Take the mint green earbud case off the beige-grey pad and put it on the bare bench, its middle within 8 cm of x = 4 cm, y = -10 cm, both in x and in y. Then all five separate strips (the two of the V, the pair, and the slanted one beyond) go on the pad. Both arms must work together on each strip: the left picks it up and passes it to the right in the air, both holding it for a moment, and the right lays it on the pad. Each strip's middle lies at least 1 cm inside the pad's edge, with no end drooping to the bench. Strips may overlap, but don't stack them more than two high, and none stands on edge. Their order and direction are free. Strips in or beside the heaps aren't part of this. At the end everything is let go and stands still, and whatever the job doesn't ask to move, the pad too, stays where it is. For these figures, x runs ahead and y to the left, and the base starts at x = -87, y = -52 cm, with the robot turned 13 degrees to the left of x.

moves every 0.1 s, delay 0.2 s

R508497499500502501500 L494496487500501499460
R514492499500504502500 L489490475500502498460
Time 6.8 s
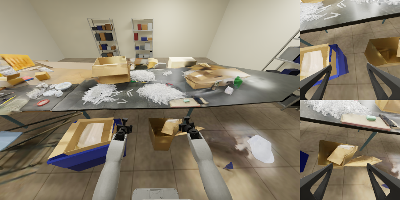C542 R584685364506561579599486503089e579655213 L441688362492563577599515499089e450655210 E500542

R515492498500504502500 L487491472500502499467
R512491498500505503500 L486493471500502500487
R513491498499506503500 L489491469500503499500
R512491498499505503500 L490488469500503498500
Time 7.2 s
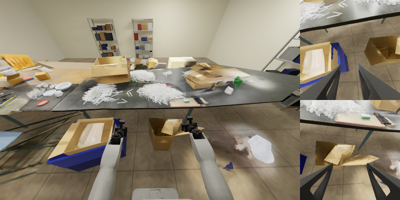C542 R592683363510562578599488496089e578655213 L436686353493563577599513498041e447654202 E500542

R514490499500505503500 L486490468499503499500
R516489499500506503500 L486489468499503499500
R515490499500507503500 L488489469500503499500
R512490499500506503500 L488490469500503499500
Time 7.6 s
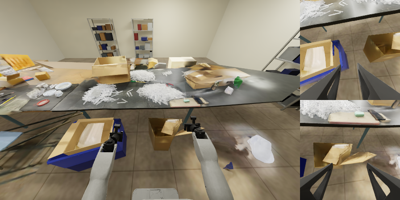C542 R600681361516563576599491487089e575656213 L431682340497564577599511494041e441652190 E500542

R512489500501506503500 L489490468500504498500
R512488500501506503500 L489489470500504499500
R515488500500506503500 L488489469500503499500
R514489500501505503500e501500506 L490489470500503499500
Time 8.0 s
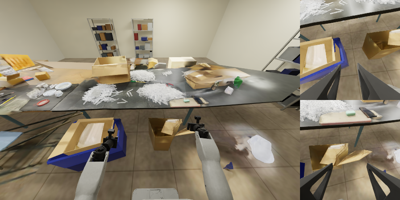C542 R606679360521564574597494477089e572656214 L425679328501565576599509491041e436647178 E500542

R512489501501505502500e504500505 L491491473500503499500e484484473
R508491501501503501500 L495494482500503499500e485487481
R507492502501502501500 L497493486
R507492502501502502500 L497492488
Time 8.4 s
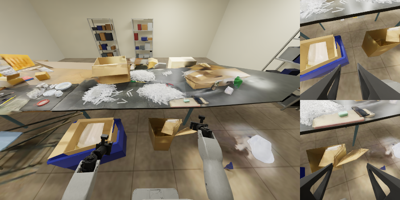C542 R611676359525565572595497470089e571656215 L420677317503566575599508489041e432642168 E500542

R505492502 L499491490501502499500
R502493502501501501500e508500502 L499495490
R501495502e510500501 L500495493
R502495502500500501500 L500495495501502499500
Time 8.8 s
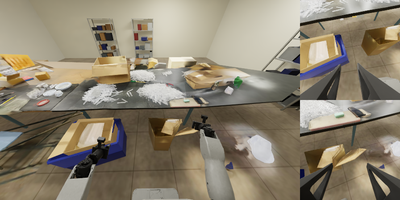C542 R615675358527565571594499466089e572656216 L418675312504566575599507488041e430639164 E500542

R504494502 L501495495e491493494
R503494502 L499495495
R501494503501500501500 L499494495
R499495503e510500500 L500495497
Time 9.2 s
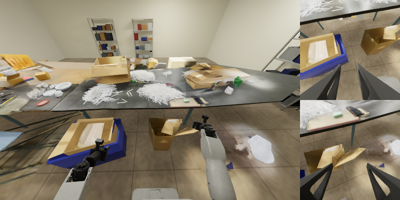C542 R617675358527566570594499465089e573656216 L417674309506566575599506487041e428637161 E500542

R498495503e510500499 L503496500
R500495502 L504496502
R500495502 L503496503
R498496502 L503496502
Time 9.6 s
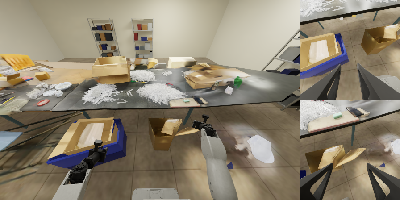C542 R617674358527565570593499464089e575656216 L416674308505566575599507487041e428636159 E500542

R498497502 L504496502
R498497502 L503496503
R499498502 L503496502
R499499501 L503496502
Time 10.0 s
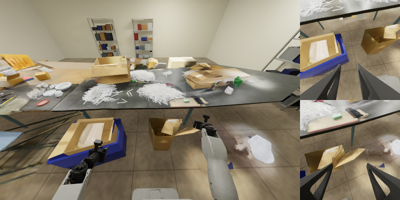C542 R617673358527565571594499465089e575656216 L416674308505566575599507487041e428636159 E500542

L503496502
L503496502
R499499501 L503496503
R499499501 L502497502
L502499501
L502499501
L502499501
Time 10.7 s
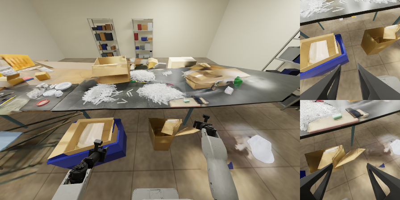C542 R617673359527565571594500465089e575656217 L417673309506565576599507487041e427636160 E500542

L502499501
L502499501
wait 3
B504502498
B509505496
B513507495
B516509495
B517509494
B517509494
B517509494
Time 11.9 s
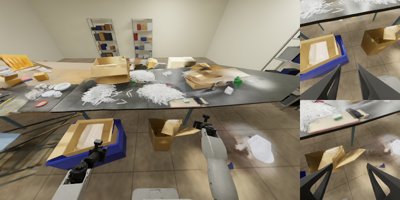C542 R614675357527565571594500465089e573657215 L414674307506565576599507487041e425638158 E500542

B517509495
B517509494
B518509494
B518510494
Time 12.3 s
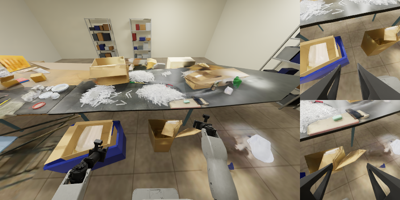C542 R615673359527565571594500465089e574655217 L415673309506565576599507486041e426636160 E500542

B518510494
B517510494
B517509494
B517509494
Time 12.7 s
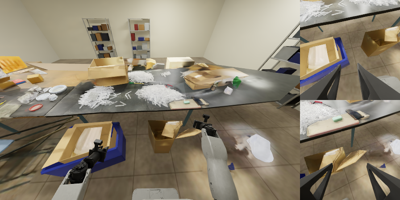C542 R613672364526565571594500466089e574655221 L414672312505565576599507488041e427635163 E500542

B517509494
B517509494
B518510494
B518510494
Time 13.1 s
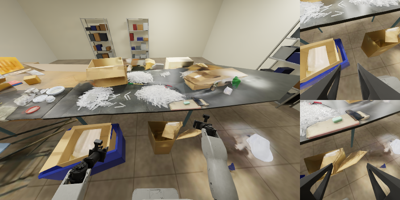C542 R618671361527565571594500465089e576654219 L418671311506565576599507486041e428634162 E500542

B518510494
B517510494
B517509494
B517509495
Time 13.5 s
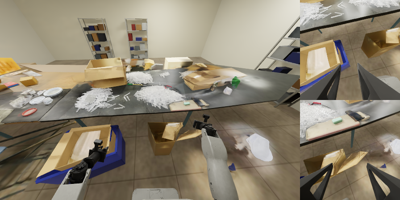C542 R615673361528565571593500464089e572656219 L415673313507565576599507485041e424636164 E500542

B517509495
B517509494
B517509494
B517509494
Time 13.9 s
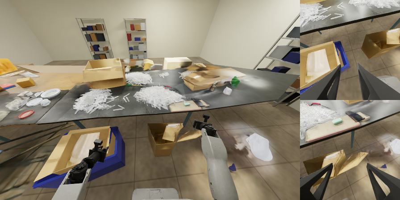C542 R617671359527565571593500464089e575653216 L416671310506565576599507486041e426634161 E500542

B517509494
B518510494
B518510494
B518510494
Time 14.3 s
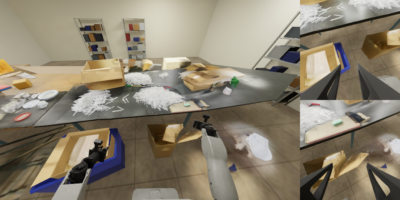C542 R614676357527565571593500464089e572659215 L414676308506565576599507486041e424639159 E500542

B517510494
B517509494
B517509494
B517509494
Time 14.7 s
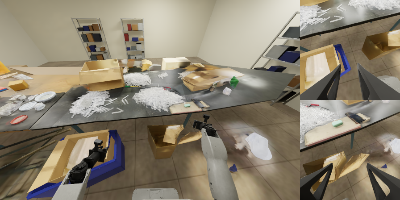C543 R616675356528565571593500464089e574657214 L416674308507565576599507486041e425638159 E500542

B517509494
B517510494
B517510494
B517510495
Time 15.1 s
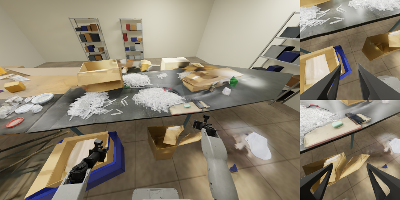C543 R615672358528565571593500464089e572654216 L414672310507565576599507486041e423635160 E500542

B518509495
B518509494
B518509494
B517509494
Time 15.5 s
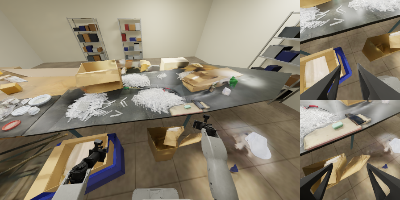C542 R614671360527565571594500465089e573653217 L414670310506565576599507487041e425634161 E500542

B517510494
B517510494
B517510494
B517509494
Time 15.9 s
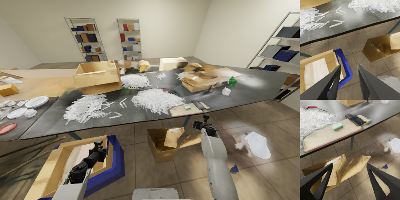C542 R621669363526565571594500466089e580652220 L421669311505565576599507487041e433632162 E500542

B517509494
B517509494
B517509494
B517510494
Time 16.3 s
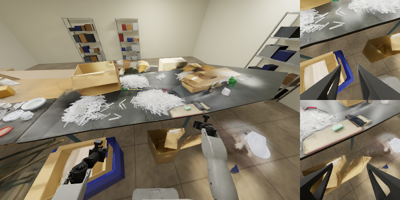C542 R616672360527565571593500464089e574654218 L416671311506565576599507486041e426635162 E500542

B517510494
B517510494
B518509494
B518509494
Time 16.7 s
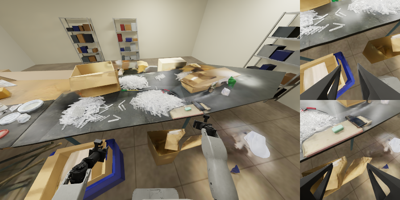C542 R617671359526565571594500465089e577653217 L417671308505565576599507487041e429634159 E500542

B518509494
B517509494
B517510495
B517510495
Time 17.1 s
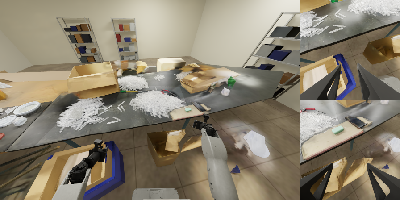C542 R615670363527565571594500465089e575653220 L415670312505565576599507487041e427633163 E500542

B517510494
B517510494
B517509494
B517509494
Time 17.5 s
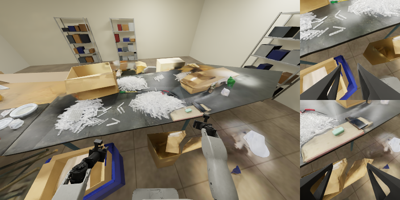C542 R615673358527565571593500465089e573655215 L415673308506565576599507486041e425636159 E500542

B517509494
B517509494
B517510494
B517510494
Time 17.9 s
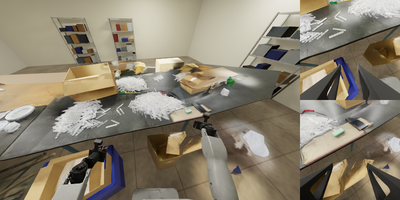C541 R616670362527565571594500465089e575652220 L416669312506565576599507487041e427633163 E500542

B517510494
B517509494
B517509494
B517509494
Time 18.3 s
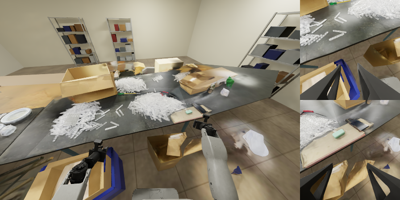C542 R611670356527565571594500465089e570652214 L411669307506565576599507486041e421633158 E500542

B518509495
B518510495
B518510494
B517510494
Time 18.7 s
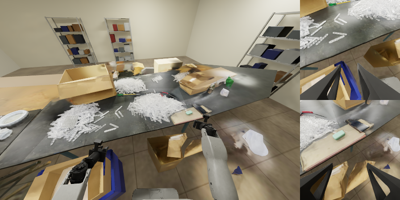C542 R615670362527565571594500465089e574652219 L415670312506565576599507486041e425633163 E500542

B517510494
B517509494
B517509494
B517509494
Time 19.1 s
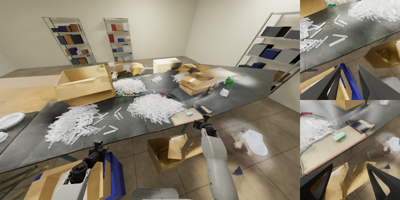C543 R617675358527565571594500465089e575657216 L417675309506565576599507486041e427638159 E500542

B517509494
B517510494
B517510494
B517510494
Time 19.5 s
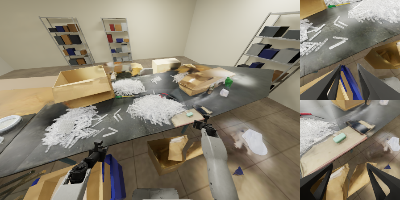C542 R619669360526565571594500466089e578651217 L419668308505565576599507487041e431632159 E500542

B517510494
B517509494
B517509494
B517509494
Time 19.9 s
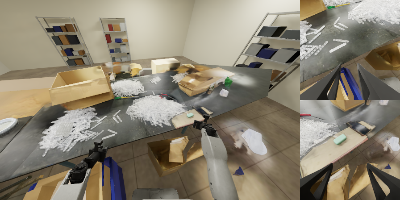C542 R617672357528565571593500464089e574654215 L416672309507565576599507485041e425635160 E500542

B517509494
B517510494
B517510495
B517510495
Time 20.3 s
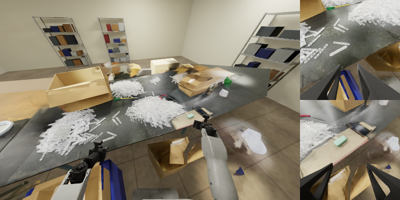C542 R615673358527565571594500465089e574655216 L415673308506565576599507487041e426636159 E500542

B517510494
B517509494
B517509494
B513507496
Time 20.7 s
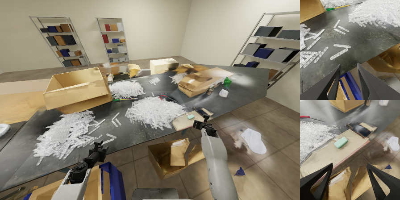C542 R616669359527565571593500464089e574651217 L415668311506565576599507486041e425632161 E500542

B509505498
B504503499
hold
hold
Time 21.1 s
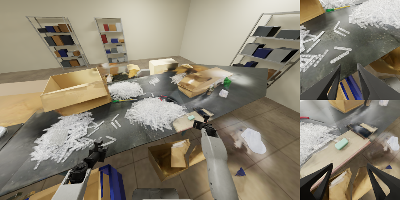C542 R615670360527565571593500465089e573653218 L415670310506565576599507486041e425633161 E500542

hold
R500504515499506500494
R501508529499511501494
R496505531500509502500
R492502533500510503500
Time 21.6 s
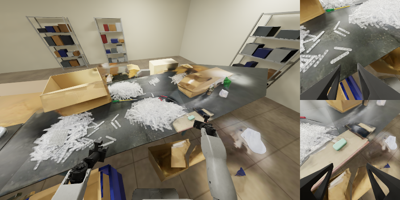C543 R616679358534567566590498456083e567658218 L414676304506565576599507486041e423640155 E500542

R499506533498515502500e481491545
R500507525499511502500e494493532
R494502530500509502500
R504505530499515500500
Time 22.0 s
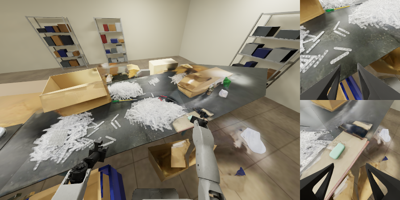C543 R613682368540569560583500444083e559656232 L413676304506565576599507486041e423640155 E500542

R503508523498511501500
R490505530500508503500e497487533
R495511531500512502500e499484538
R502516524498510501500
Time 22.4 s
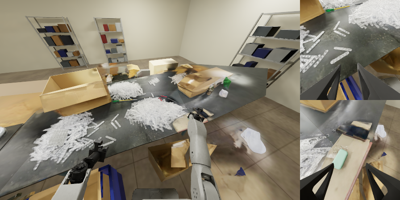C543 R613685378550570551571500430083e555651247 L413676304506565576599507486041e423640155 E500542

R503513518499506501500
R501512515
R501518511500502500500
R501518507
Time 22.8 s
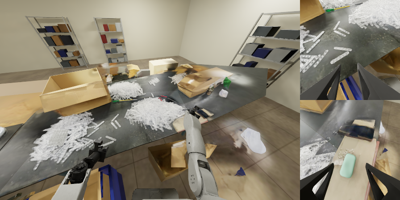C543 R614689386553571546565501424083e555647255 L413676304506565576599507486041e423640155 E500542

R502509504
R502506502
R501505502
R502506502
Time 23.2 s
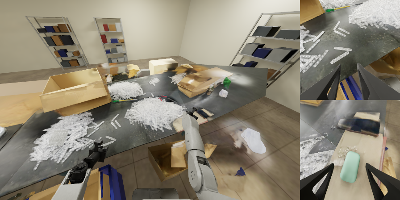C543 R613696386554572545565499424083e556646258 L413676304506565576599507486041e423640155 E500542

R501508501
R501508501
R501507501
R502505501
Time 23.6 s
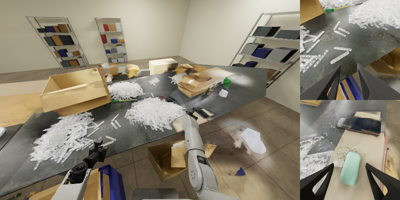C543 R614699387554571545564500424083e556645258 L413676304506565576599507486041e423640155 E500542

R502502501
hold
hold
hold
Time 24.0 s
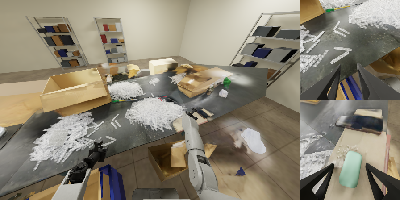C543 R614700387554571545564500423083e557645259 L413676304506565576599507486041e422639155 E500542

R501500500500500500460 L496500503499504500500
R500500500500500500460 L492501506499507500500
R500500500500500500460 L487501507499509501500
R500500500500500500460 L485501508500508501500
R499500500500500500460 L489501507500508501500
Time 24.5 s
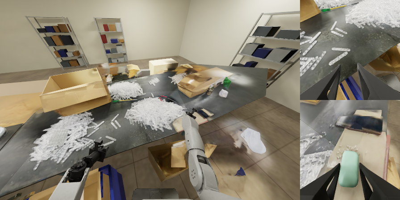C543 R614700387554571545564500423043e557645259 L412677305514566574597506476041e416638157 E500542

R500500500500500500460 L490501507500508501500
R500500500500500500460 L490501507499509501500
L488500507499508501500
R499486500 L488499508500508501500
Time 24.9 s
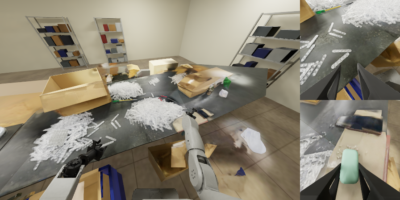C543 R614700387554571545564500423043e557645259 L409678307522567571594505466041e407635160 E500542

R499472499 L489500507500508501500
R491466497500497500490 L491501506499507501500
R481467496501493500490 L492501505500506501500
R475471493500492500490e497510481 L493500505500506501500
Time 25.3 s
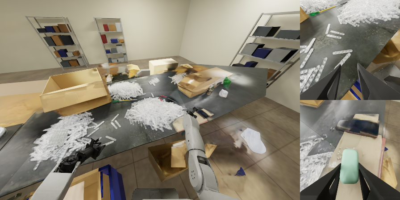C543 R614689387553571547566500425043e556647256 L405678310530567568589506455041e398631164 E500542

R470484487499490501490e499512475 L494501504499506501500
R469490486499489500490 L493501505500505501500
R470495484499489500490 L495500505500505500500
R480497488500493500490 L496502503500504500500
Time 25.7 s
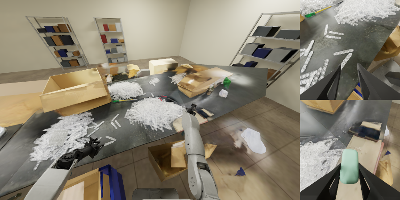C543 R601682385546571553576500435043e554649250 L403678311534568565586506449041e394629167 E500542

R477498489500492500490 L496502503500504500500
R469499488500489500490e512510476 L496501503500504500500
R463498487500487500490e517511474 L495502504499505501500
R480502488499491499490 L496501503500504501500
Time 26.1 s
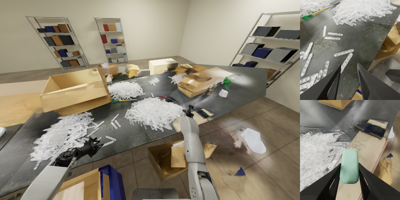C543 R590680381539571559583501445043e555653242 L402678312538568563583506444041e390627170 E500542

R486503486499492499490 L495500504500504501500
R476500487499489499490 L495501503500505500500
R465498487500487499490 L494502504500505501500
R478500491500492500490e519504487 L495501504500503501500
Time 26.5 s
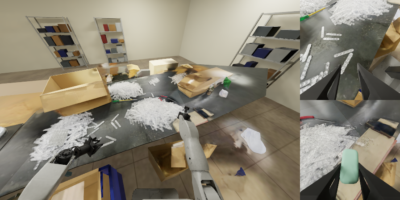C543 R579680376528571564592499460043e561656234 L401679313542568560578506438041e387625173 E500542

R480501490500492500490e524503488 L496501503500504500500
R479499488500489499490 L496503503499505500500
R477498486500488498490 L493503504499505501500
R469500486499486499490 L494501505500506501500
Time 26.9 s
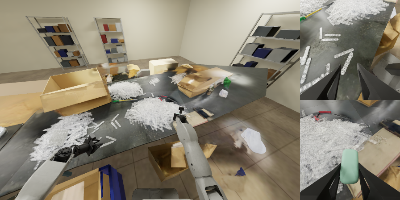C543 R568679373519571568596500474043e567657229 L400680313546569556574505433041e384624176 E500542

R464501486499485500490e529500491 L494501505500506501500
R469499487500487500490e532499495 L494503504500505501500
R476499488500487499490 L494503504500505501500
R478497490501487498490 L494504504500506501500
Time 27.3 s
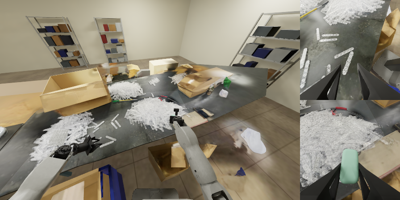C543 R551680367503572569600502493043e575657226 L398681314550569553569505428041e381622179 E500542

R472499489500487499490 L494504504500506501500
R468500487500486500490e529494505 L493503505500505501500
R468498488500486500490e532492509 L493503505500506501500
R473497491501487499490 L494504504500506501500
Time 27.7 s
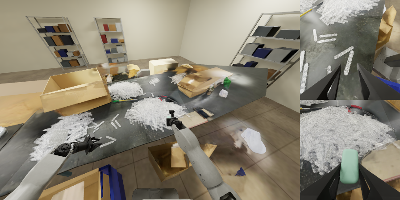C543 R541680363492572569599500510043e585656225 L397682315553569549563505423041e379621183 E500542

R479496494502488498490 L494504504500505501500
R472496492501487499490e525490515 L495504504500505501500
R467497489500486500490e525489518 L495505504500505501500
R471497492501487500490 L495505504500505501500
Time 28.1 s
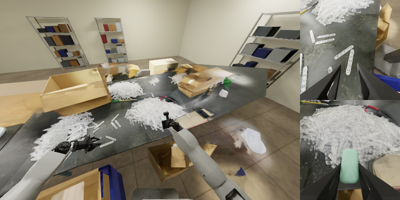C543 R527680358479572566595500530043e593653229 L396684316557570544557505418041e377620187 E500542

R475496495502488500490 L495505504500506501500
R471498493501487500490 L496505503500506501500
R468500490500487500490e515487524 L496505503500505501500
R468499491501487500490e515485527 L496506503500505501500
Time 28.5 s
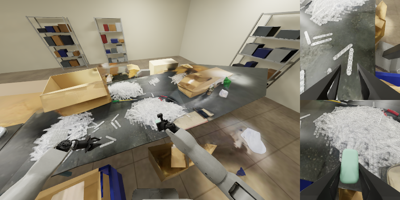C543 R514679353466571561588501548043e600649236 L395687317560570539550505413041e376620192 E500542

R470496494502487499490 L497507502500506501500
R474495498502489499490 L497508502500504501500
R468497493501488500490 L497508503501503501500
R465499490501487500490e501488527 L498509502500503501500
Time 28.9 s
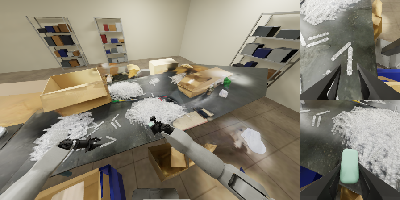C543 R500680348455571554577500564043e603645244 L394690317562571534543505410041e375620195 E500542

R475499494501492501490e503488522 L499506501
R479495498501492501490 L499507502
R477494500502491500490 L499511501
R467498492501488500490 L499514501
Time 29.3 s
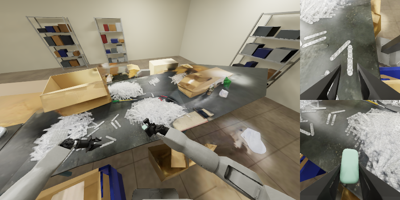C543 R488680344447571547567501574043e602642252 L394693317562571532541506409041e376621197 E500542

R472498493500492500490 L501511500
R471500493500492500490e491492520 L501508500
R469503491500490500490e489490523 L500506501
R464501492501489501490 L499507502
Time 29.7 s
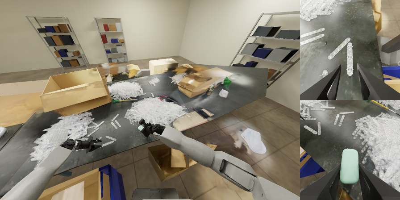C543 R476683339441572537554500584043e598639259 L394697317562572531540505409041e377622198 E500542

R474497499502494501490 L500506501
R476508496501495501490 L500503501
R476520493500496501490e483500508
R475527490499497500490
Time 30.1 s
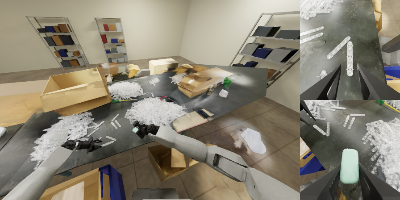C543 R466683337437570533546500589043e594638264 L394698317562572531540505409041e377623199 E500542

R481516493
R488514497
R493516499
R497520500
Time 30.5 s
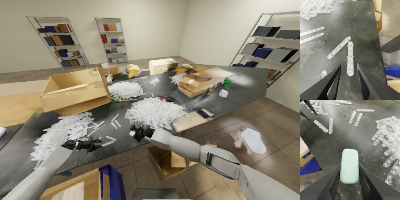C543 R459692333436571530543501590043e589638265 L393698317562572532541505409041e377623199 E500542

R498517499
R497514497
R497511497
R496507498
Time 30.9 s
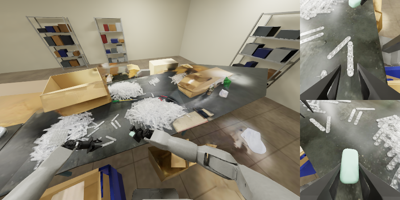C543 R460699335437571531544500590043e587639265 L393698317562572532541505409041e377623199 E500542

R497506498
R497507498
R497507498
R497506498
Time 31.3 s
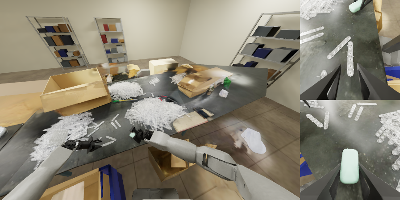C543 R459702335437571531544500590043e585640265 L393698317562572532541505409041e377623199 E500542

R498504498
R498502498
R498500498
R498500498
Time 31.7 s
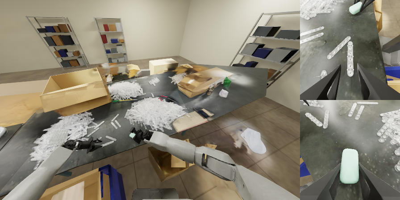C543 R459703335437571531544500590043e585640264 L393698317562572532541505409041e377623199 E500542

R498500498
R498500498
R498500499
R498500499
R498500499
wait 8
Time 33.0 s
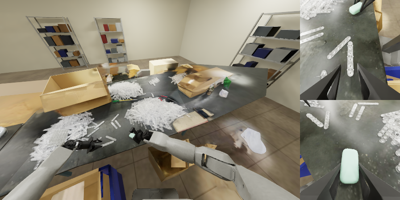C543 R458703335436571531544500590043e585640264 L393698317562572532541505409041e378623199 E500542

R500500500500499500523 L503505498
R500500499500499500523 L505510497
R501500500501500500521 L504514497
R501501500501500500505 L502515498
R502489501 L500510501
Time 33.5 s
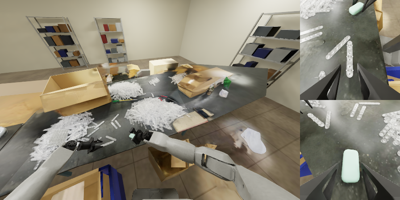C543 R458703334436570530543500590064e585640264 L395703316562572532540505409041e379624199 E500542

R502478500 L500505502
R502482500 L500502502
R506483503 L500502500
R508484501 L501502500
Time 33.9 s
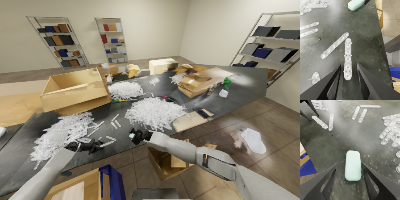C543 R457698332435570530542500591064e586640264 L394705316562572532541505409041e380625200 E500542

R511488501 L501502500
R508488500
R506491500
R505492500 L500501500
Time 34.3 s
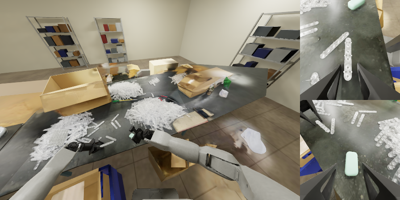C543 R459693332435570530542500591064e589639265 L395705316562572532541505409041e380626200 E500542

R506493501
R506493501
R505494502 L500502500
R504497502e504494507 L500503500
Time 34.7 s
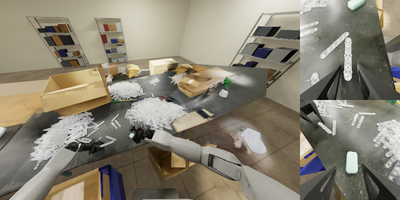C543 R460690332435570530542500591064e591638265 L395705316562572532540506409041e380626200 E500542

R503499502e504494508 L500505500
R504499504 L500505500
R502499503 L500505499
R502500502 L500504499
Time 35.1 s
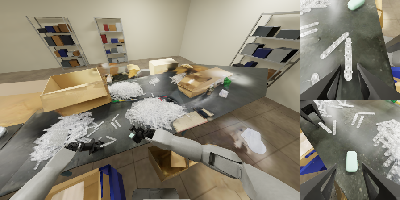C543 R461689332436571530542500591064e592637266 L394705317563571532540506408041e380626200 E500542

R502500502 L500504499
R502500502 L501504499
R502500501 L500504499
R502501501 L500504499
L500504500
L500504500
L500505499
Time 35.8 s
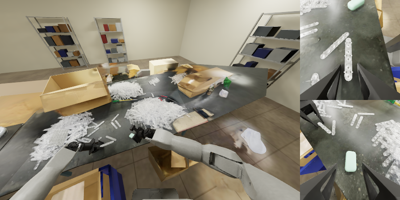C543 R461689332436571530543500590064e593635268 L395705317563571532540506408041e380626201 E500542

L500504499
L500504499
L500505499
R508492502500492499481 L500504499500499500460
R515484504500485499481 L500504499500499500460
R524480515502482500489 L500504498499499500473
R528482522503483500500 L502504496499500500483
R528489517502483499500 L502503497499500500483
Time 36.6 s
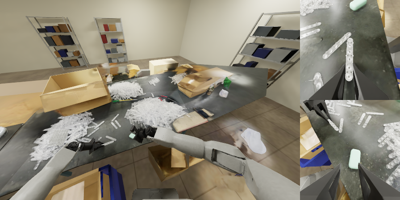C543 R465685330431570516525502597044e597630272 L394705318562571534541507409018e380626201 E500542

R526494513501482499500 L501503497499500500483
R524495510501482500500 L502491496
R525494512502482500500 L502477497
R522494512502484500500 L507468497
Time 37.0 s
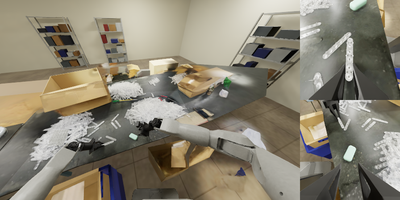C543 R475682334429570498499501600044e604618281 L395705318562571534541507409018e380625200 E500542

R520494513501487499500 L509464500500502501490
R517495510501488500500 L512466501
R517496508501489500500e501493505 L522474501
R518497507501491500500 L529482502
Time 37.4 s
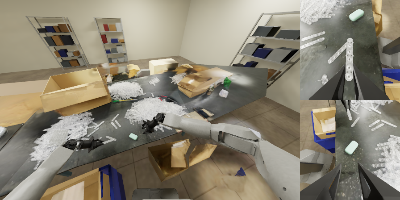C543 R482680337430570484477500597044e606612285 L399692318562571533540507409018e377622197 E500542

R520498506500492500500 L534483503499502499490
R515499505500494499500 L523489502
R507499505 L523493504
R500499502 L529495506
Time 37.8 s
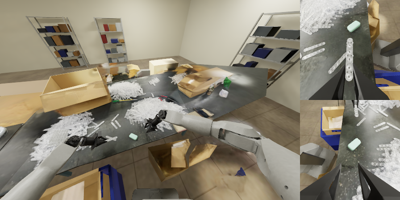C543 R490680339433571476467500594044e607609287 L410685319563571531539506408018e377622197 E500542

L539493507
L529494505
R498500498 L526494506501501500490
R498500498 L529494507
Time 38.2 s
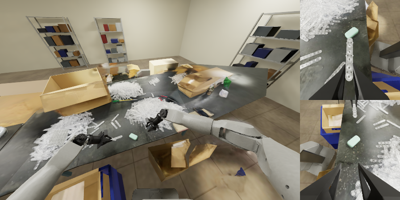C543 R491680340433571477467500594044e607609287 L421684321564571530538505408018e379624198 E500542

L537492509500502500490
L528494506
L525493507
L529492508
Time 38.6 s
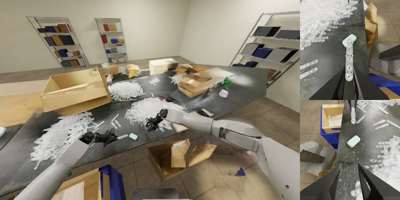C543 R491680340433571477467500594044e607609287 L433683323564571529536505407018e381627201 E500542

L537493508
L529493506
L526494507501501499490
L529495508
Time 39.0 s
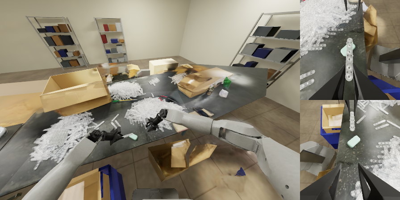C543 R490680340434571476467500594044e607609287 L445681325564571529536505407018e386632205 E500542

L536493510
L528493507
L527494507500501499490
L529496510
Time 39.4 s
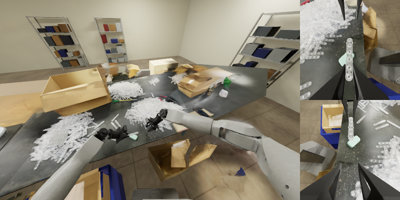C543 R490680340434571476467500594044e607609287 L456680328565571529535505407018e390635208 E500542

L532494512
L526494510
L520497507
L517498506
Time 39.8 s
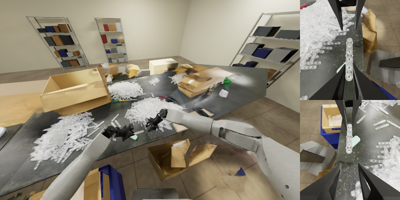C543 R490680340434571476467500594044e607609287 L467680331564571528535505407018e395639213 E500542

L516497507
L514498506
L509499505
L507499503
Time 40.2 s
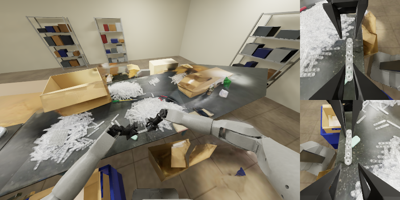C543 R490680340434571476467500594044e607609287 L473679333565571528535506406018e398641216 E500542

L507499503
L507500503
L507500503
L506500502
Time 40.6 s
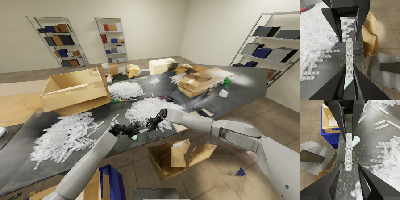C543 R490680340434571476467500594044e607609287 L475679334565571528535506406017e400642218 E500542

L503499501
hold
hold
hold
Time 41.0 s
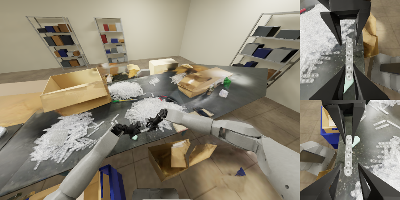C543 R490680340434571476467500594044e607609287 L477679335565571528535505407017e401642218 E500542

R500500500500500500460
R500500500500500500460
R500500500500500500469
R500500501500501500483
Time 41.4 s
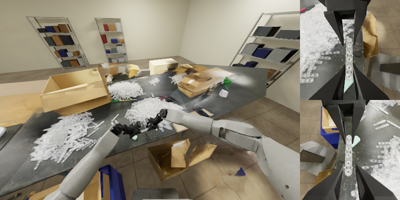C543 R490680340434571476466500594017e607609287 L477679335565571528535505407017e401642219 E500542

R500500501500501500483
R500500500500500500483
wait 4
L500501500500501501525
L500501500500501501525
L500499501501500500521
hold
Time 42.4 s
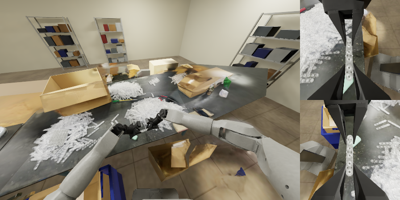C543 R490680340434571476466500594017e607609287 L477679335564571528535506406039e401642219 E500542

hold
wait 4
R515500505 L493501497
R528500510 L485500494
R537501514 L481501492
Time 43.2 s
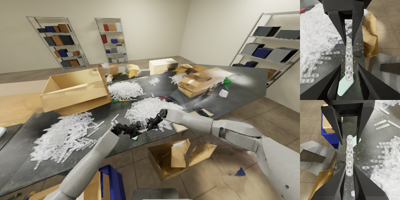C543 R490680340434571476466500594017e608608287 L477679335564571529535506407041e400642218 E500542

R541502517501505499490 L479502493499502501500
R540500515501509500490 L479502493499504500500
R540500513500511500490 L477500495500504500500
R527501506499507499490 L482502497
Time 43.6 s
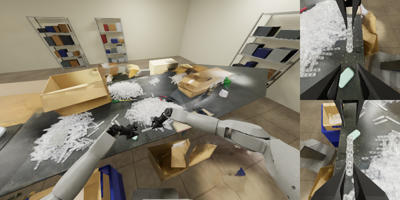C543 R506679346432571481472499596017e615606284 L468678332566570527532506406041e396639215 E500542

R527503505499507499490 L483503496499503501500
R530501506500510500490e520504482 L482501496499505500500
R536501507500512500490e524504478 L477501497499505500500
R531505505499509499490 L481501500
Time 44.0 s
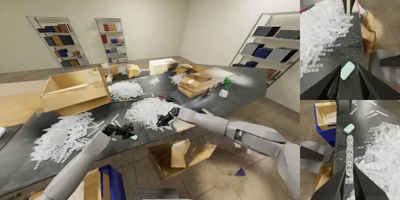C543 R514678349430570488482499598017e623605279 L463679331567570524528506404041e392637215 E500542

R532508504498509498490 L482500501500503501500
R531502507499511499490 L481500500500506500500
R534500507500512500490 L477501500500506500500
R540500509500514499490 L472500503500505501500
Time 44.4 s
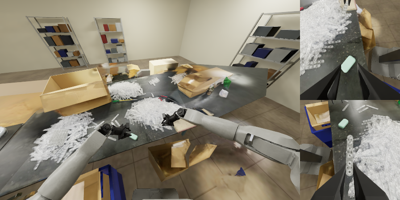C543 R528679352429571499498499600017e631605272 L455679330568570519521505402041e388633216 E500542

R542502508499515499490 L472498504500506501500
R537503506499513499490 L476498504500506501500
R537504506499513499490 L475498505501506500500
R536502507499514499490e515501479 L474499504500507500500
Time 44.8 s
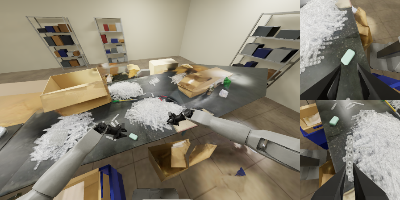C543 R542678356431571512516499599017e638604266 L446680331569571514514505401041e385630218 E500542

R532501506500512499490e513502481 L475500504500505501500
R533504504499512500490 L475498506501505501500
R537506503498514499490 L475498504500507500500
R535505504499513499490 L476499505500506500500
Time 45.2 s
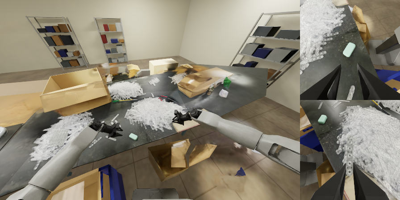C543 R556678361435571526536499593017e644603258 L435679332570571507504506400041e383627221 E500542

R534501506499512499490 L476498505500506500500
R536501507499514500490 L475499504500507500500
R532500506500512500490 L477499504500505501500
R533502504499512499490 L476498505500505501500
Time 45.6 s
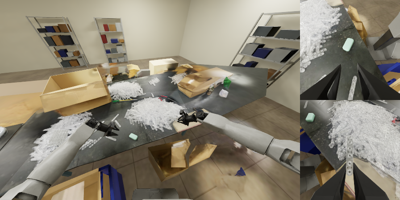C543 R568678364440571536552500586017e648602253 L427679333571570501496506400041e382625225 E500542

R537503506499514499490 L475498503500507500500
R533504505499512499490e506502486 L477499505500506500500e492487514
R534502506499512499490e505503487 L476499505500505500500e490484514
R536504506499513500490 L472498505501506501500
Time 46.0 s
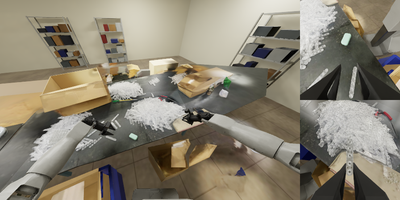C543 R581677367448572546566500575017e651601248 L419680333571570495488505401041e381623229 E500542

R534505504499513500490 L472496507501505501500
R537506504498513499490 L476500506500504501500
R538503505498513499490 L479504505500505500500e496488516
R539500509500513499490 L479507504500505500500e495487517
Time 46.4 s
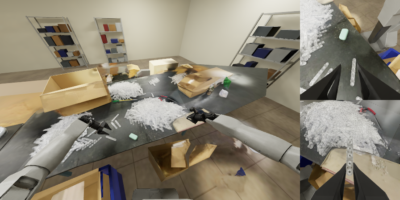C543 R593678369457572554578500562017e653601244 L409680335570571490480505402041e379619234 E500542

R539502509500512499490 L479508505501505501500
R539505508499512500490 L479507508502504500500
R538508507499512500490 L486512506500504500500
R525507503499507499490 L496511503e500493513
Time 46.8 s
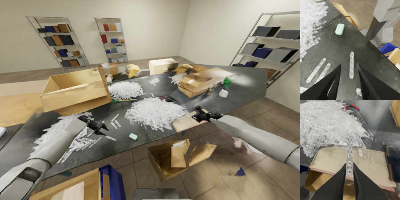C543 R610677375468572562589500545018e654601242 L399684335569571485472506404041e379617240 E500542

R520516502499505499490 L502513502e498492510
R522524504499506500490e492515500 L497511504
R522528505500507500490e489518501 L491509506502500500500
R511525500499504500490 L498508503
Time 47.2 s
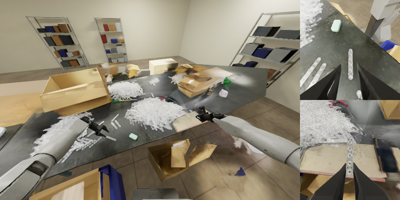C543 R620681376475573564593499537018e653602242 L400691335569570482470504405041e380616244 E500542

R502524497 L503509501e500496506
R499520500 L504509501e499495506
R498519501 L499505503
R500516501 L496501505
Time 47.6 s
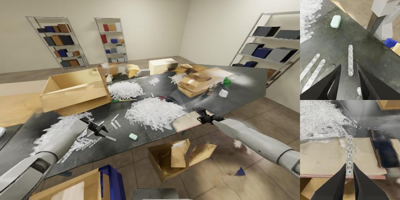C543 R623691376478573564594500533018e650607243 L401696334569570481469504405041e381616246 E500542

R500513500 L498503503
R499511500 L500504501
R499510500 L501503502e497494504
R499508499 L502502502e497493505
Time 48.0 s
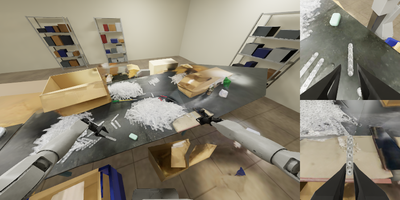C543 R624695377478573565594499533018e648609244 L398696335568571482470505405041e381615247 E500542

R499508499 L498501503
R499508500 L497502505
R499509500 L499505502
R498506499 L500503501
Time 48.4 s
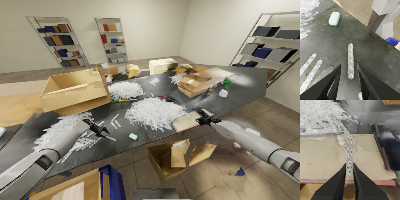C543 R624698377478573565594499533018e647610245 L398698335569571482470505405041e382615248 E500542

R498503499 L502501501
L502500501
hold
hold
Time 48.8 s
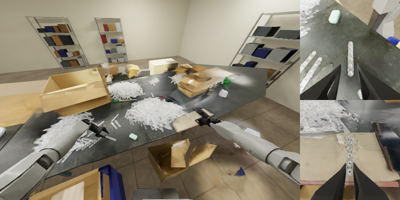C543 R623699377478573565594500533018e646611245 L398699335569571482470505405041e382615249 E500542

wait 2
R500500499500500500519 L502504500
R500500500500500500519 L503509498
R500500500500500500516 L503514497
L502515497
R500488500 L501512498
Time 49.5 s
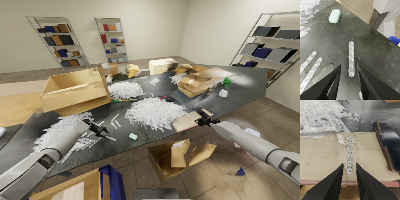C543 R623699377477573565594500534034e646611245 L399701336569571483470506405041e383616249 E500542

R501477499 L501509499
R502481499 L500505500
R507482498 L499503500e498495503
R505484495 L499502500e497494503
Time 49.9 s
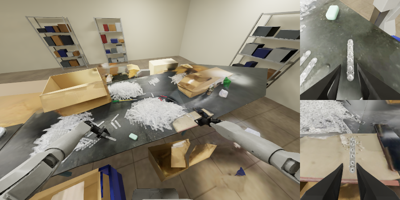C543 R622695376476573564594500535034e648609243 L399705335569570482470505405041e385617251 E500542

R503484494 L498500501
R503487495 L497501500
R504490496 L498502499
R503492496 L498502499
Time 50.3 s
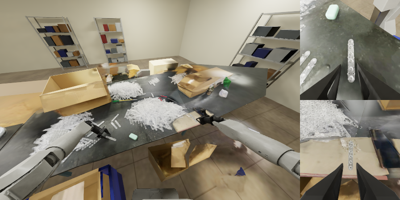C543 R624689375477573565594500534034e651606241 L400705335569570482469506405041e384616252 E500542

R502493497 L499502499
R503493497 L499502499
R503494497
R502497498 L500504499
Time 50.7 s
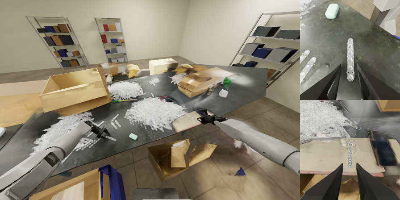C543 R624686374477573565594500534034e653604240 L399705335569571482470506405041e385616252 E500542

L500505499
L500505499
L500504500
L499504500
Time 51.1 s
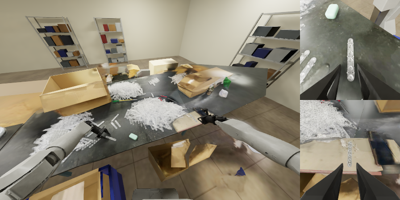C543 R625685373477573565594499534034e654603239 L399705335569570482469506405042e385616252 E500542

L499504500
L499504499e498497501
L499504499e498497501
L499503500
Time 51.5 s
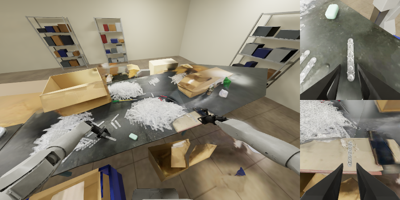C543 R624685373477573564594500534034e654603239 L399705335569570482469506405042e385616252 E500542

L499504499
L499504499
L499504499
L499504499
L499504499
L499504499
R486498497500495500511 L499504499500499501460
R471496493500490500511 L499504499500499501460
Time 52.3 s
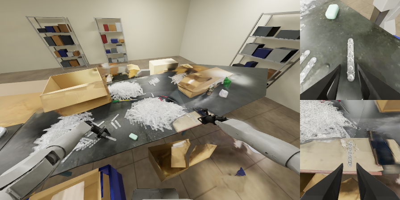C543 R625685373477573564594500534034e654603239 L399705335569570482469506405042e385615253 E500542

R464494492501488501507 L499503498500500501473
R464495493501488501500 L498504494498501501483
R465496494501488500500 L497504494498501501483
R463496494501487500500 L498504495499501501483
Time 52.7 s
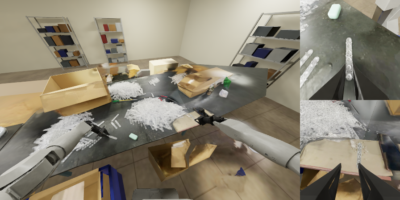C543 R613684370468573560588500547045e654603239 L400705337569570484471508405017e385615253 E500542

R475496497501492500500 L498504495
R473497497501491501500 L498504496
R468498494501488501500 L498504495
R465497494501487501500 L498504495
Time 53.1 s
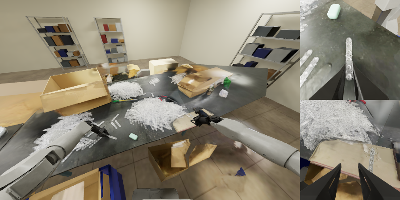C543 R601683367460573556581500559045e653603241 L400705337569570484470507405017e385615253 E500542

R462496494501486501500 L498496495
R461495495501485500500e491509509 L498488495498499501490
R466495496501487500500e491509508 L499485496
R464497495501487501500 L497478496500496501490
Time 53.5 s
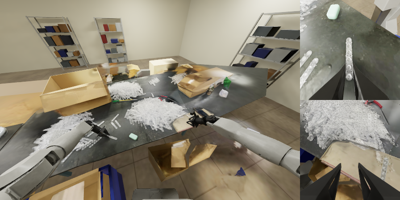C543 R586682364449573546566499575045e651604244 L402703336569570483469506405017e382613251 E500542

R462501490500485501500 L500472497500494501490e473478480
R467499493500487501500 L501473496500494501490
R467497495501487501500 L508475495499493501490
R466494496501485501500 L519475496500491501490
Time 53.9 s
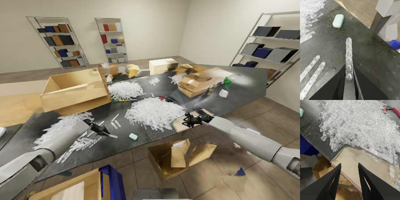C543 R574684360442573536553501585045e648606247 L403695335570570486475506403017e376609245 E500542

R469494497501487501500 L521479493499493500490
R466495498502487501500 L523488490499493500490
R465498494501486500500 L527493492499491501490
R467499494500487500500 L529495490499492501490
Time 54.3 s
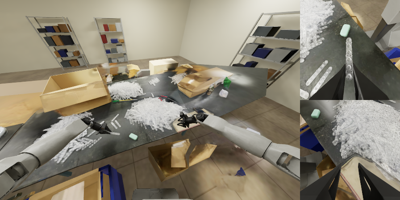C543 R561681358435572525536500593045e644608253 L412686336571571496487507401017e369603239 E500542

R465496495501486501500 L530495492499492500490
R465495495501485501500e482509515 L532495492499491500490
R468495497501487501500e482509514 L529497492499491500490
R464497495501488502500 L530497491499492500490e498503488
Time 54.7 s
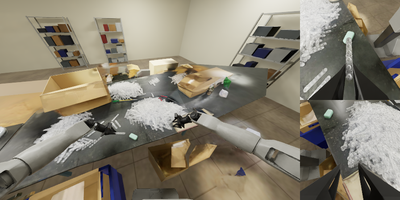C543 R547681354431572510515500599045e638610259 L427683334571571506502507400017e366601234 E500542

R463500491500486501500 L531497493499491500490e499504489
R465499492500486500500 L531500491499492500490
R463496495501487501500 L533501488498493500490
R462494496501487501500 L532500491498492500490
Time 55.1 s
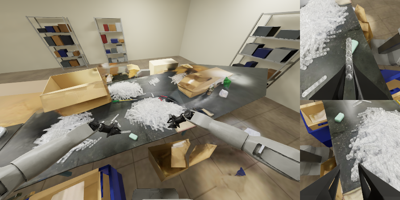C543 R533682350430571497496501600045e631613265 L439681333569570515514507401017e366601231 E500542

R462496494501486500500 L533498492499492500490
R461496493501486501500 L532498494499493500490
R460497492500487501500 L533499495499493500490
R461498492500488501500 L534498498499493500490
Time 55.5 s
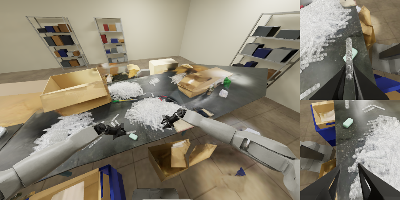C543 R521680348431571486481500598045e623614272 L449680331567571522524507403017e366603229 E500542

R473498495501491500500e479507510 L524499497499496499490
R472497494501495500500e482508506 L524499499500497499490
R468498492500497501500 L525500503500496500490
R468501488500497500500 L528499503499497500490
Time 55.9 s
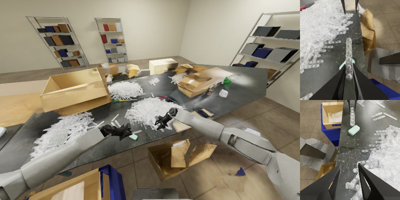C543 R508679346432571478468499595045e614616277 L460679331565571527532507405017e369607230 E500542

R473502490 L527498501e513518503
R477500492 L520499503e511516503
R482500494 L515501504
R485501494 L514504501
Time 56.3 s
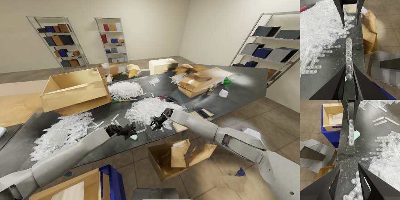C543 R498679342433570477467499594045e609618278 L469677334565571529535507406017e373612232 E500542

R488502494 L512503501
R490502495 L508500503
R490501496 L505500503
R491501496 L505501503
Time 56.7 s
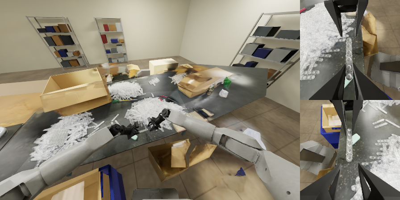C543 R494679341433571477467500594045e607619279 L474678334565571528534506406017e375615233 E500542

R492501496 L505502502
R493502496 L506502502
R493501497 L505502502
R496501498 L502501501
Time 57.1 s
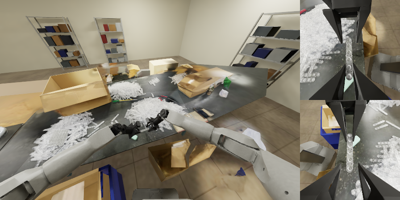C543 R491679340433571477467499594045e605620279 L476678335565571528534506406017e377616235 E500542

R498501499
L498502500
L499502500
L498502500
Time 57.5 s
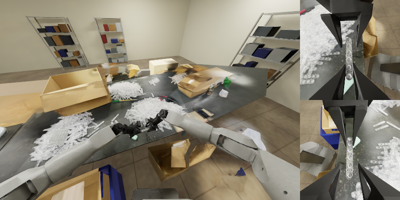C543 R489679339433571477467499594045e604620279 L477678335565571528534506406017e377617235 E500542

L499502500
L499502500
L498502500
L499502500
L499502500
L499502500
hold
L499502500
L499501499
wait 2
R500500499499499500460
R500500500500499500460
R499500500500500500469
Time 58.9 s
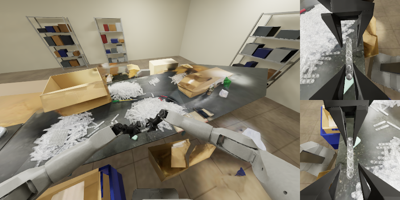C543 R489679339433571477467499594024e604620279 L477679335565571528534505406017e377617235 E500542

R500500498499500500483
R500500499499500500483
R500500499500500500483
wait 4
L500500501500499500518
L500500500500499500518
L500501500500500500516
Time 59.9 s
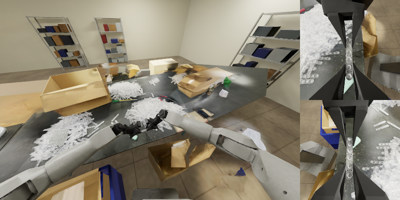C543 R489680339433571477467499594017e604620280 L477679335564571529535506407025e377617235 E500542

L501500498
L501500498
L501500498
L501500498
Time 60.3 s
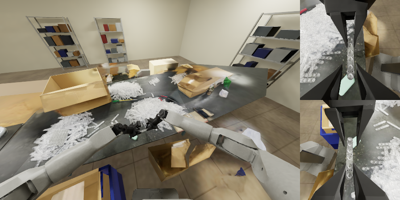C543 R489680339433571477467499594017e604620280 L477679336564571529536506407034e377617235 E500542

L501500498
hold
R514500505 L486500496500498500500
R527500510 L472500492500496500500
R528501511 L470502491500496501500
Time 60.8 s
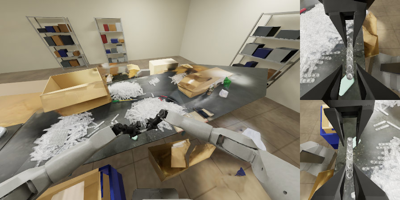C543 R491679339433571476466500594017e606619279 L475678335565570529536506407034e375615233 E500542

R532502513500504500490 L471504495500491502500
R533499513501506500490 L475502500500487500500
R530499511501506500490 L482502497499489500500
R533501510500509500490 L482505497498488501500
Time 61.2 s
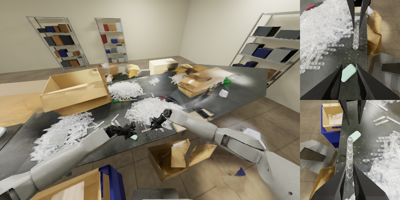C543 R501680343433571479470500595017e611618277 L465677335560570538547507412034e372612228 E500542

R535502509500512500490 L479504501499486501500
R530503505500510500490 L483502502499488500500
R534503507500510499490 L483503502499488500500
R535501509500512499490 L482503504499485500500
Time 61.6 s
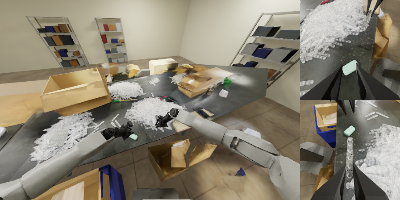C543 R515680348430571489484499599017e620617271 L457678336552571549564506423034e370611223 E500542

R527499506500510500490e516503483 L485503502499489500500
R529501506500510500490e516503481 L486504502499488500500
R533504506499513499490 L483502507499484500500e507512488
R524504502499509499490 L489502504499489500500e507512490
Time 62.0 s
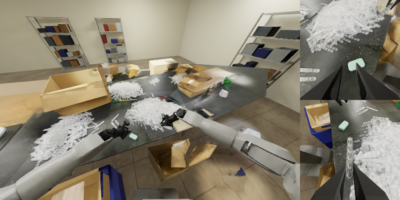C543 R527678352429571501501499600017e627616265 L449678339541571558578507437034e370613220 E500542

R527503503499510499490 L494505502499489499500
R532500509500513500490 L490506504498485499500
R523499506501509500490 L492504503499489500500
R527503504500510499490 L491503505500489500500
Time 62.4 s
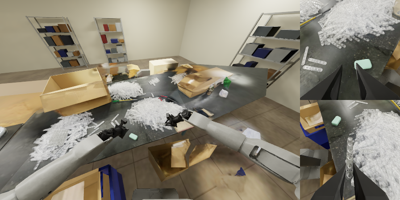C543 R535678354430571510514500599017e632616260 L444678342530571564587507452034e372616217 E500542

R531502507500513500490 L485502508500484500500
R536503506499515500490 L484502509499481499500
R540503507499516499490 L487505508499482498500
R540502508500516499490 L486506508499482499500
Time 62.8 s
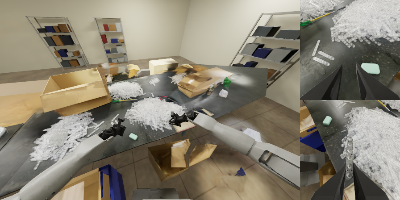C543 R546678357433571522531500595017e637615254 L438677346515570569595508471034e377622215 E500542

R538502507500515499490 L485505509499481499500
R537503506499515499490e509503480 L486504510499481499500
R537502506499516499490e507504480 L486503510499482499500
R536504506499516500490 L486504510499482499500e525521506
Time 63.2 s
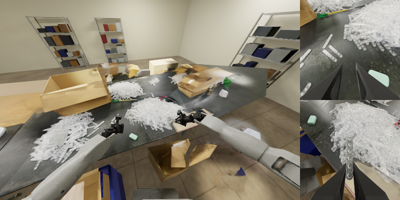C543 R562678362440572536552499586017e642614247 L430678350496570571600508498034e385631214 E500542

R536506503499515500490 L485502511500481499500e527521508
R523505501499509499490 L492500509501489499500
R524504502499508499490 L493499510501489498500
R529499508500512500490 L486501510500485499500
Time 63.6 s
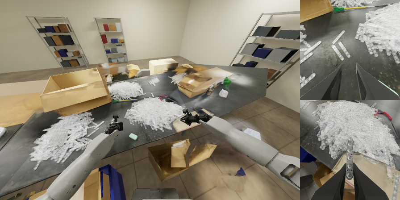C543 R577679364450572548569500573017e645615241 L423679354479571567597508523034e396639216 E500542

R524498508501510500490 L489500509500488499500
R525503504499509499490 L495501510501490498500e533519507
R531503505499512500490 L488502511500486499500e541522510
R525502504500509500490 L488504508500487500500e538519509
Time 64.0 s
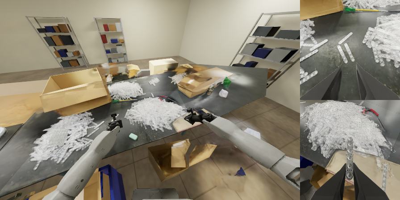C543 R585677367456572554577500564017e646615239 L419678357470571564593507536034e404644219 E500542

R526503505500509499490 L495508508499488498500
R532503508500512499490 L492508510500486498500
R528502506500510500490 L489506510500488499500
R527509505499509500490 L493510510500487499500e568519516
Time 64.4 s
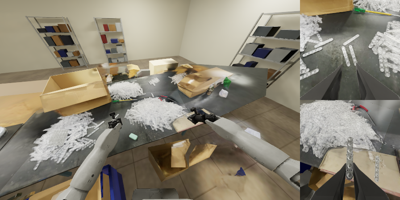C543 R597677371466571561587500550017e647615236 L410680360456570556583508556034e420651223 E500542

R531514507499511500490 L496516509500485498500e573515520
R528514506499510499490e493511496 L497518507499486498500e564510520
R519522503500506500490e490514497 L500527506499488498500e556506519
R512530502500504500490 L502530506500490498500e546503517
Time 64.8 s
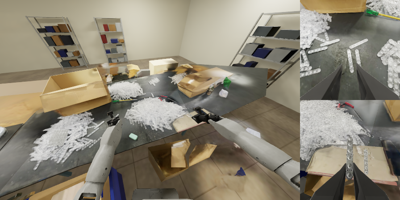C543 R609681373474572564592500538017e646616235 L406683362448570549574508567034e436655227 E500542

R508532501499503500490 L506529504500493498500
R504527500 L506520502500497498500
R501518501 L502512501e522500505
R501514502 L498506502e525500505
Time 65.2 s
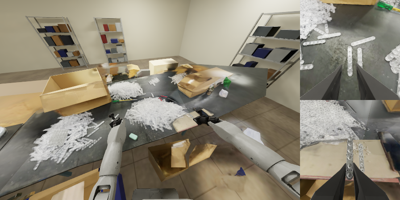C543 R613692373477573564594500534017e643620235 L408694363445571543567507574034e450656232 E500542

R500512501 L504508500
R500509502 L514509503
R499508501 L505506501e515499504
R499506502 L500504500e516499504
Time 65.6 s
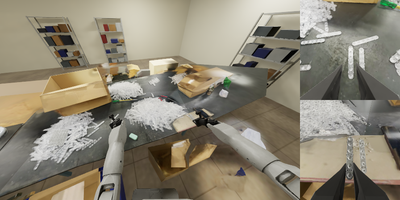C543 R613697373477573564594500534017e641622236 L407696363444571543567507574034e456656233 E500542

R500506502 L503507500
R499506502 L508508503
R499505502 L504507502
R498503501 L501503501e508499503
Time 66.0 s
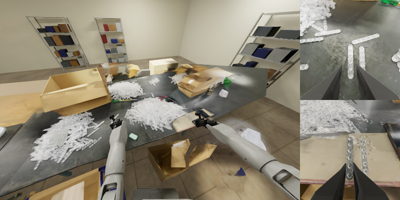C543 R613699373477573564594500534017e640623236 L406698363444571543566507574034e459656234 E500542

R499500502 Le508499503
R500499502 L503500501
R500499502 L503500502
L502500502
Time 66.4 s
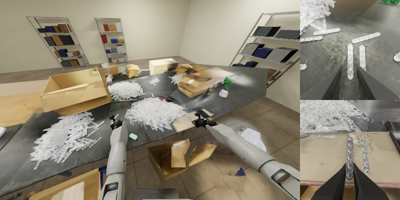C543 R613700373477573564594500534017e639624237 L406699363444570543566507575034e461656234 E500542

hold
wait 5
R500500500500500500519 L502505496
R500500500500500500519 L504510493
R500500500500500500516 L504513494
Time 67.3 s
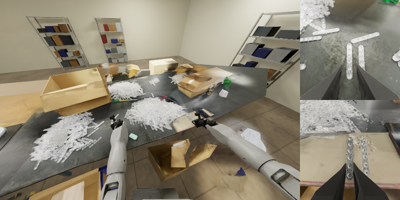C543 R613700374477573565594500534025e639624237 L406699363444571543566507574034e461656234 E500542

L502517495e508500499
R500488499 L500513497e508499502
R500477499 L501508498
R500482498 L500503500
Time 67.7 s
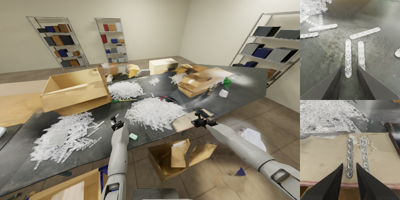C543 R613700374477573564594500534034e640623237 L407705362444571543567507574034e463656233 E500542

R507483497 L499501500
R506486493 L498501500
R506487492 L498502500
R504491493 L498502499
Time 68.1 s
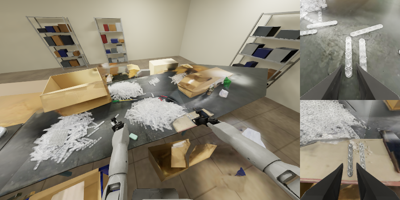C543 R613690373476572565594500534034e643621235 L408705362445571543567507574034e464656233 E500542

R504492494 L498502499
R503493495 L498502499
R504495495 L498502499
R503495495 L498503499e504499502
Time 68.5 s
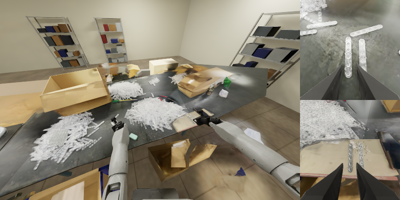C543 R613687372476572565594500535034e645619233 L408705362444571543567507574034e464656233 E500542

R502496496 L498503499e505499502
R502498497 L500505498
R502501498 L501506498
R502502498 L501506498
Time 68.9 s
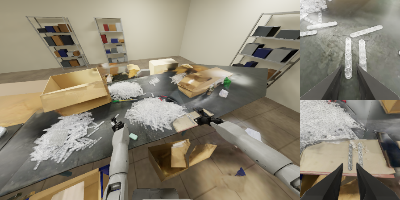C543 R614685371476572565594500535034e646618232 L407705362444570544567507574034e465656234 E500542

R502502498 L500505498
R502502498 L501504498
R502501499 L500504498
R502501499 L500504498
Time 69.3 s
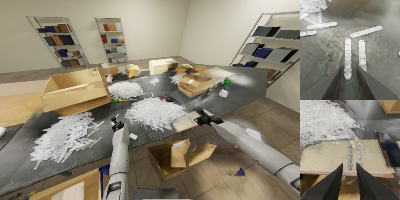C543 R614685371476572565594500534034e646618232 L407705362444570544566507574034e465656234 E500542

L501504498
L501504498
L500504499
L500504499
L501503499
L500504498
L500504498
L501503498
R487498497500496500511 L500503498499499500465
R474495494500491500511 L500504498499499500465
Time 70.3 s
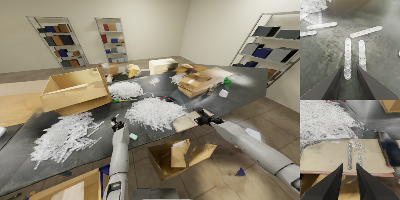C543 R614685370476573565594500535036e646617232 L407705363443570544566507575027e465656234 E500542

R464494493501487500507 L502504499499500499480
R461496493501486501500 L502504499500501499483
R477495498501492501500 L502503499500501499483
R478494499501492500500 L502503500500500499483
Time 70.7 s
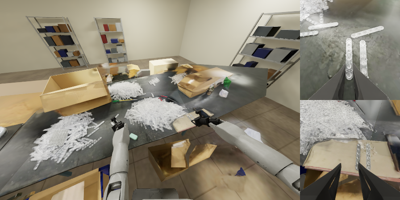C543 R601685366466573559587501549044e647617233 L407705362443570543566508575017e465655235 E500542

R471496496501489500500 L502504500
R465495495501486501500 L503491499500504499490
R464495495501486501500 L503479499500507499490
R466495496502487500500 L502470497500513500490
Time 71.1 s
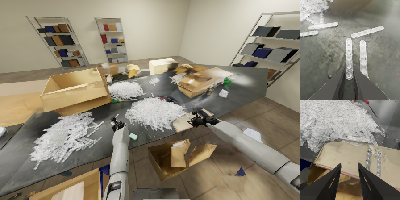C543 R593685364459573554580500560044e646616235 L408705362444571544567507574017e464656233 E500542

R466494497502487501500 L501464498501518501490
R466495496501486501500 L499465494501519502490
R467495497501486501500 L500470490501519503490
R468494498502486501500e490506511 L506475488501519503490e449502468
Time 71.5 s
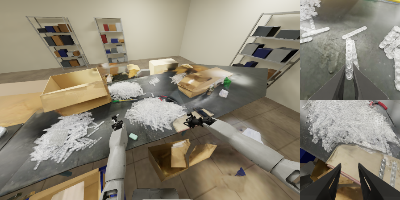C543 R580684361450573546568500574044e645617238 L412695362458572555583505556017e457657226 E500542

R468494497502487501500e490507511 L511479487501520503490e445498469
R466496495501487501500 L512481487501521503490e442494471
R466499493500486501500 L510483485500521503490
R467495497501486501500 L511486485500521503490
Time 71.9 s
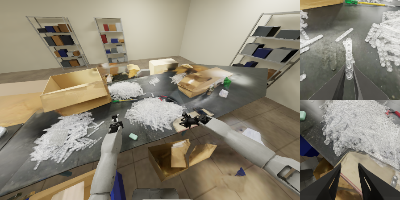C543 R568683358441572536552500585044e642618242 L419688358475572565595504532017e439657215 E500542

R468494499501486501500 L513488486501520503490
R469494498502486501500 L515491487501520503490e439478484
R469494498502487501500 L516492487501520502490e437474489
R468496495501486500500 L517490487502522502490e436469492
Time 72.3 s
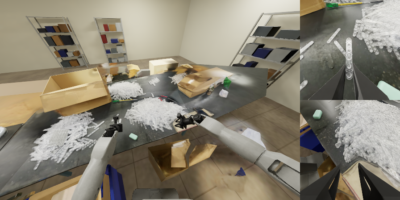C543 R556682356435572524535500594044e638619248 L425686352493572569600505505017e420652207 E500542

R467497495500486500500 L517488486502524502490e437466495
R466495497501486501500 L519490484501525503490e439463498
R466494497501487502500 L520491484501526503490e443462502
R467495496501487501500 L521490484502526502490e448462505
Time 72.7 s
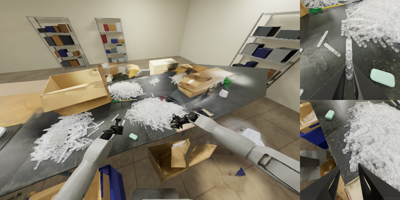C543 R542682353431572510514501599044e632620255 L434685347514572568597504475017e399642205 E500542

R466496495501486501500 L519490485502525502490e454463508
R465496495501486501500 L518489486502524502490e461466511
R464495496501486501500 L517487489502522502490
R462495495501486501500e474507518 L517487492503521502490
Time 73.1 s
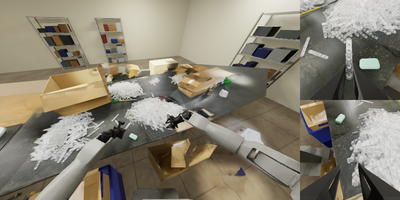C543 R530682350430571496496501600044e625621262 L443684340536572559584503445017e385631208 E500542

R462495494501486501500e472507518 L520488491503521502490
R459496492501486501500 L521489491502520501490
R460497491500486500500 L521489493502519501490
R473495496501491501500 L513490499503512501490
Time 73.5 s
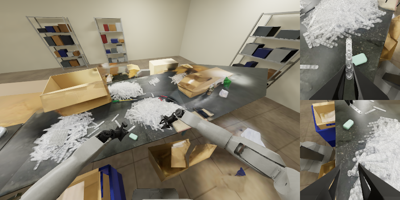C543 R516682346432571483477501597044e617623268 L451682335552572547564503423017e378623212 E500542

R473495497501493501500 L515491500503512501490
R471498493501493500500 L521493496502516500490
R477499494500495500500 L518493497502513500490
R470497491500497501500 L520489503503511500490
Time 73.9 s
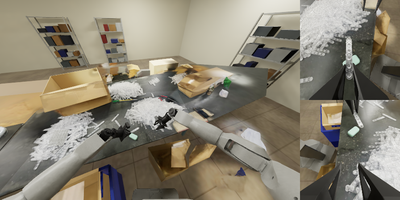C543 R507681345433571478469500595044e609624272 L459681332560571536548503412017e377621218 E500542

R469498491 L525492502502512501490
R474499492 L525492502502511500490
R480498493 L523492506503505499490
R486499495 L520494507
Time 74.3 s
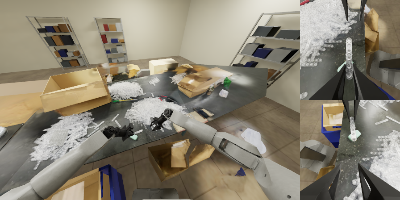C543 R496680342433570476467500594044e605625274 L466680332564572528536505407017e378622223 E500542

R489500496 L520497505
R491500496 L518497504
R492500497 L514496505
R493500498 L511496504
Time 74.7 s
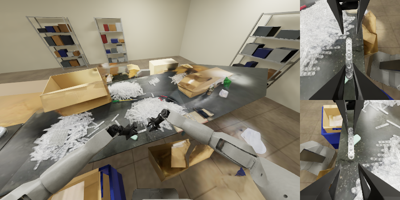C543 R493680341433570476467500594044e603626275 L471680333565571528535505406017e381624225 E500542

R493500497 L510496504
R494500497 L510497503
R494500497 L511497503
R494500497 L510496503
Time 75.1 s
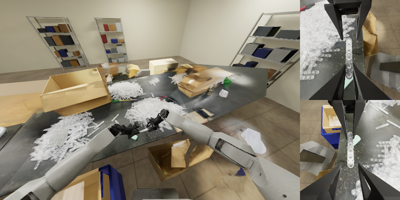C543 R492680340433570476467500594044e602626275 L474679334564571528535505407017e383626227 E500542

R495500498 L507497502
R497501498 L503497501
L502497501
L502497501
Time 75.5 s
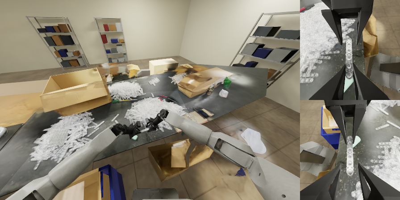C543 R490680340433570476467500594044e601626275 L476679335565571528535505407017e384627228 E500542

L502497501
L502497501
L502497500
L501498500
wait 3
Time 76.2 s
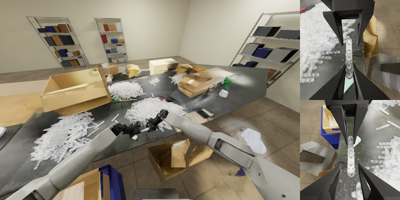C543 R490680339433571476466500594044e601626275 L477679335564571528535506407017e384627228 E500542

L501499500
L501499500
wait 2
R500500500500500500460
R500500501500500500460
R500500500500500500469
R500500499500500500483
R500499500500500500483
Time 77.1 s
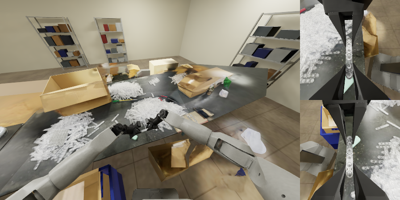C543 R490680340433571477467499594018e601626275 L477679335565571528535506406017e384627228 E500542

R500499499500500500483
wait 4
L500500500500500500525
L500500500500500500525
L500500500500500500521
hold
L501501498
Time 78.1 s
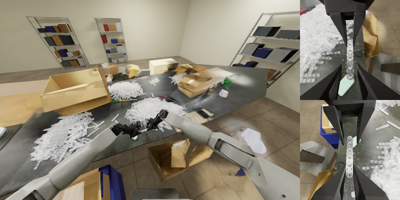C543 R490680339433571477466499594017e601626275 L477679335564571529535506407041e384627228 E500542

L501501498
L500501498
L500501498
hold
R514500506 L486501495499498500500
R528500511 L471501492499495500500
R529501510 L470503491499495501500
R534502513500505499490 L473506494499492501500
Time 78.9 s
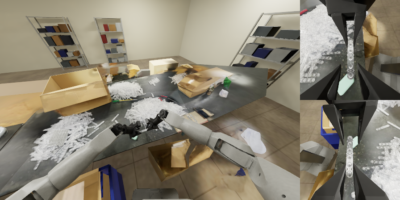C543 R492680339433570475465500594017e603626274 L474677335564570531538506408041e383626226 E500542

R534499513500509500490 L478503499499487500500
R531499511500509500490 L483503497499488500500
R535503508500510499490 L484505497499488500500
R536503508500513499490 L482504502499485499500
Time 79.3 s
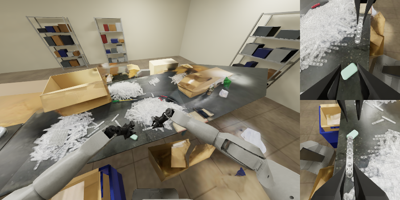C543 R505679346431570482474499597017e610624271 L463678336558571541552507415041e379624219 E500542

R528503503499510499490 L485504502499488500500
R531503505499511499490 L488504503498488500500
R534500508500514499490 L487503506499484499500
R524499505501510500490 L491502504500488499500
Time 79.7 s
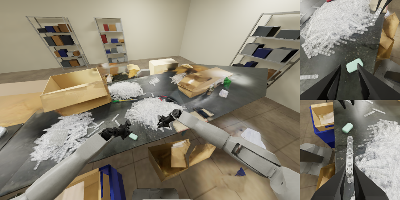C543 R518680348430571493490500600017e619624265 L455678338548572550567507426041e380625214 E500542

R529503503500510499490 L492505503499489499500
R533502507499514499490 L489504507498484499500
R523503503499509499490e510504484 L492502506499488498500
R526502504500509499490e510503483 L496503505499489498500
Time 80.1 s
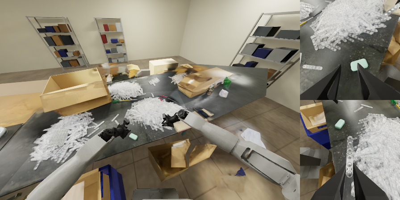C543 R528679352430571506508500600017e625623259 L448678342535571560581508443041e384630211 E500542

R529501506500513499490 L491504508499485499500
R533502504499516500490 L485502513500480499500
R539504505499516499490 L490503511499481497500e526520498
R539504506499516499490 L490506510499481498500e526518501
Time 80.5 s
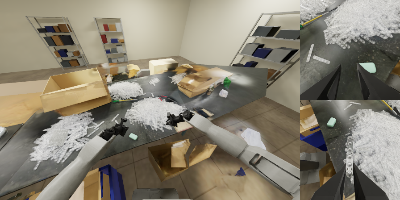C543 R538678354432571518524499597017e630624253 L442677347522571567592509461041e392637209 E500542

R537503506499516499490 L487504512499482499500
R535502505499516499490 L484499516500480499500
R534502504499516499490 L489500516500480498500
R535503504499516499490 L491502514500481498500e533517512
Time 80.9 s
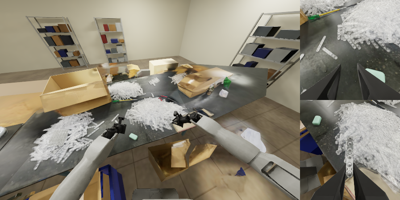C543 R556678359440572535550500587017e636624244 L434678352499571571599509492041e406646209 E500542

R535503505499516499490 L491503514500481497500e528512515
R535503505499516499490 L486499517501481499500
R535503505499515500490 L481497519501480500500
R536503505499515500490 L490501518501481497500
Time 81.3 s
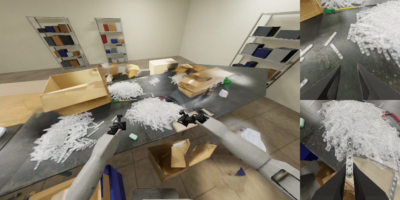C543 R568678362449573546567499574017e638624238 L427679356482571568598509517041e418651214 E500542

R537503506499516499490 L491504517501482497500e536508523
R522503502499509499490 L495504511500489498500e519504516
R521503502499508500490 L493503511500489499500
R528504505499512500490 L485504513500484500500
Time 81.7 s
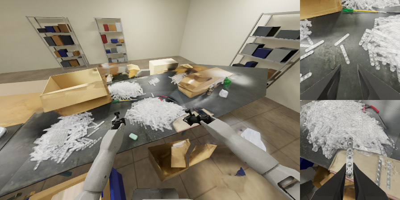C543 R583678365460573555581499559017e639625233 L424680362468572562592507539041e432655221 E500542

R526502506500510499490 L491505512501488499500
R523509503499509500490 L499509512501490498500
R527513505499512500490 L493513510501486499500e542501520
R524514504499511500490 L490515508499487499500e544501520
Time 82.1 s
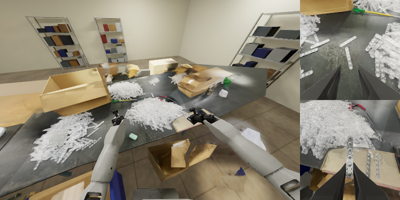C543 R592677368467573560587499549017e639626231 L419681366457570557584507554041e441656228 E500542

R518522502499507500490 L502520507500490498500e541500517
R514527503499506501490 L508525507501492498500
R512528503500505501490 L505527503500493498500
R507526501500503500490e495504502 L501521500499496499500e521499506
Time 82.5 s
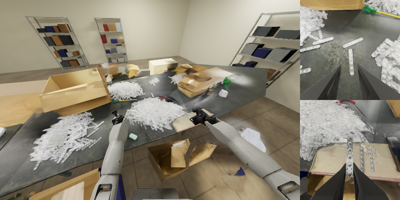C543 R601684370476574563593500537017e637629230 L415688369448570549573507568041e452656234 E500542

R502521501e498501503 L498513500e520499504
R500516501 L502508502
R502508504 L509508504
R502505505 L504507501
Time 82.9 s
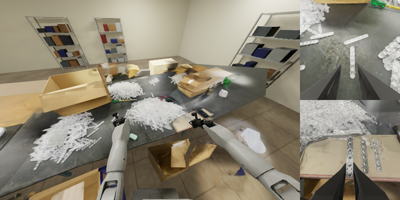C543 R602696368477575562594500534017e634631230 L414695368446571546570508571041e458655236 E500542

R501506503 L501505500e511500501
R500506502 L500505500e513499501
R498507501 L504508500
R498507501 L506509501
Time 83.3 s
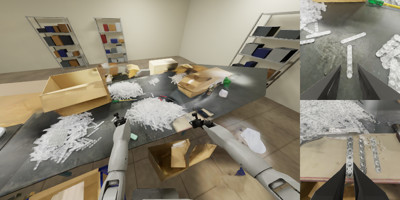C543 R604698369478574563594500533017e633631231 L413696368445570546570508571041e460655236 E500542

R499505502 L503507501
R499502502 L501504501
R499499502 L501502501
R499498502 L501500502
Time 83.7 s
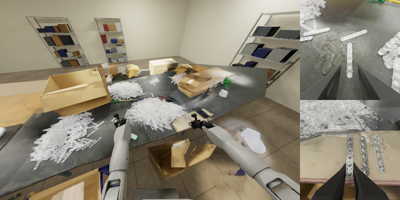C543 R603700369478574563594500534017e633632231 L414699368447571546570508571041e462655236 E500542

R499499502
hold
R499499502
hold
R500498501
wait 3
R500500500500500500519 L501505496
R500500500500500500519 L501509493
R500500500500500500516 L501513494
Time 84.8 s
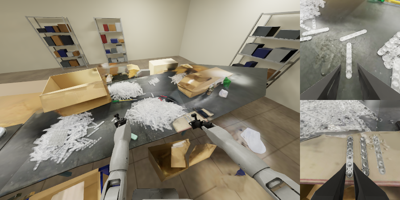C543 R603700369478574563594500534025e632632231 L415699368447571546571507570041e462655236 E500542

L500517494
R500488500 L500514497
R500478499 L500509498e507500500
R501481499 L500504499e508500500
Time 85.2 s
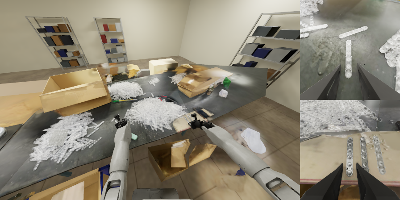C543 R603700369477574563594500534034e633632231 L415704367447571546571507570041e462655235 E500542

R506484497 L501504498
R504486494 L502504499
R504488492 L501503499
R503490494 L501502499
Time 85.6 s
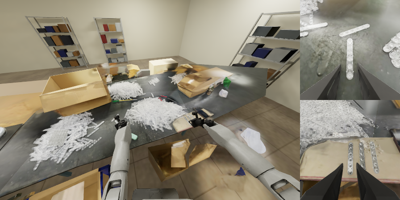C543 R603691369477574564594500534034e635630230 L414705367446571546571508570041e463655236 E500542

R503492495
R503493496 L501502500
R502494496
R503495496 L501502499
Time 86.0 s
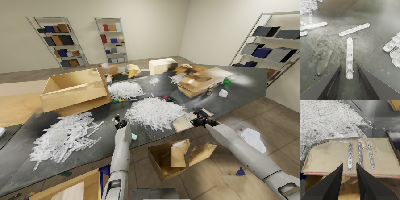C543 R603687367477574564594500534034e638628228 L414705367446571546571508570041e463655236 E500542

R503496496e508492499 L501502499
R502499497e508492500 L501504499
R503499499 L501505500
R503497502 L501505499
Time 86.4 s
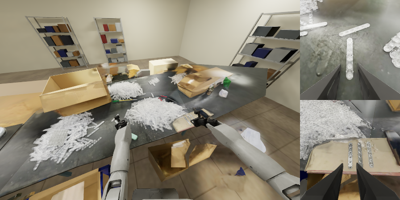C543 R604686365477575562594501534034e639627227 L414705367446571546570507571041e463655236 E500542

R500498502 L501505499
R500499501 L501505498
L501505498
L501505498
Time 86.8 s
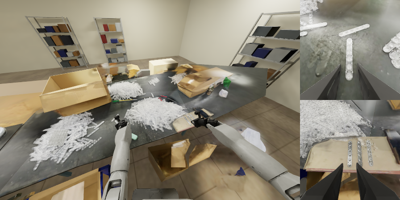C543 R605686366478575563594500534034e641626227 L414705367446570547570507571041e464655236 E500542

L501504499
L501504499
L501503499
L500503498
L500503498
L500503498e505500500
L501503499
L502503499
L502503498
L502503498
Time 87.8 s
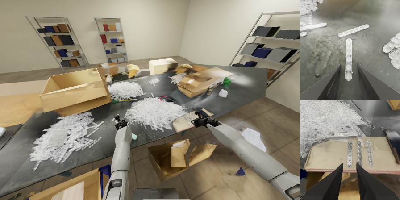C543 R605686366478575563594500534034e641626227 L414705368446570547570507571041e464655236 E500542

R488497498500495500511 L502503498499500499460
R475494495500490500511 L502503498499500499460
R466494494501487500507 L500503497499500500474
R468494496501487500500 L501503499500501499483
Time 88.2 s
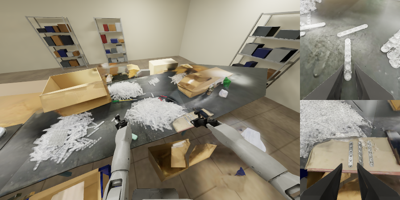C543 R598685364472574561591500542044e641625228 L414705367446570547570507571017e464655236 E500542

R470495496501487500500 L501503499500500499483
R471495496501487500500 L501503499500500499483
R471495496501487500500 L502491499500504499490
R472496496501488500500 L502479499500507499490
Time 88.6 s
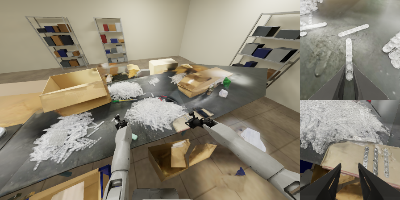C543 R586684362462574556583500556045e641624231 L415705367446570547570507571017e464655235 E500542

R473495497501488500500 L501471496500512500490
R473496497501487500500 L498466496501516502490
R473496498501487500500 L497469492501518503490
R474495498501487500500 L499474488500519502490
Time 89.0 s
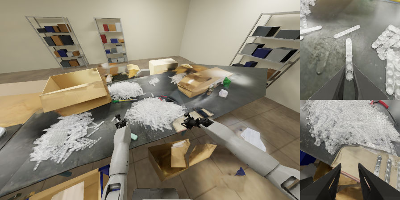C543 R575684359452574548571500571045e641623235 L419697368457572555582505557017e459656230 E500542

R473495498501487501500 L504479486500519502490
R473496498501487501500 L506480485500518503490e446498472
R474497498500487500500 L508484484500519502490e442494473
R473497497500487500500 L510485483500521502490e438490475
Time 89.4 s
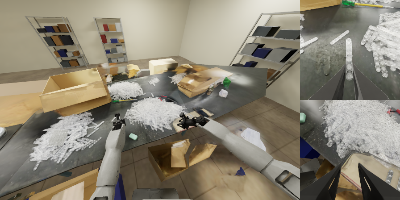C543 R563683357443573539556500583045e640622240 L423689364473572564594505534017e444657221 E500542

R473495499501487501500 L508487481500521503490e437486476
R474496498501487501500 L509490481500521503490e436482479
R474497498501488500500 L512491481501522503490e437478482
R473497497501488500500 L513492481501522502490e437474485
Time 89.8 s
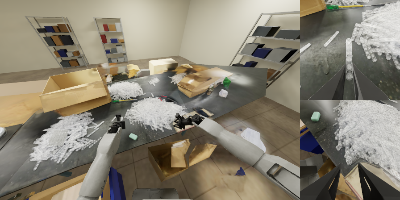C543 R552682355436572527539500592045e637622246 L429686358491572569600505509017e424654213 E500542

R472496497501487501500 L513492482501523502490e438470489
R472497497500487501500 L514492482501523502490e440467494
R472497498500487500500 L514491482501524502490e443465497
R472496498501487500500 L515491481501524502490e447464500
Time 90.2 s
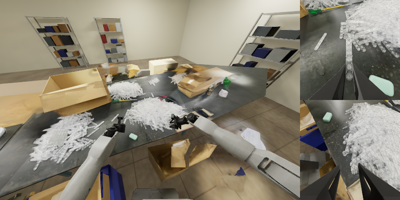C543 R542682352432572515522500598045e632622252 L435685353510571569598504482017e405645210 E500542

R471496497501487501500 L514492482501523503490e452464503
R471496497500487501500e480505516 L514492483501522503490e458465506
R470498496500487500500e478506517 L513491485502521502490
R467498495500487501500 L511487489503520502490
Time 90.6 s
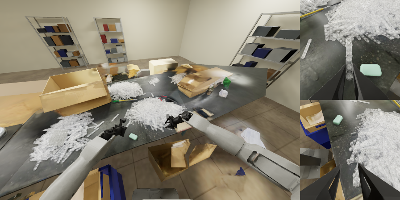C543 R530681350430572500501500600045e625623259 L444684343533572561586504449017e387633210 E500542

R467497495501487501500 L513489489502520502490
R468497496501487500500 L515490488502520501490
R467497495500487500500 L517490490502519501490
R464496495500487501500 L518490490502519501490
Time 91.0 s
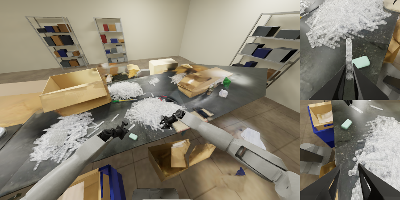C543 R519681347431571489485500599045e618625265 L450683338547571551571504429017e379625214 E500542

R462496494500488501500 L522490492502519501490
R462497492500489500500 L522490494502518501490
R476498495500494500500 L514491500502511500490
R476498494 L517492502503510500490
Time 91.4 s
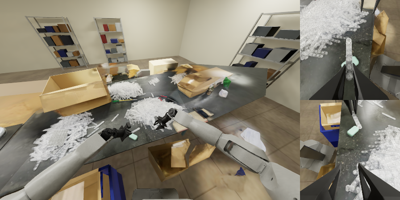C543 R505680344433571477468500595045e609625271 L459681332559572536549504413017e376621218 E500542

R476501492 L522494501502511500490
R478501493 L523494500501510500490
R481501493 L522492506502505499490
R486501494 L519494508
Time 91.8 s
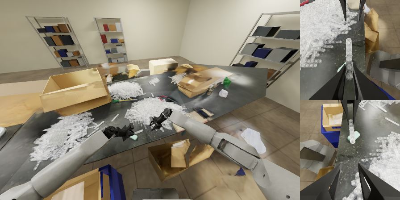C543 R497680343433571477467500594045e604626274 L466680332564572528536504407017e377621223 E500542

R490501496 L518496506
R493501497 L516497504
R494502497 L512497504
R495502497 L510497504
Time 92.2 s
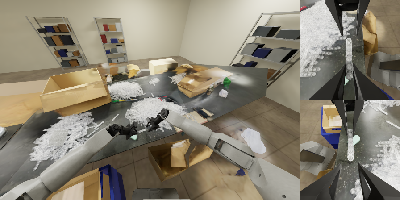C543 R492679341433570476466500594045e601627274 L472679334565571528535505406017e380623227 E500542

R494502497 L509497503
R494502497 L510497503
R495502498 L510497503
R496502497 L509498503
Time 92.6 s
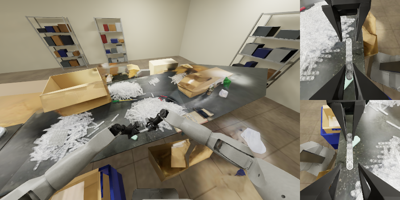C543 R490679340433570476466500594045e600627274 L475679334565571527535505406017e382625228 E500542

R498502498 L505497503
R500502499 L502498502
L501498501
L501498501
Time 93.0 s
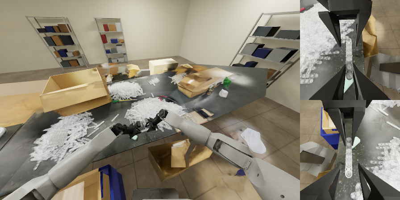C543 R489680340433570476466500594045e600627274 L477679335565571527534505406017e383626229 E500542

L501498501
L501498501
L501498500
L501498500
L501498500
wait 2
R500500500500500500460
R500500500500500500460
R500500500500500500468
R500500500500500500483
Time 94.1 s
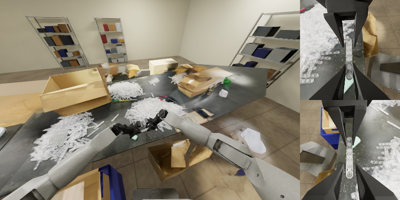C543 R489680340433571476466500594018e599627274 L477679335565571528535505406017e383626229 E500542

R500500500500500500483
R500500500500500500483
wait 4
L500500500500500500525
L500500500500500500525
L500500500500500500521
hold
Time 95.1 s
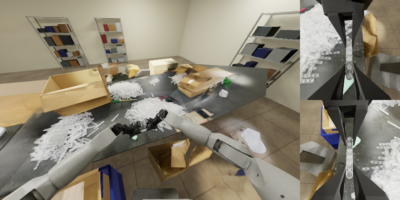C543 R489680340433571476466500594017e599627274 L477679335565571528535506406037e383626229 E500542

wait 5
R514500505 L489500497
R528500510500501500490 L478500494
R537501513 L471501492
R542501515501508499490 L466503496500497501500
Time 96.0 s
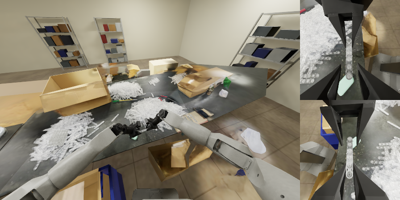C543 R493680340433570476466500594017e603627273 L473678334565570529535506406041e381624227 E500542

R540500514501513500490 L467504500499495501500
R537501509499513500490 L469503503499495500500
R537504505499513499490 L468503509500494500500
R537503506499515499490 L465503515500492501500
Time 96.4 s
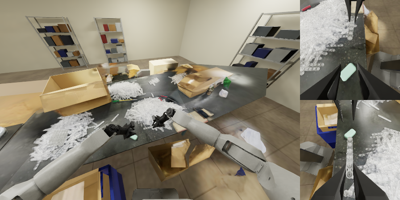C543 R509679347431571488482499598017e612626268 L461678335563571532540505409041e376620224 E500542

R530501504499512500490 L471503513500493501500
R531501505500512499490 L473502516500493500500
R533501506500515499490 L472502519500492500500
R528500503499512500490e515504479 L475502518500493500500
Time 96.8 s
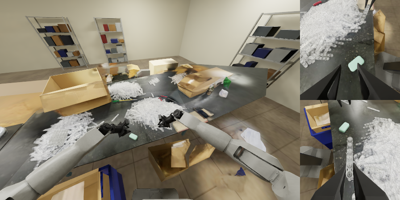C543 R519680350430571500499499600017e620626262 L451678341560571537548506412041e375618223 E500542

R530504502499512500490e514504478 L476501519500493500500
R530504504499514500490 L474501521500491500500
R525503501499512500490 L475500521500492500500e506507503
R527503502499512499490 L477499521500492500500e507508504
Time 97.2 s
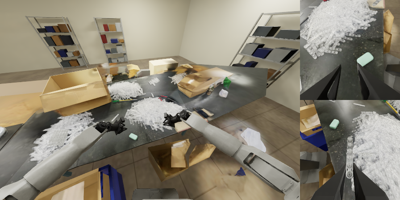C543 R531678354431571514519499598017e626626254 L440679348555571544557506418041e375618224 E500542

R530501505500514499490 L477502521500491499500
R526500504500512500490 L480504517499492499500
R527502502499512500490 L477502519499492500500
R529502504499515500490 L474498523500491500500
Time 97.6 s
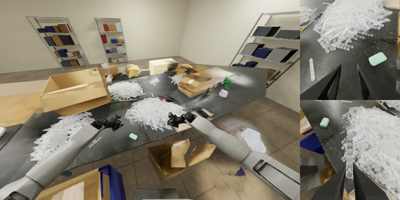C543 R542678356435571526536499593017e630627248 L430680356549572549566506425041e377620225 E500542

R524502502499512499490 L476497522501492500500
R524503501499512499490 L476499521501492500500
R529502504499514500490 L475501522500491499500
R525500503499512501490 L478501519500492499500
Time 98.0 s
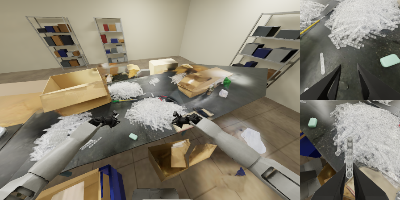C543 R552679358442572537553499585017e633627241 L420679364543571555574507433041e379621228 E500542

R527503502499512500490 L477499521500492500500
R529502504499514499490 L475499523500492500500
R524503502499512500490 L478498522500493499500
R525502503499512500490 L477499522501493499500
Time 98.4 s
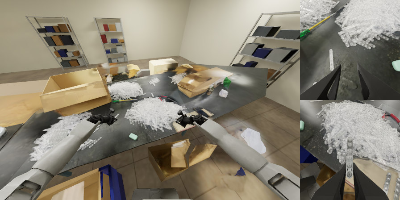C543 R565678361451572549571499571017e635629235 L409679373536572560582506443041e382623233 E500542

R529501504499514500490 L474502523501492500500
R526501504499512500490 L477503520500493500500
R525505503499512501490 L480508519500493500500
R528508504499514501490 L479514520500493500500
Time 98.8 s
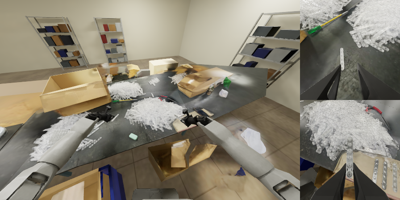C543 R577677364461573557582499558017e635630231 L400680380530572563587506451041e384624238 E500542

R525510503499512500490 L483515518500494499500
R521519502499510500490 L492519511501497499500
R522525504499511501490e494507495 L498523506501498500500
R520530503499511501490e492507496 L501527503
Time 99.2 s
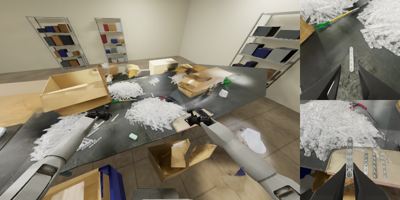C543 R587680366471573562590498544017e633633228 L392685386526571565591506458041e389625244 E500542

R512528501500506500490 L502523501
R503524500 L502514501e511507504
R500519501 L501507502e508505503
R500516501 L503505502
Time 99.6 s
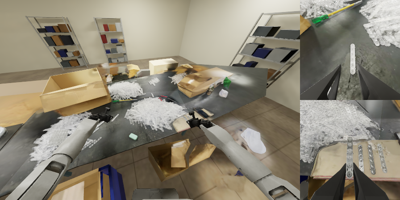C543 R593692366478573564594499534017e630635227 L391694386524572566591507459041e393627246 E500542

R500511501 L502507500
R501509501 L502507499
R500507501 L502504500
R500506501e502498503 L503503501
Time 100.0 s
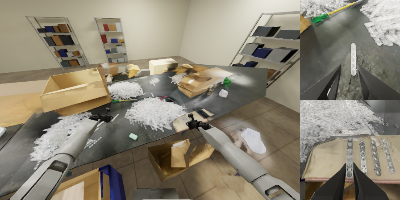C543 R593696366478573564594499534017e629636227 L391696386524572566591507460041e394628247 E500542

R499505502e502498504 L502506501
R500504503 L502507501
R503503503 L502507500
R502501503 L503504500
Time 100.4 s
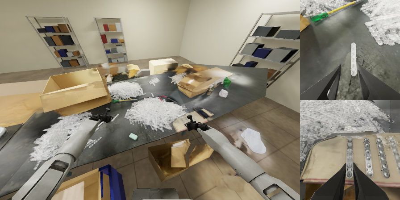C543 R591700365476574563594500535017e628636227 L391698387524571566591507460041e395629247 E500542

L503502500
R501500501 L502501500
R501499501 L502501500
R501499501 L502501501
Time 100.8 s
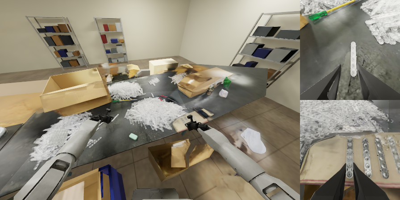C543 R592700366477573564594500534017e628636227 L392698387524571566591507459041e395629248 E500542

L502501500
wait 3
R501500501500500500519 L505505498
R501500501500500500519 L511510496500502500500
R501500501500500500516 L510513497
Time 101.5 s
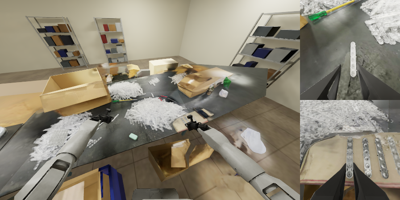C543 R592700366477573564594500534018e628636228 L392699387524571566591506459041e396629248 E500542

L506517497
R500488500 L501513498
R500477499 L499508499
R499481499 L499502501
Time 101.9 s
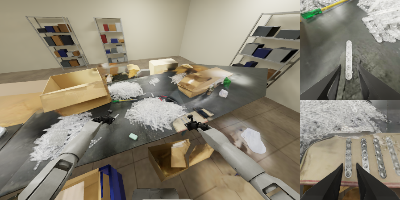C543 R593700366477573564594499534034e629636228 L395704385525572565590506458041e397630248 E500542

R504483497 L500500502
R503486493 L501501501
R504488491 L501502501
R501491493 L501502500
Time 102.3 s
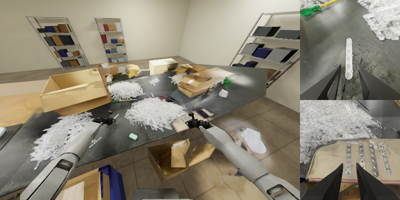C543 R593690366477573565594499534034e631634226 L394705385525571565590507458041e398631248 E500542

R502492495
R502493496e510491499 L501501500
R502494496e511490499
R503493496 L501502500
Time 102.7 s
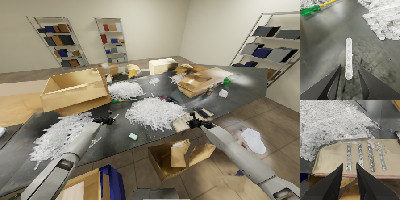C543 R594688363477573564594500534034e634632225 L394705386525571565590506458041e398631248 E500542

R502493498
R500496499 L500503500
L500505500
L500505500
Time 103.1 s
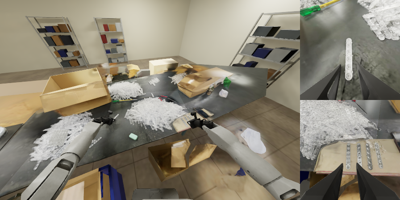C543 R595685364477573565594499534034e636631225 L395705386526571566590506457041e398631249 E500542

Re504496502 L501504499
Re504496502 L502503499
L501503498
R502497502 L501503499
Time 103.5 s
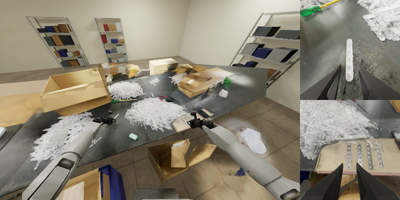C543 R593687362477574563594500534034e637630225 L394705386526571566590506457041e399631249 E500542

R501497502 L501503499
L501503498
L502503499
L502503499
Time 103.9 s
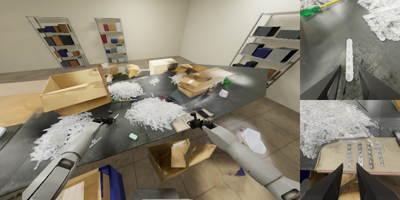C543 R594686362477574564594500534034e637630225 L394705386526571566590506457041e399631249 E500542

L502503499
L501503499
L501503499
L501503499
R485497497500494500511 L501503499499500500460
R470495494500488501511 L501503499499500500460
R472493495500488501507 L500502498499500500474
R474494497501488500500 L502502497499500499483
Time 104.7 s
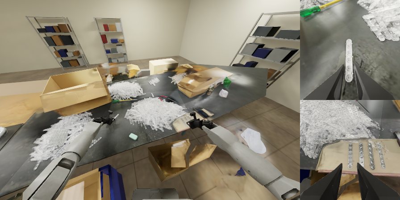C543 R587685361470573561590501543044e638629226 L394705387525571566590507458018e399631250 E500542

R470497495501485499500 L502503497499500499483
R477496498501489500500 L501503497499500500483
R476496498500488500500 L501503497
R470496497501485500500 L501503497
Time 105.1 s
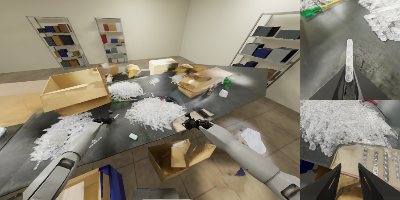C543 R575684359460573555581500559045e639627230 L394705387525571566590507458018e399631250 E500542

R478496498501489500500 L501503497
R480495499501489500500 L501489497499501499490
R472497496500484500500 L501475496
R468497495500484501500 L504464495501505500490
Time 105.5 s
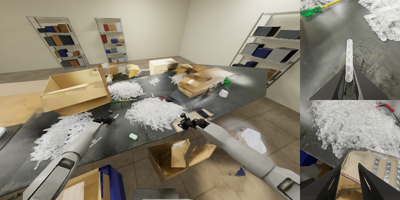C543 R567683357451572549571500571045e639625234 L396705386526571565590506458017e397630248 E500542

R475494501501487501500 L501459493502507501490
R478496500501488500500 L500459491501507501490
R479497500501488500500 L509469486501507501490
R477498497500488500500 L517478480501508501490
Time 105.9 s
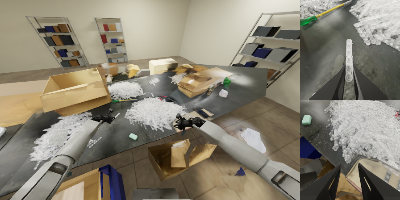C543 R555683355442572537554500584045e637624240 L400693383532571562586505449017e392628243 E500542

R478498498500489500500 L522484476500509500490
R485497500501493501500 L515490482500506500490
R485497500501492501500 L514492484500506500490
R482500496500490500500 L519493480500508500490
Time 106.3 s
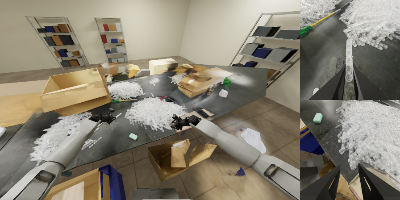C543 R546682354436572529541500591045e635624246 L409686375539571559580505440017e386626237 E500542

R479501496500489500500 L524492476501509500490
R482497500500492501500 L517495482501506500490
R482497500500492500500 L517496482501507500490
R481498498500490500500 L520494480501509501490
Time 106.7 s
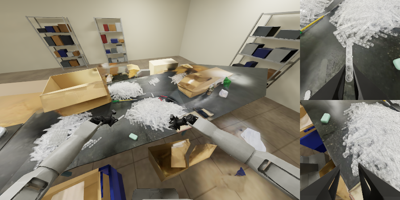C543 R539682352433571519527500596045e632623251 L419685367545571554573505432017e382624231 E500542

R478499497500488500500 L524492477501510501490
R483498498500492500500 L517493484501507500490e496499490
R482497499500492500500 L516494483501507500490e497500491
R480499496500490501500 L520494480501508500490
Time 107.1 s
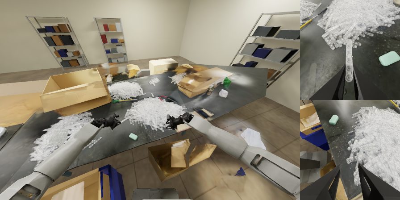C543 R531681350431571509513500599045e628623256 L427684358551571548565505424017e380623227 E500542

R478499497500489500500 L527492477501510500490
R482498499500492500500 L518494484501507500490
R480497498500491501500 L516493485501507500490
R478499496500490501500 L520493481501508501490
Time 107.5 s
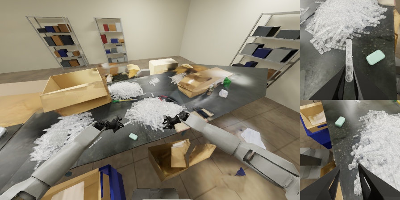C543 R525681349430571501501500600045e624624260 L437683351556571543557505418017e379623224 E500542

R476500497500489500500 L525492477501509501490
R480498497500492500500 L519494483501507500490
R478497497500491500500 L518495484501506500490
R476499495500489500500 L521494483501507500490
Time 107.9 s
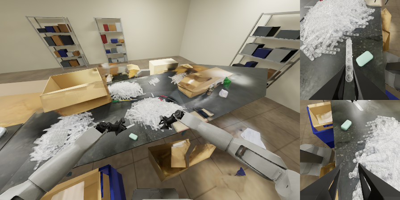C543 R516681347430571490486500599045e618624266 L447681342560571537548505412017e378622222 E500542

R474499496500489500500e477504514 L527492479501509500490
R478497497500492501500e481505509 L520494485501506500490
R475499493500494501500 L521494492501504500490
R472500491500494500500 L527495494500504500490
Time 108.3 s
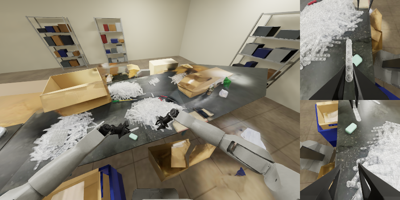C543 R507680345432571482474500596045e611624271 L456680335563571531539505408017e378622221 E500542

R470500490500493500500 L531494495501504500490
R475499493500495501500 L529491497502503499490
R478498495 L522492504
R483500494 L517494508
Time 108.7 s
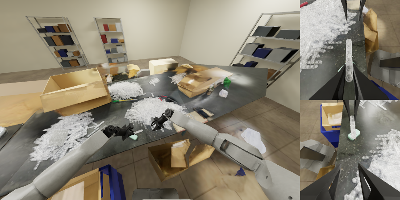C543 R498680342433570477467499594045e606626273 L466680331564571528535505406017e380624222 E500542

R487502494 L515494511
R489502495 L513495509
R491502496 L509495508
R490501496 L507495507
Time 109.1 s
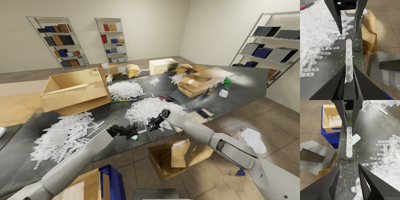C543 R493680341433570477466499594045e602627274 L473680333564571528535505406017e383627224 E500542

R492501496 L505496507e507506503
R492501497 L506496507e507506503
R493502497 L507496506
R493502497 L505496505
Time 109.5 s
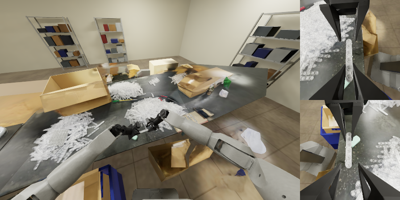C543 R491680340433570477466499594045e601627274 L476680334564571528535506406017e385629225 E500542

R496502497 L501496505
R499502498 L499496505
R500502499 L498497504
R500502499 L498497504
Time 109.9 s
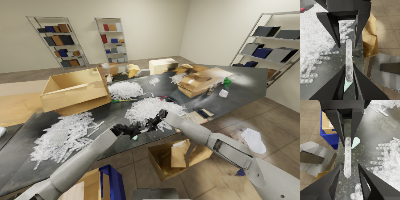C543 R489680340433570477466499594045e600627274 L477679334564571528535505406017e387630226 E500542

R500502499 L498498503
R501502499 L498498503
R501502499 L499498503
L499497503
L499497502
L499498502
L499498502
L499498502
L499498502
L499498502
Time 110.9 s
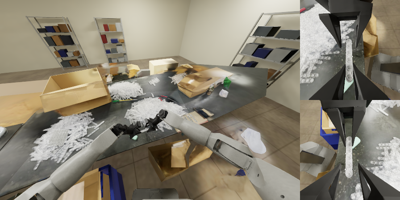C543 R489680339433570477467499594045e600627274 L477679335564571529535506407017e387630226 E500542

L499498502
L499498502
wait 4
R499500500500500500460
R500500500500500500460
R500500500500500500468
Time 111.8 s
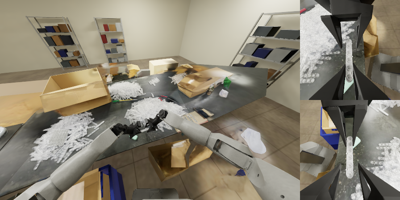C543 R489680339433570477467499594031e600627274 L477679335564571529535506407017e387630226 E500542

R500500500500500500483
R500500501500500500483
R500500501500500500483
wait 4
L500500500500500500525
L500501500500500500525
L500500500500500500521
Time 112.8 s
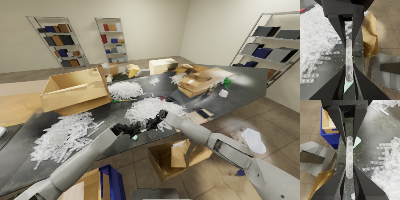C543 R489680339433570476466500594017e600627274 L477679335564571528535506406029e387630226 E500542

hold
hold
hold
hold
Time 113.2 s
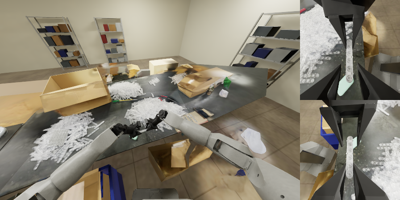C543 R489680339433570476466499594017e601627274 L477679335564571529535506406041e386629225 E500542

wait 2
R514500505 L490501496
R528500510500502500490 L480501492
R535501512 L474502490
R541501514500509499490 L471504488
R540501512500514499490 L473502487
R534503506499513499490 L477502488
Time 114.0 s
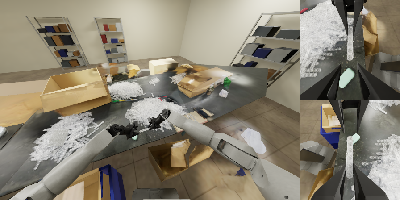C543 R499680344432571480471499596017e606626272 L469678333564571529536507407041e382626222 E500542

R534505504498513498490 L474503487
R535503506499516499490 L471502485
R525501502499511500490 L476503488
R529503502499512499490 L474504488
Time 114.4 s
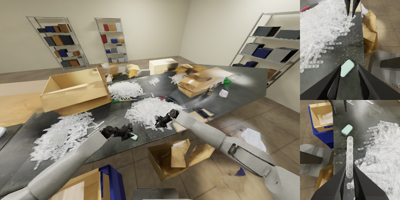C543 R513679348429571496493499600017e616626265 L458678329564571530536507407041e376620217 E500542

R534503505499517498490 L471502486
R525501502500511499490 L478503488
R528505500499511499490 L487505492
R532503505499516499490e514506475 L498502498
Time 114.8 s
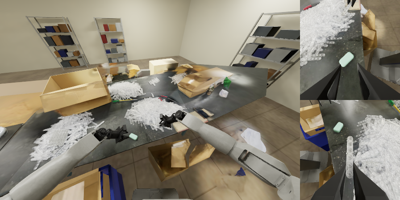C543 R523678350431572508510499599017e622627258 L449678325564571529535507407041e372616214 E500542

R536501505499520499490e514507470 L502500499
R538506501498520499490 L502500498
R537508499497518499490 L502500498
R536506501498518499490 L502500499
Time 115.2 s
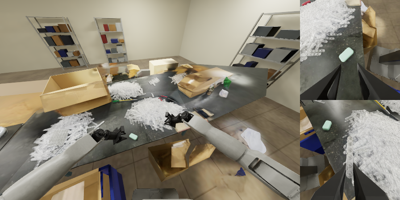C543 R538678355436572528539499592017e628628248 L448679325563572529535506407041e370614213 E500542

R535503503499519499490 L502499499
R535501504499519500490 L502500499
R536504502498519500490 L502500499
R535506501498519499490
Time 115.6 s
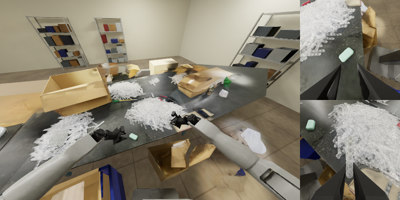C543 R550677358445572542560499580017e631630240 L448679325563572529535506407041e370614213 E500542

R535505501498518499490
R534505502498517500490 L502501499
R519504500498511501490 L501500499
R518508500498510501490
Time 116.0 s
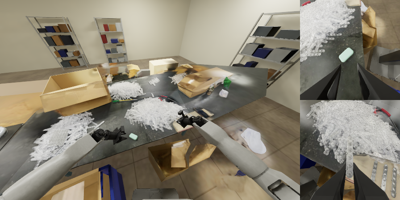C543 R567677361460574555579498561017e631633232 L448679325564572529535506407041e370614213 E500542

R524511502498514501490e499504491
R523509503499512500490e501501494
R520517501499510499490
R522526503499512499490
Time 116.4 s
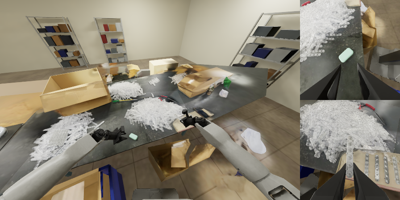C543 R576680362470574560589500545017e629636228 L448679325564571529535506407041e370614213 E500542

R518528502499512500490
R504528498499505501490
R499525497e501499501
R499520499e505496504
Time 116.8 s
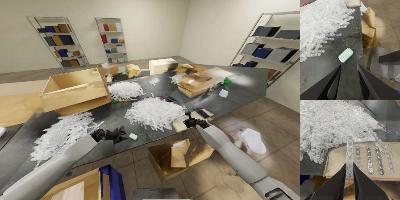C543 R582691363478575563594499534017e627638226 L448679325564571529535506407041e370614213 E500542

R505512503
R509507506
R504507503
R502507501
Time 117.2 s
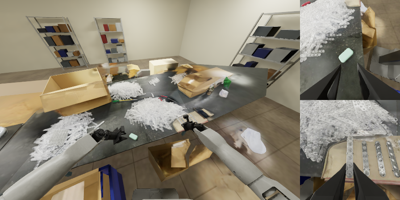C543 R581696363477575562594500534017e626638226 L448679325564571529535506407041e370614213 E500542

R501507500
R500506501
R499506501e503497504
R499506501e504497504
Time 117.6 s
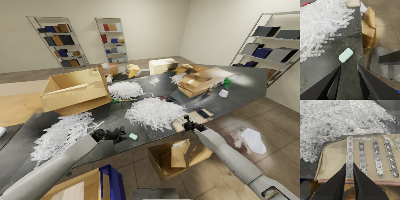C543 R583699363478575563594499534017e626638226 L448679325564571529535506407041e370614213 E500542

R500502501
R504500501
R504500501
R503500501
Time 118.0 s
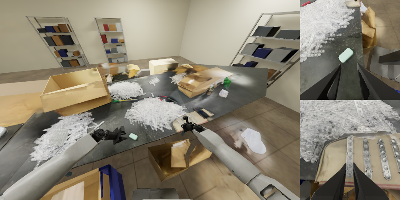C543 R581701362477575562594500535018e627638227 L448679325564571529535506407041e370614213 E500542

R503500501
R503500501
R503500501
R502500500
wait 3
R500500500500500500519
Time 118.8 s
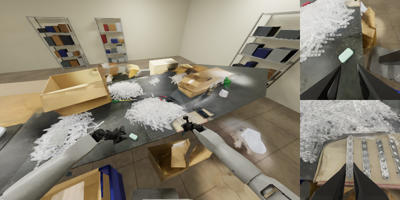C543 R581700363477575562594500535018e627638227 L448679325564571529535506407041e370614213 E500542

R500500500500500500519
R500500500500500501516
hold
hold
hold
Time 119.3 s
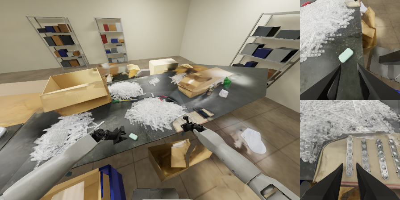C543 R582700363477575563594500534034e627638227 L448679325564571529535506407041e370614213 E500542

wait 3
R499487500
R500474499
R504458492
R507452485
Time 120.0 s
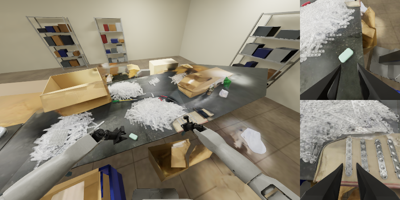C543 R582697363476575562594501534034e629636226 L448679325564571529535506407041e370614213 E500542

R511453472
R513462460
R509485469e526480480
R502502485e514487494
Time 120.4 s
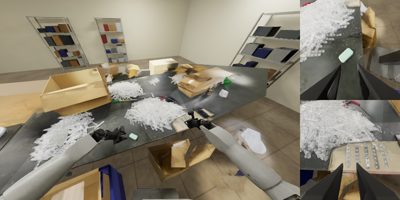C543 R587674354477573564594500534034e637631220 L448679325564571529535506407041e370614213 E500542

R500505497
R500498502
R501497502
hold
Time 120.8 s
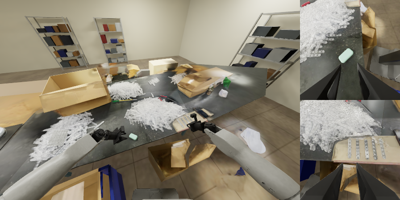C543 R587676351477575562594501535034e641627217 L448679325564571529535506407041e370614213 E500542

hold
hold
hold
hold
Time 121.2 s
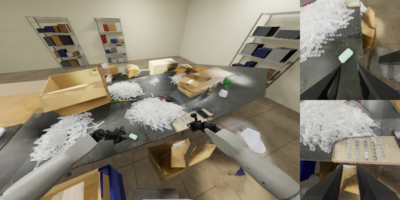C543 R587676351477575562594501535034e641627217 L448679325564571529535506407041e370614213 E500542

hold
hold
hold
hold
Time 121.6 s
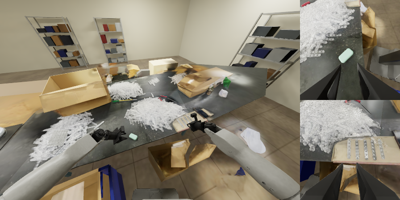C543 R587676351477575562594500534034e641627217 L448679325564571529535506407041e370614213 E500542

hold
hold
hold
hold
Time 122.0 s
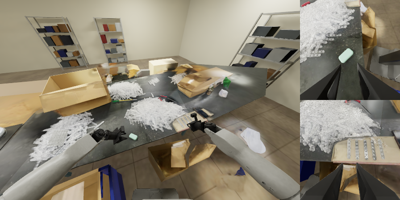C543 R587676351477575562594500534034e641627217 L448679325564571529535506407041e370614213 E500542

done
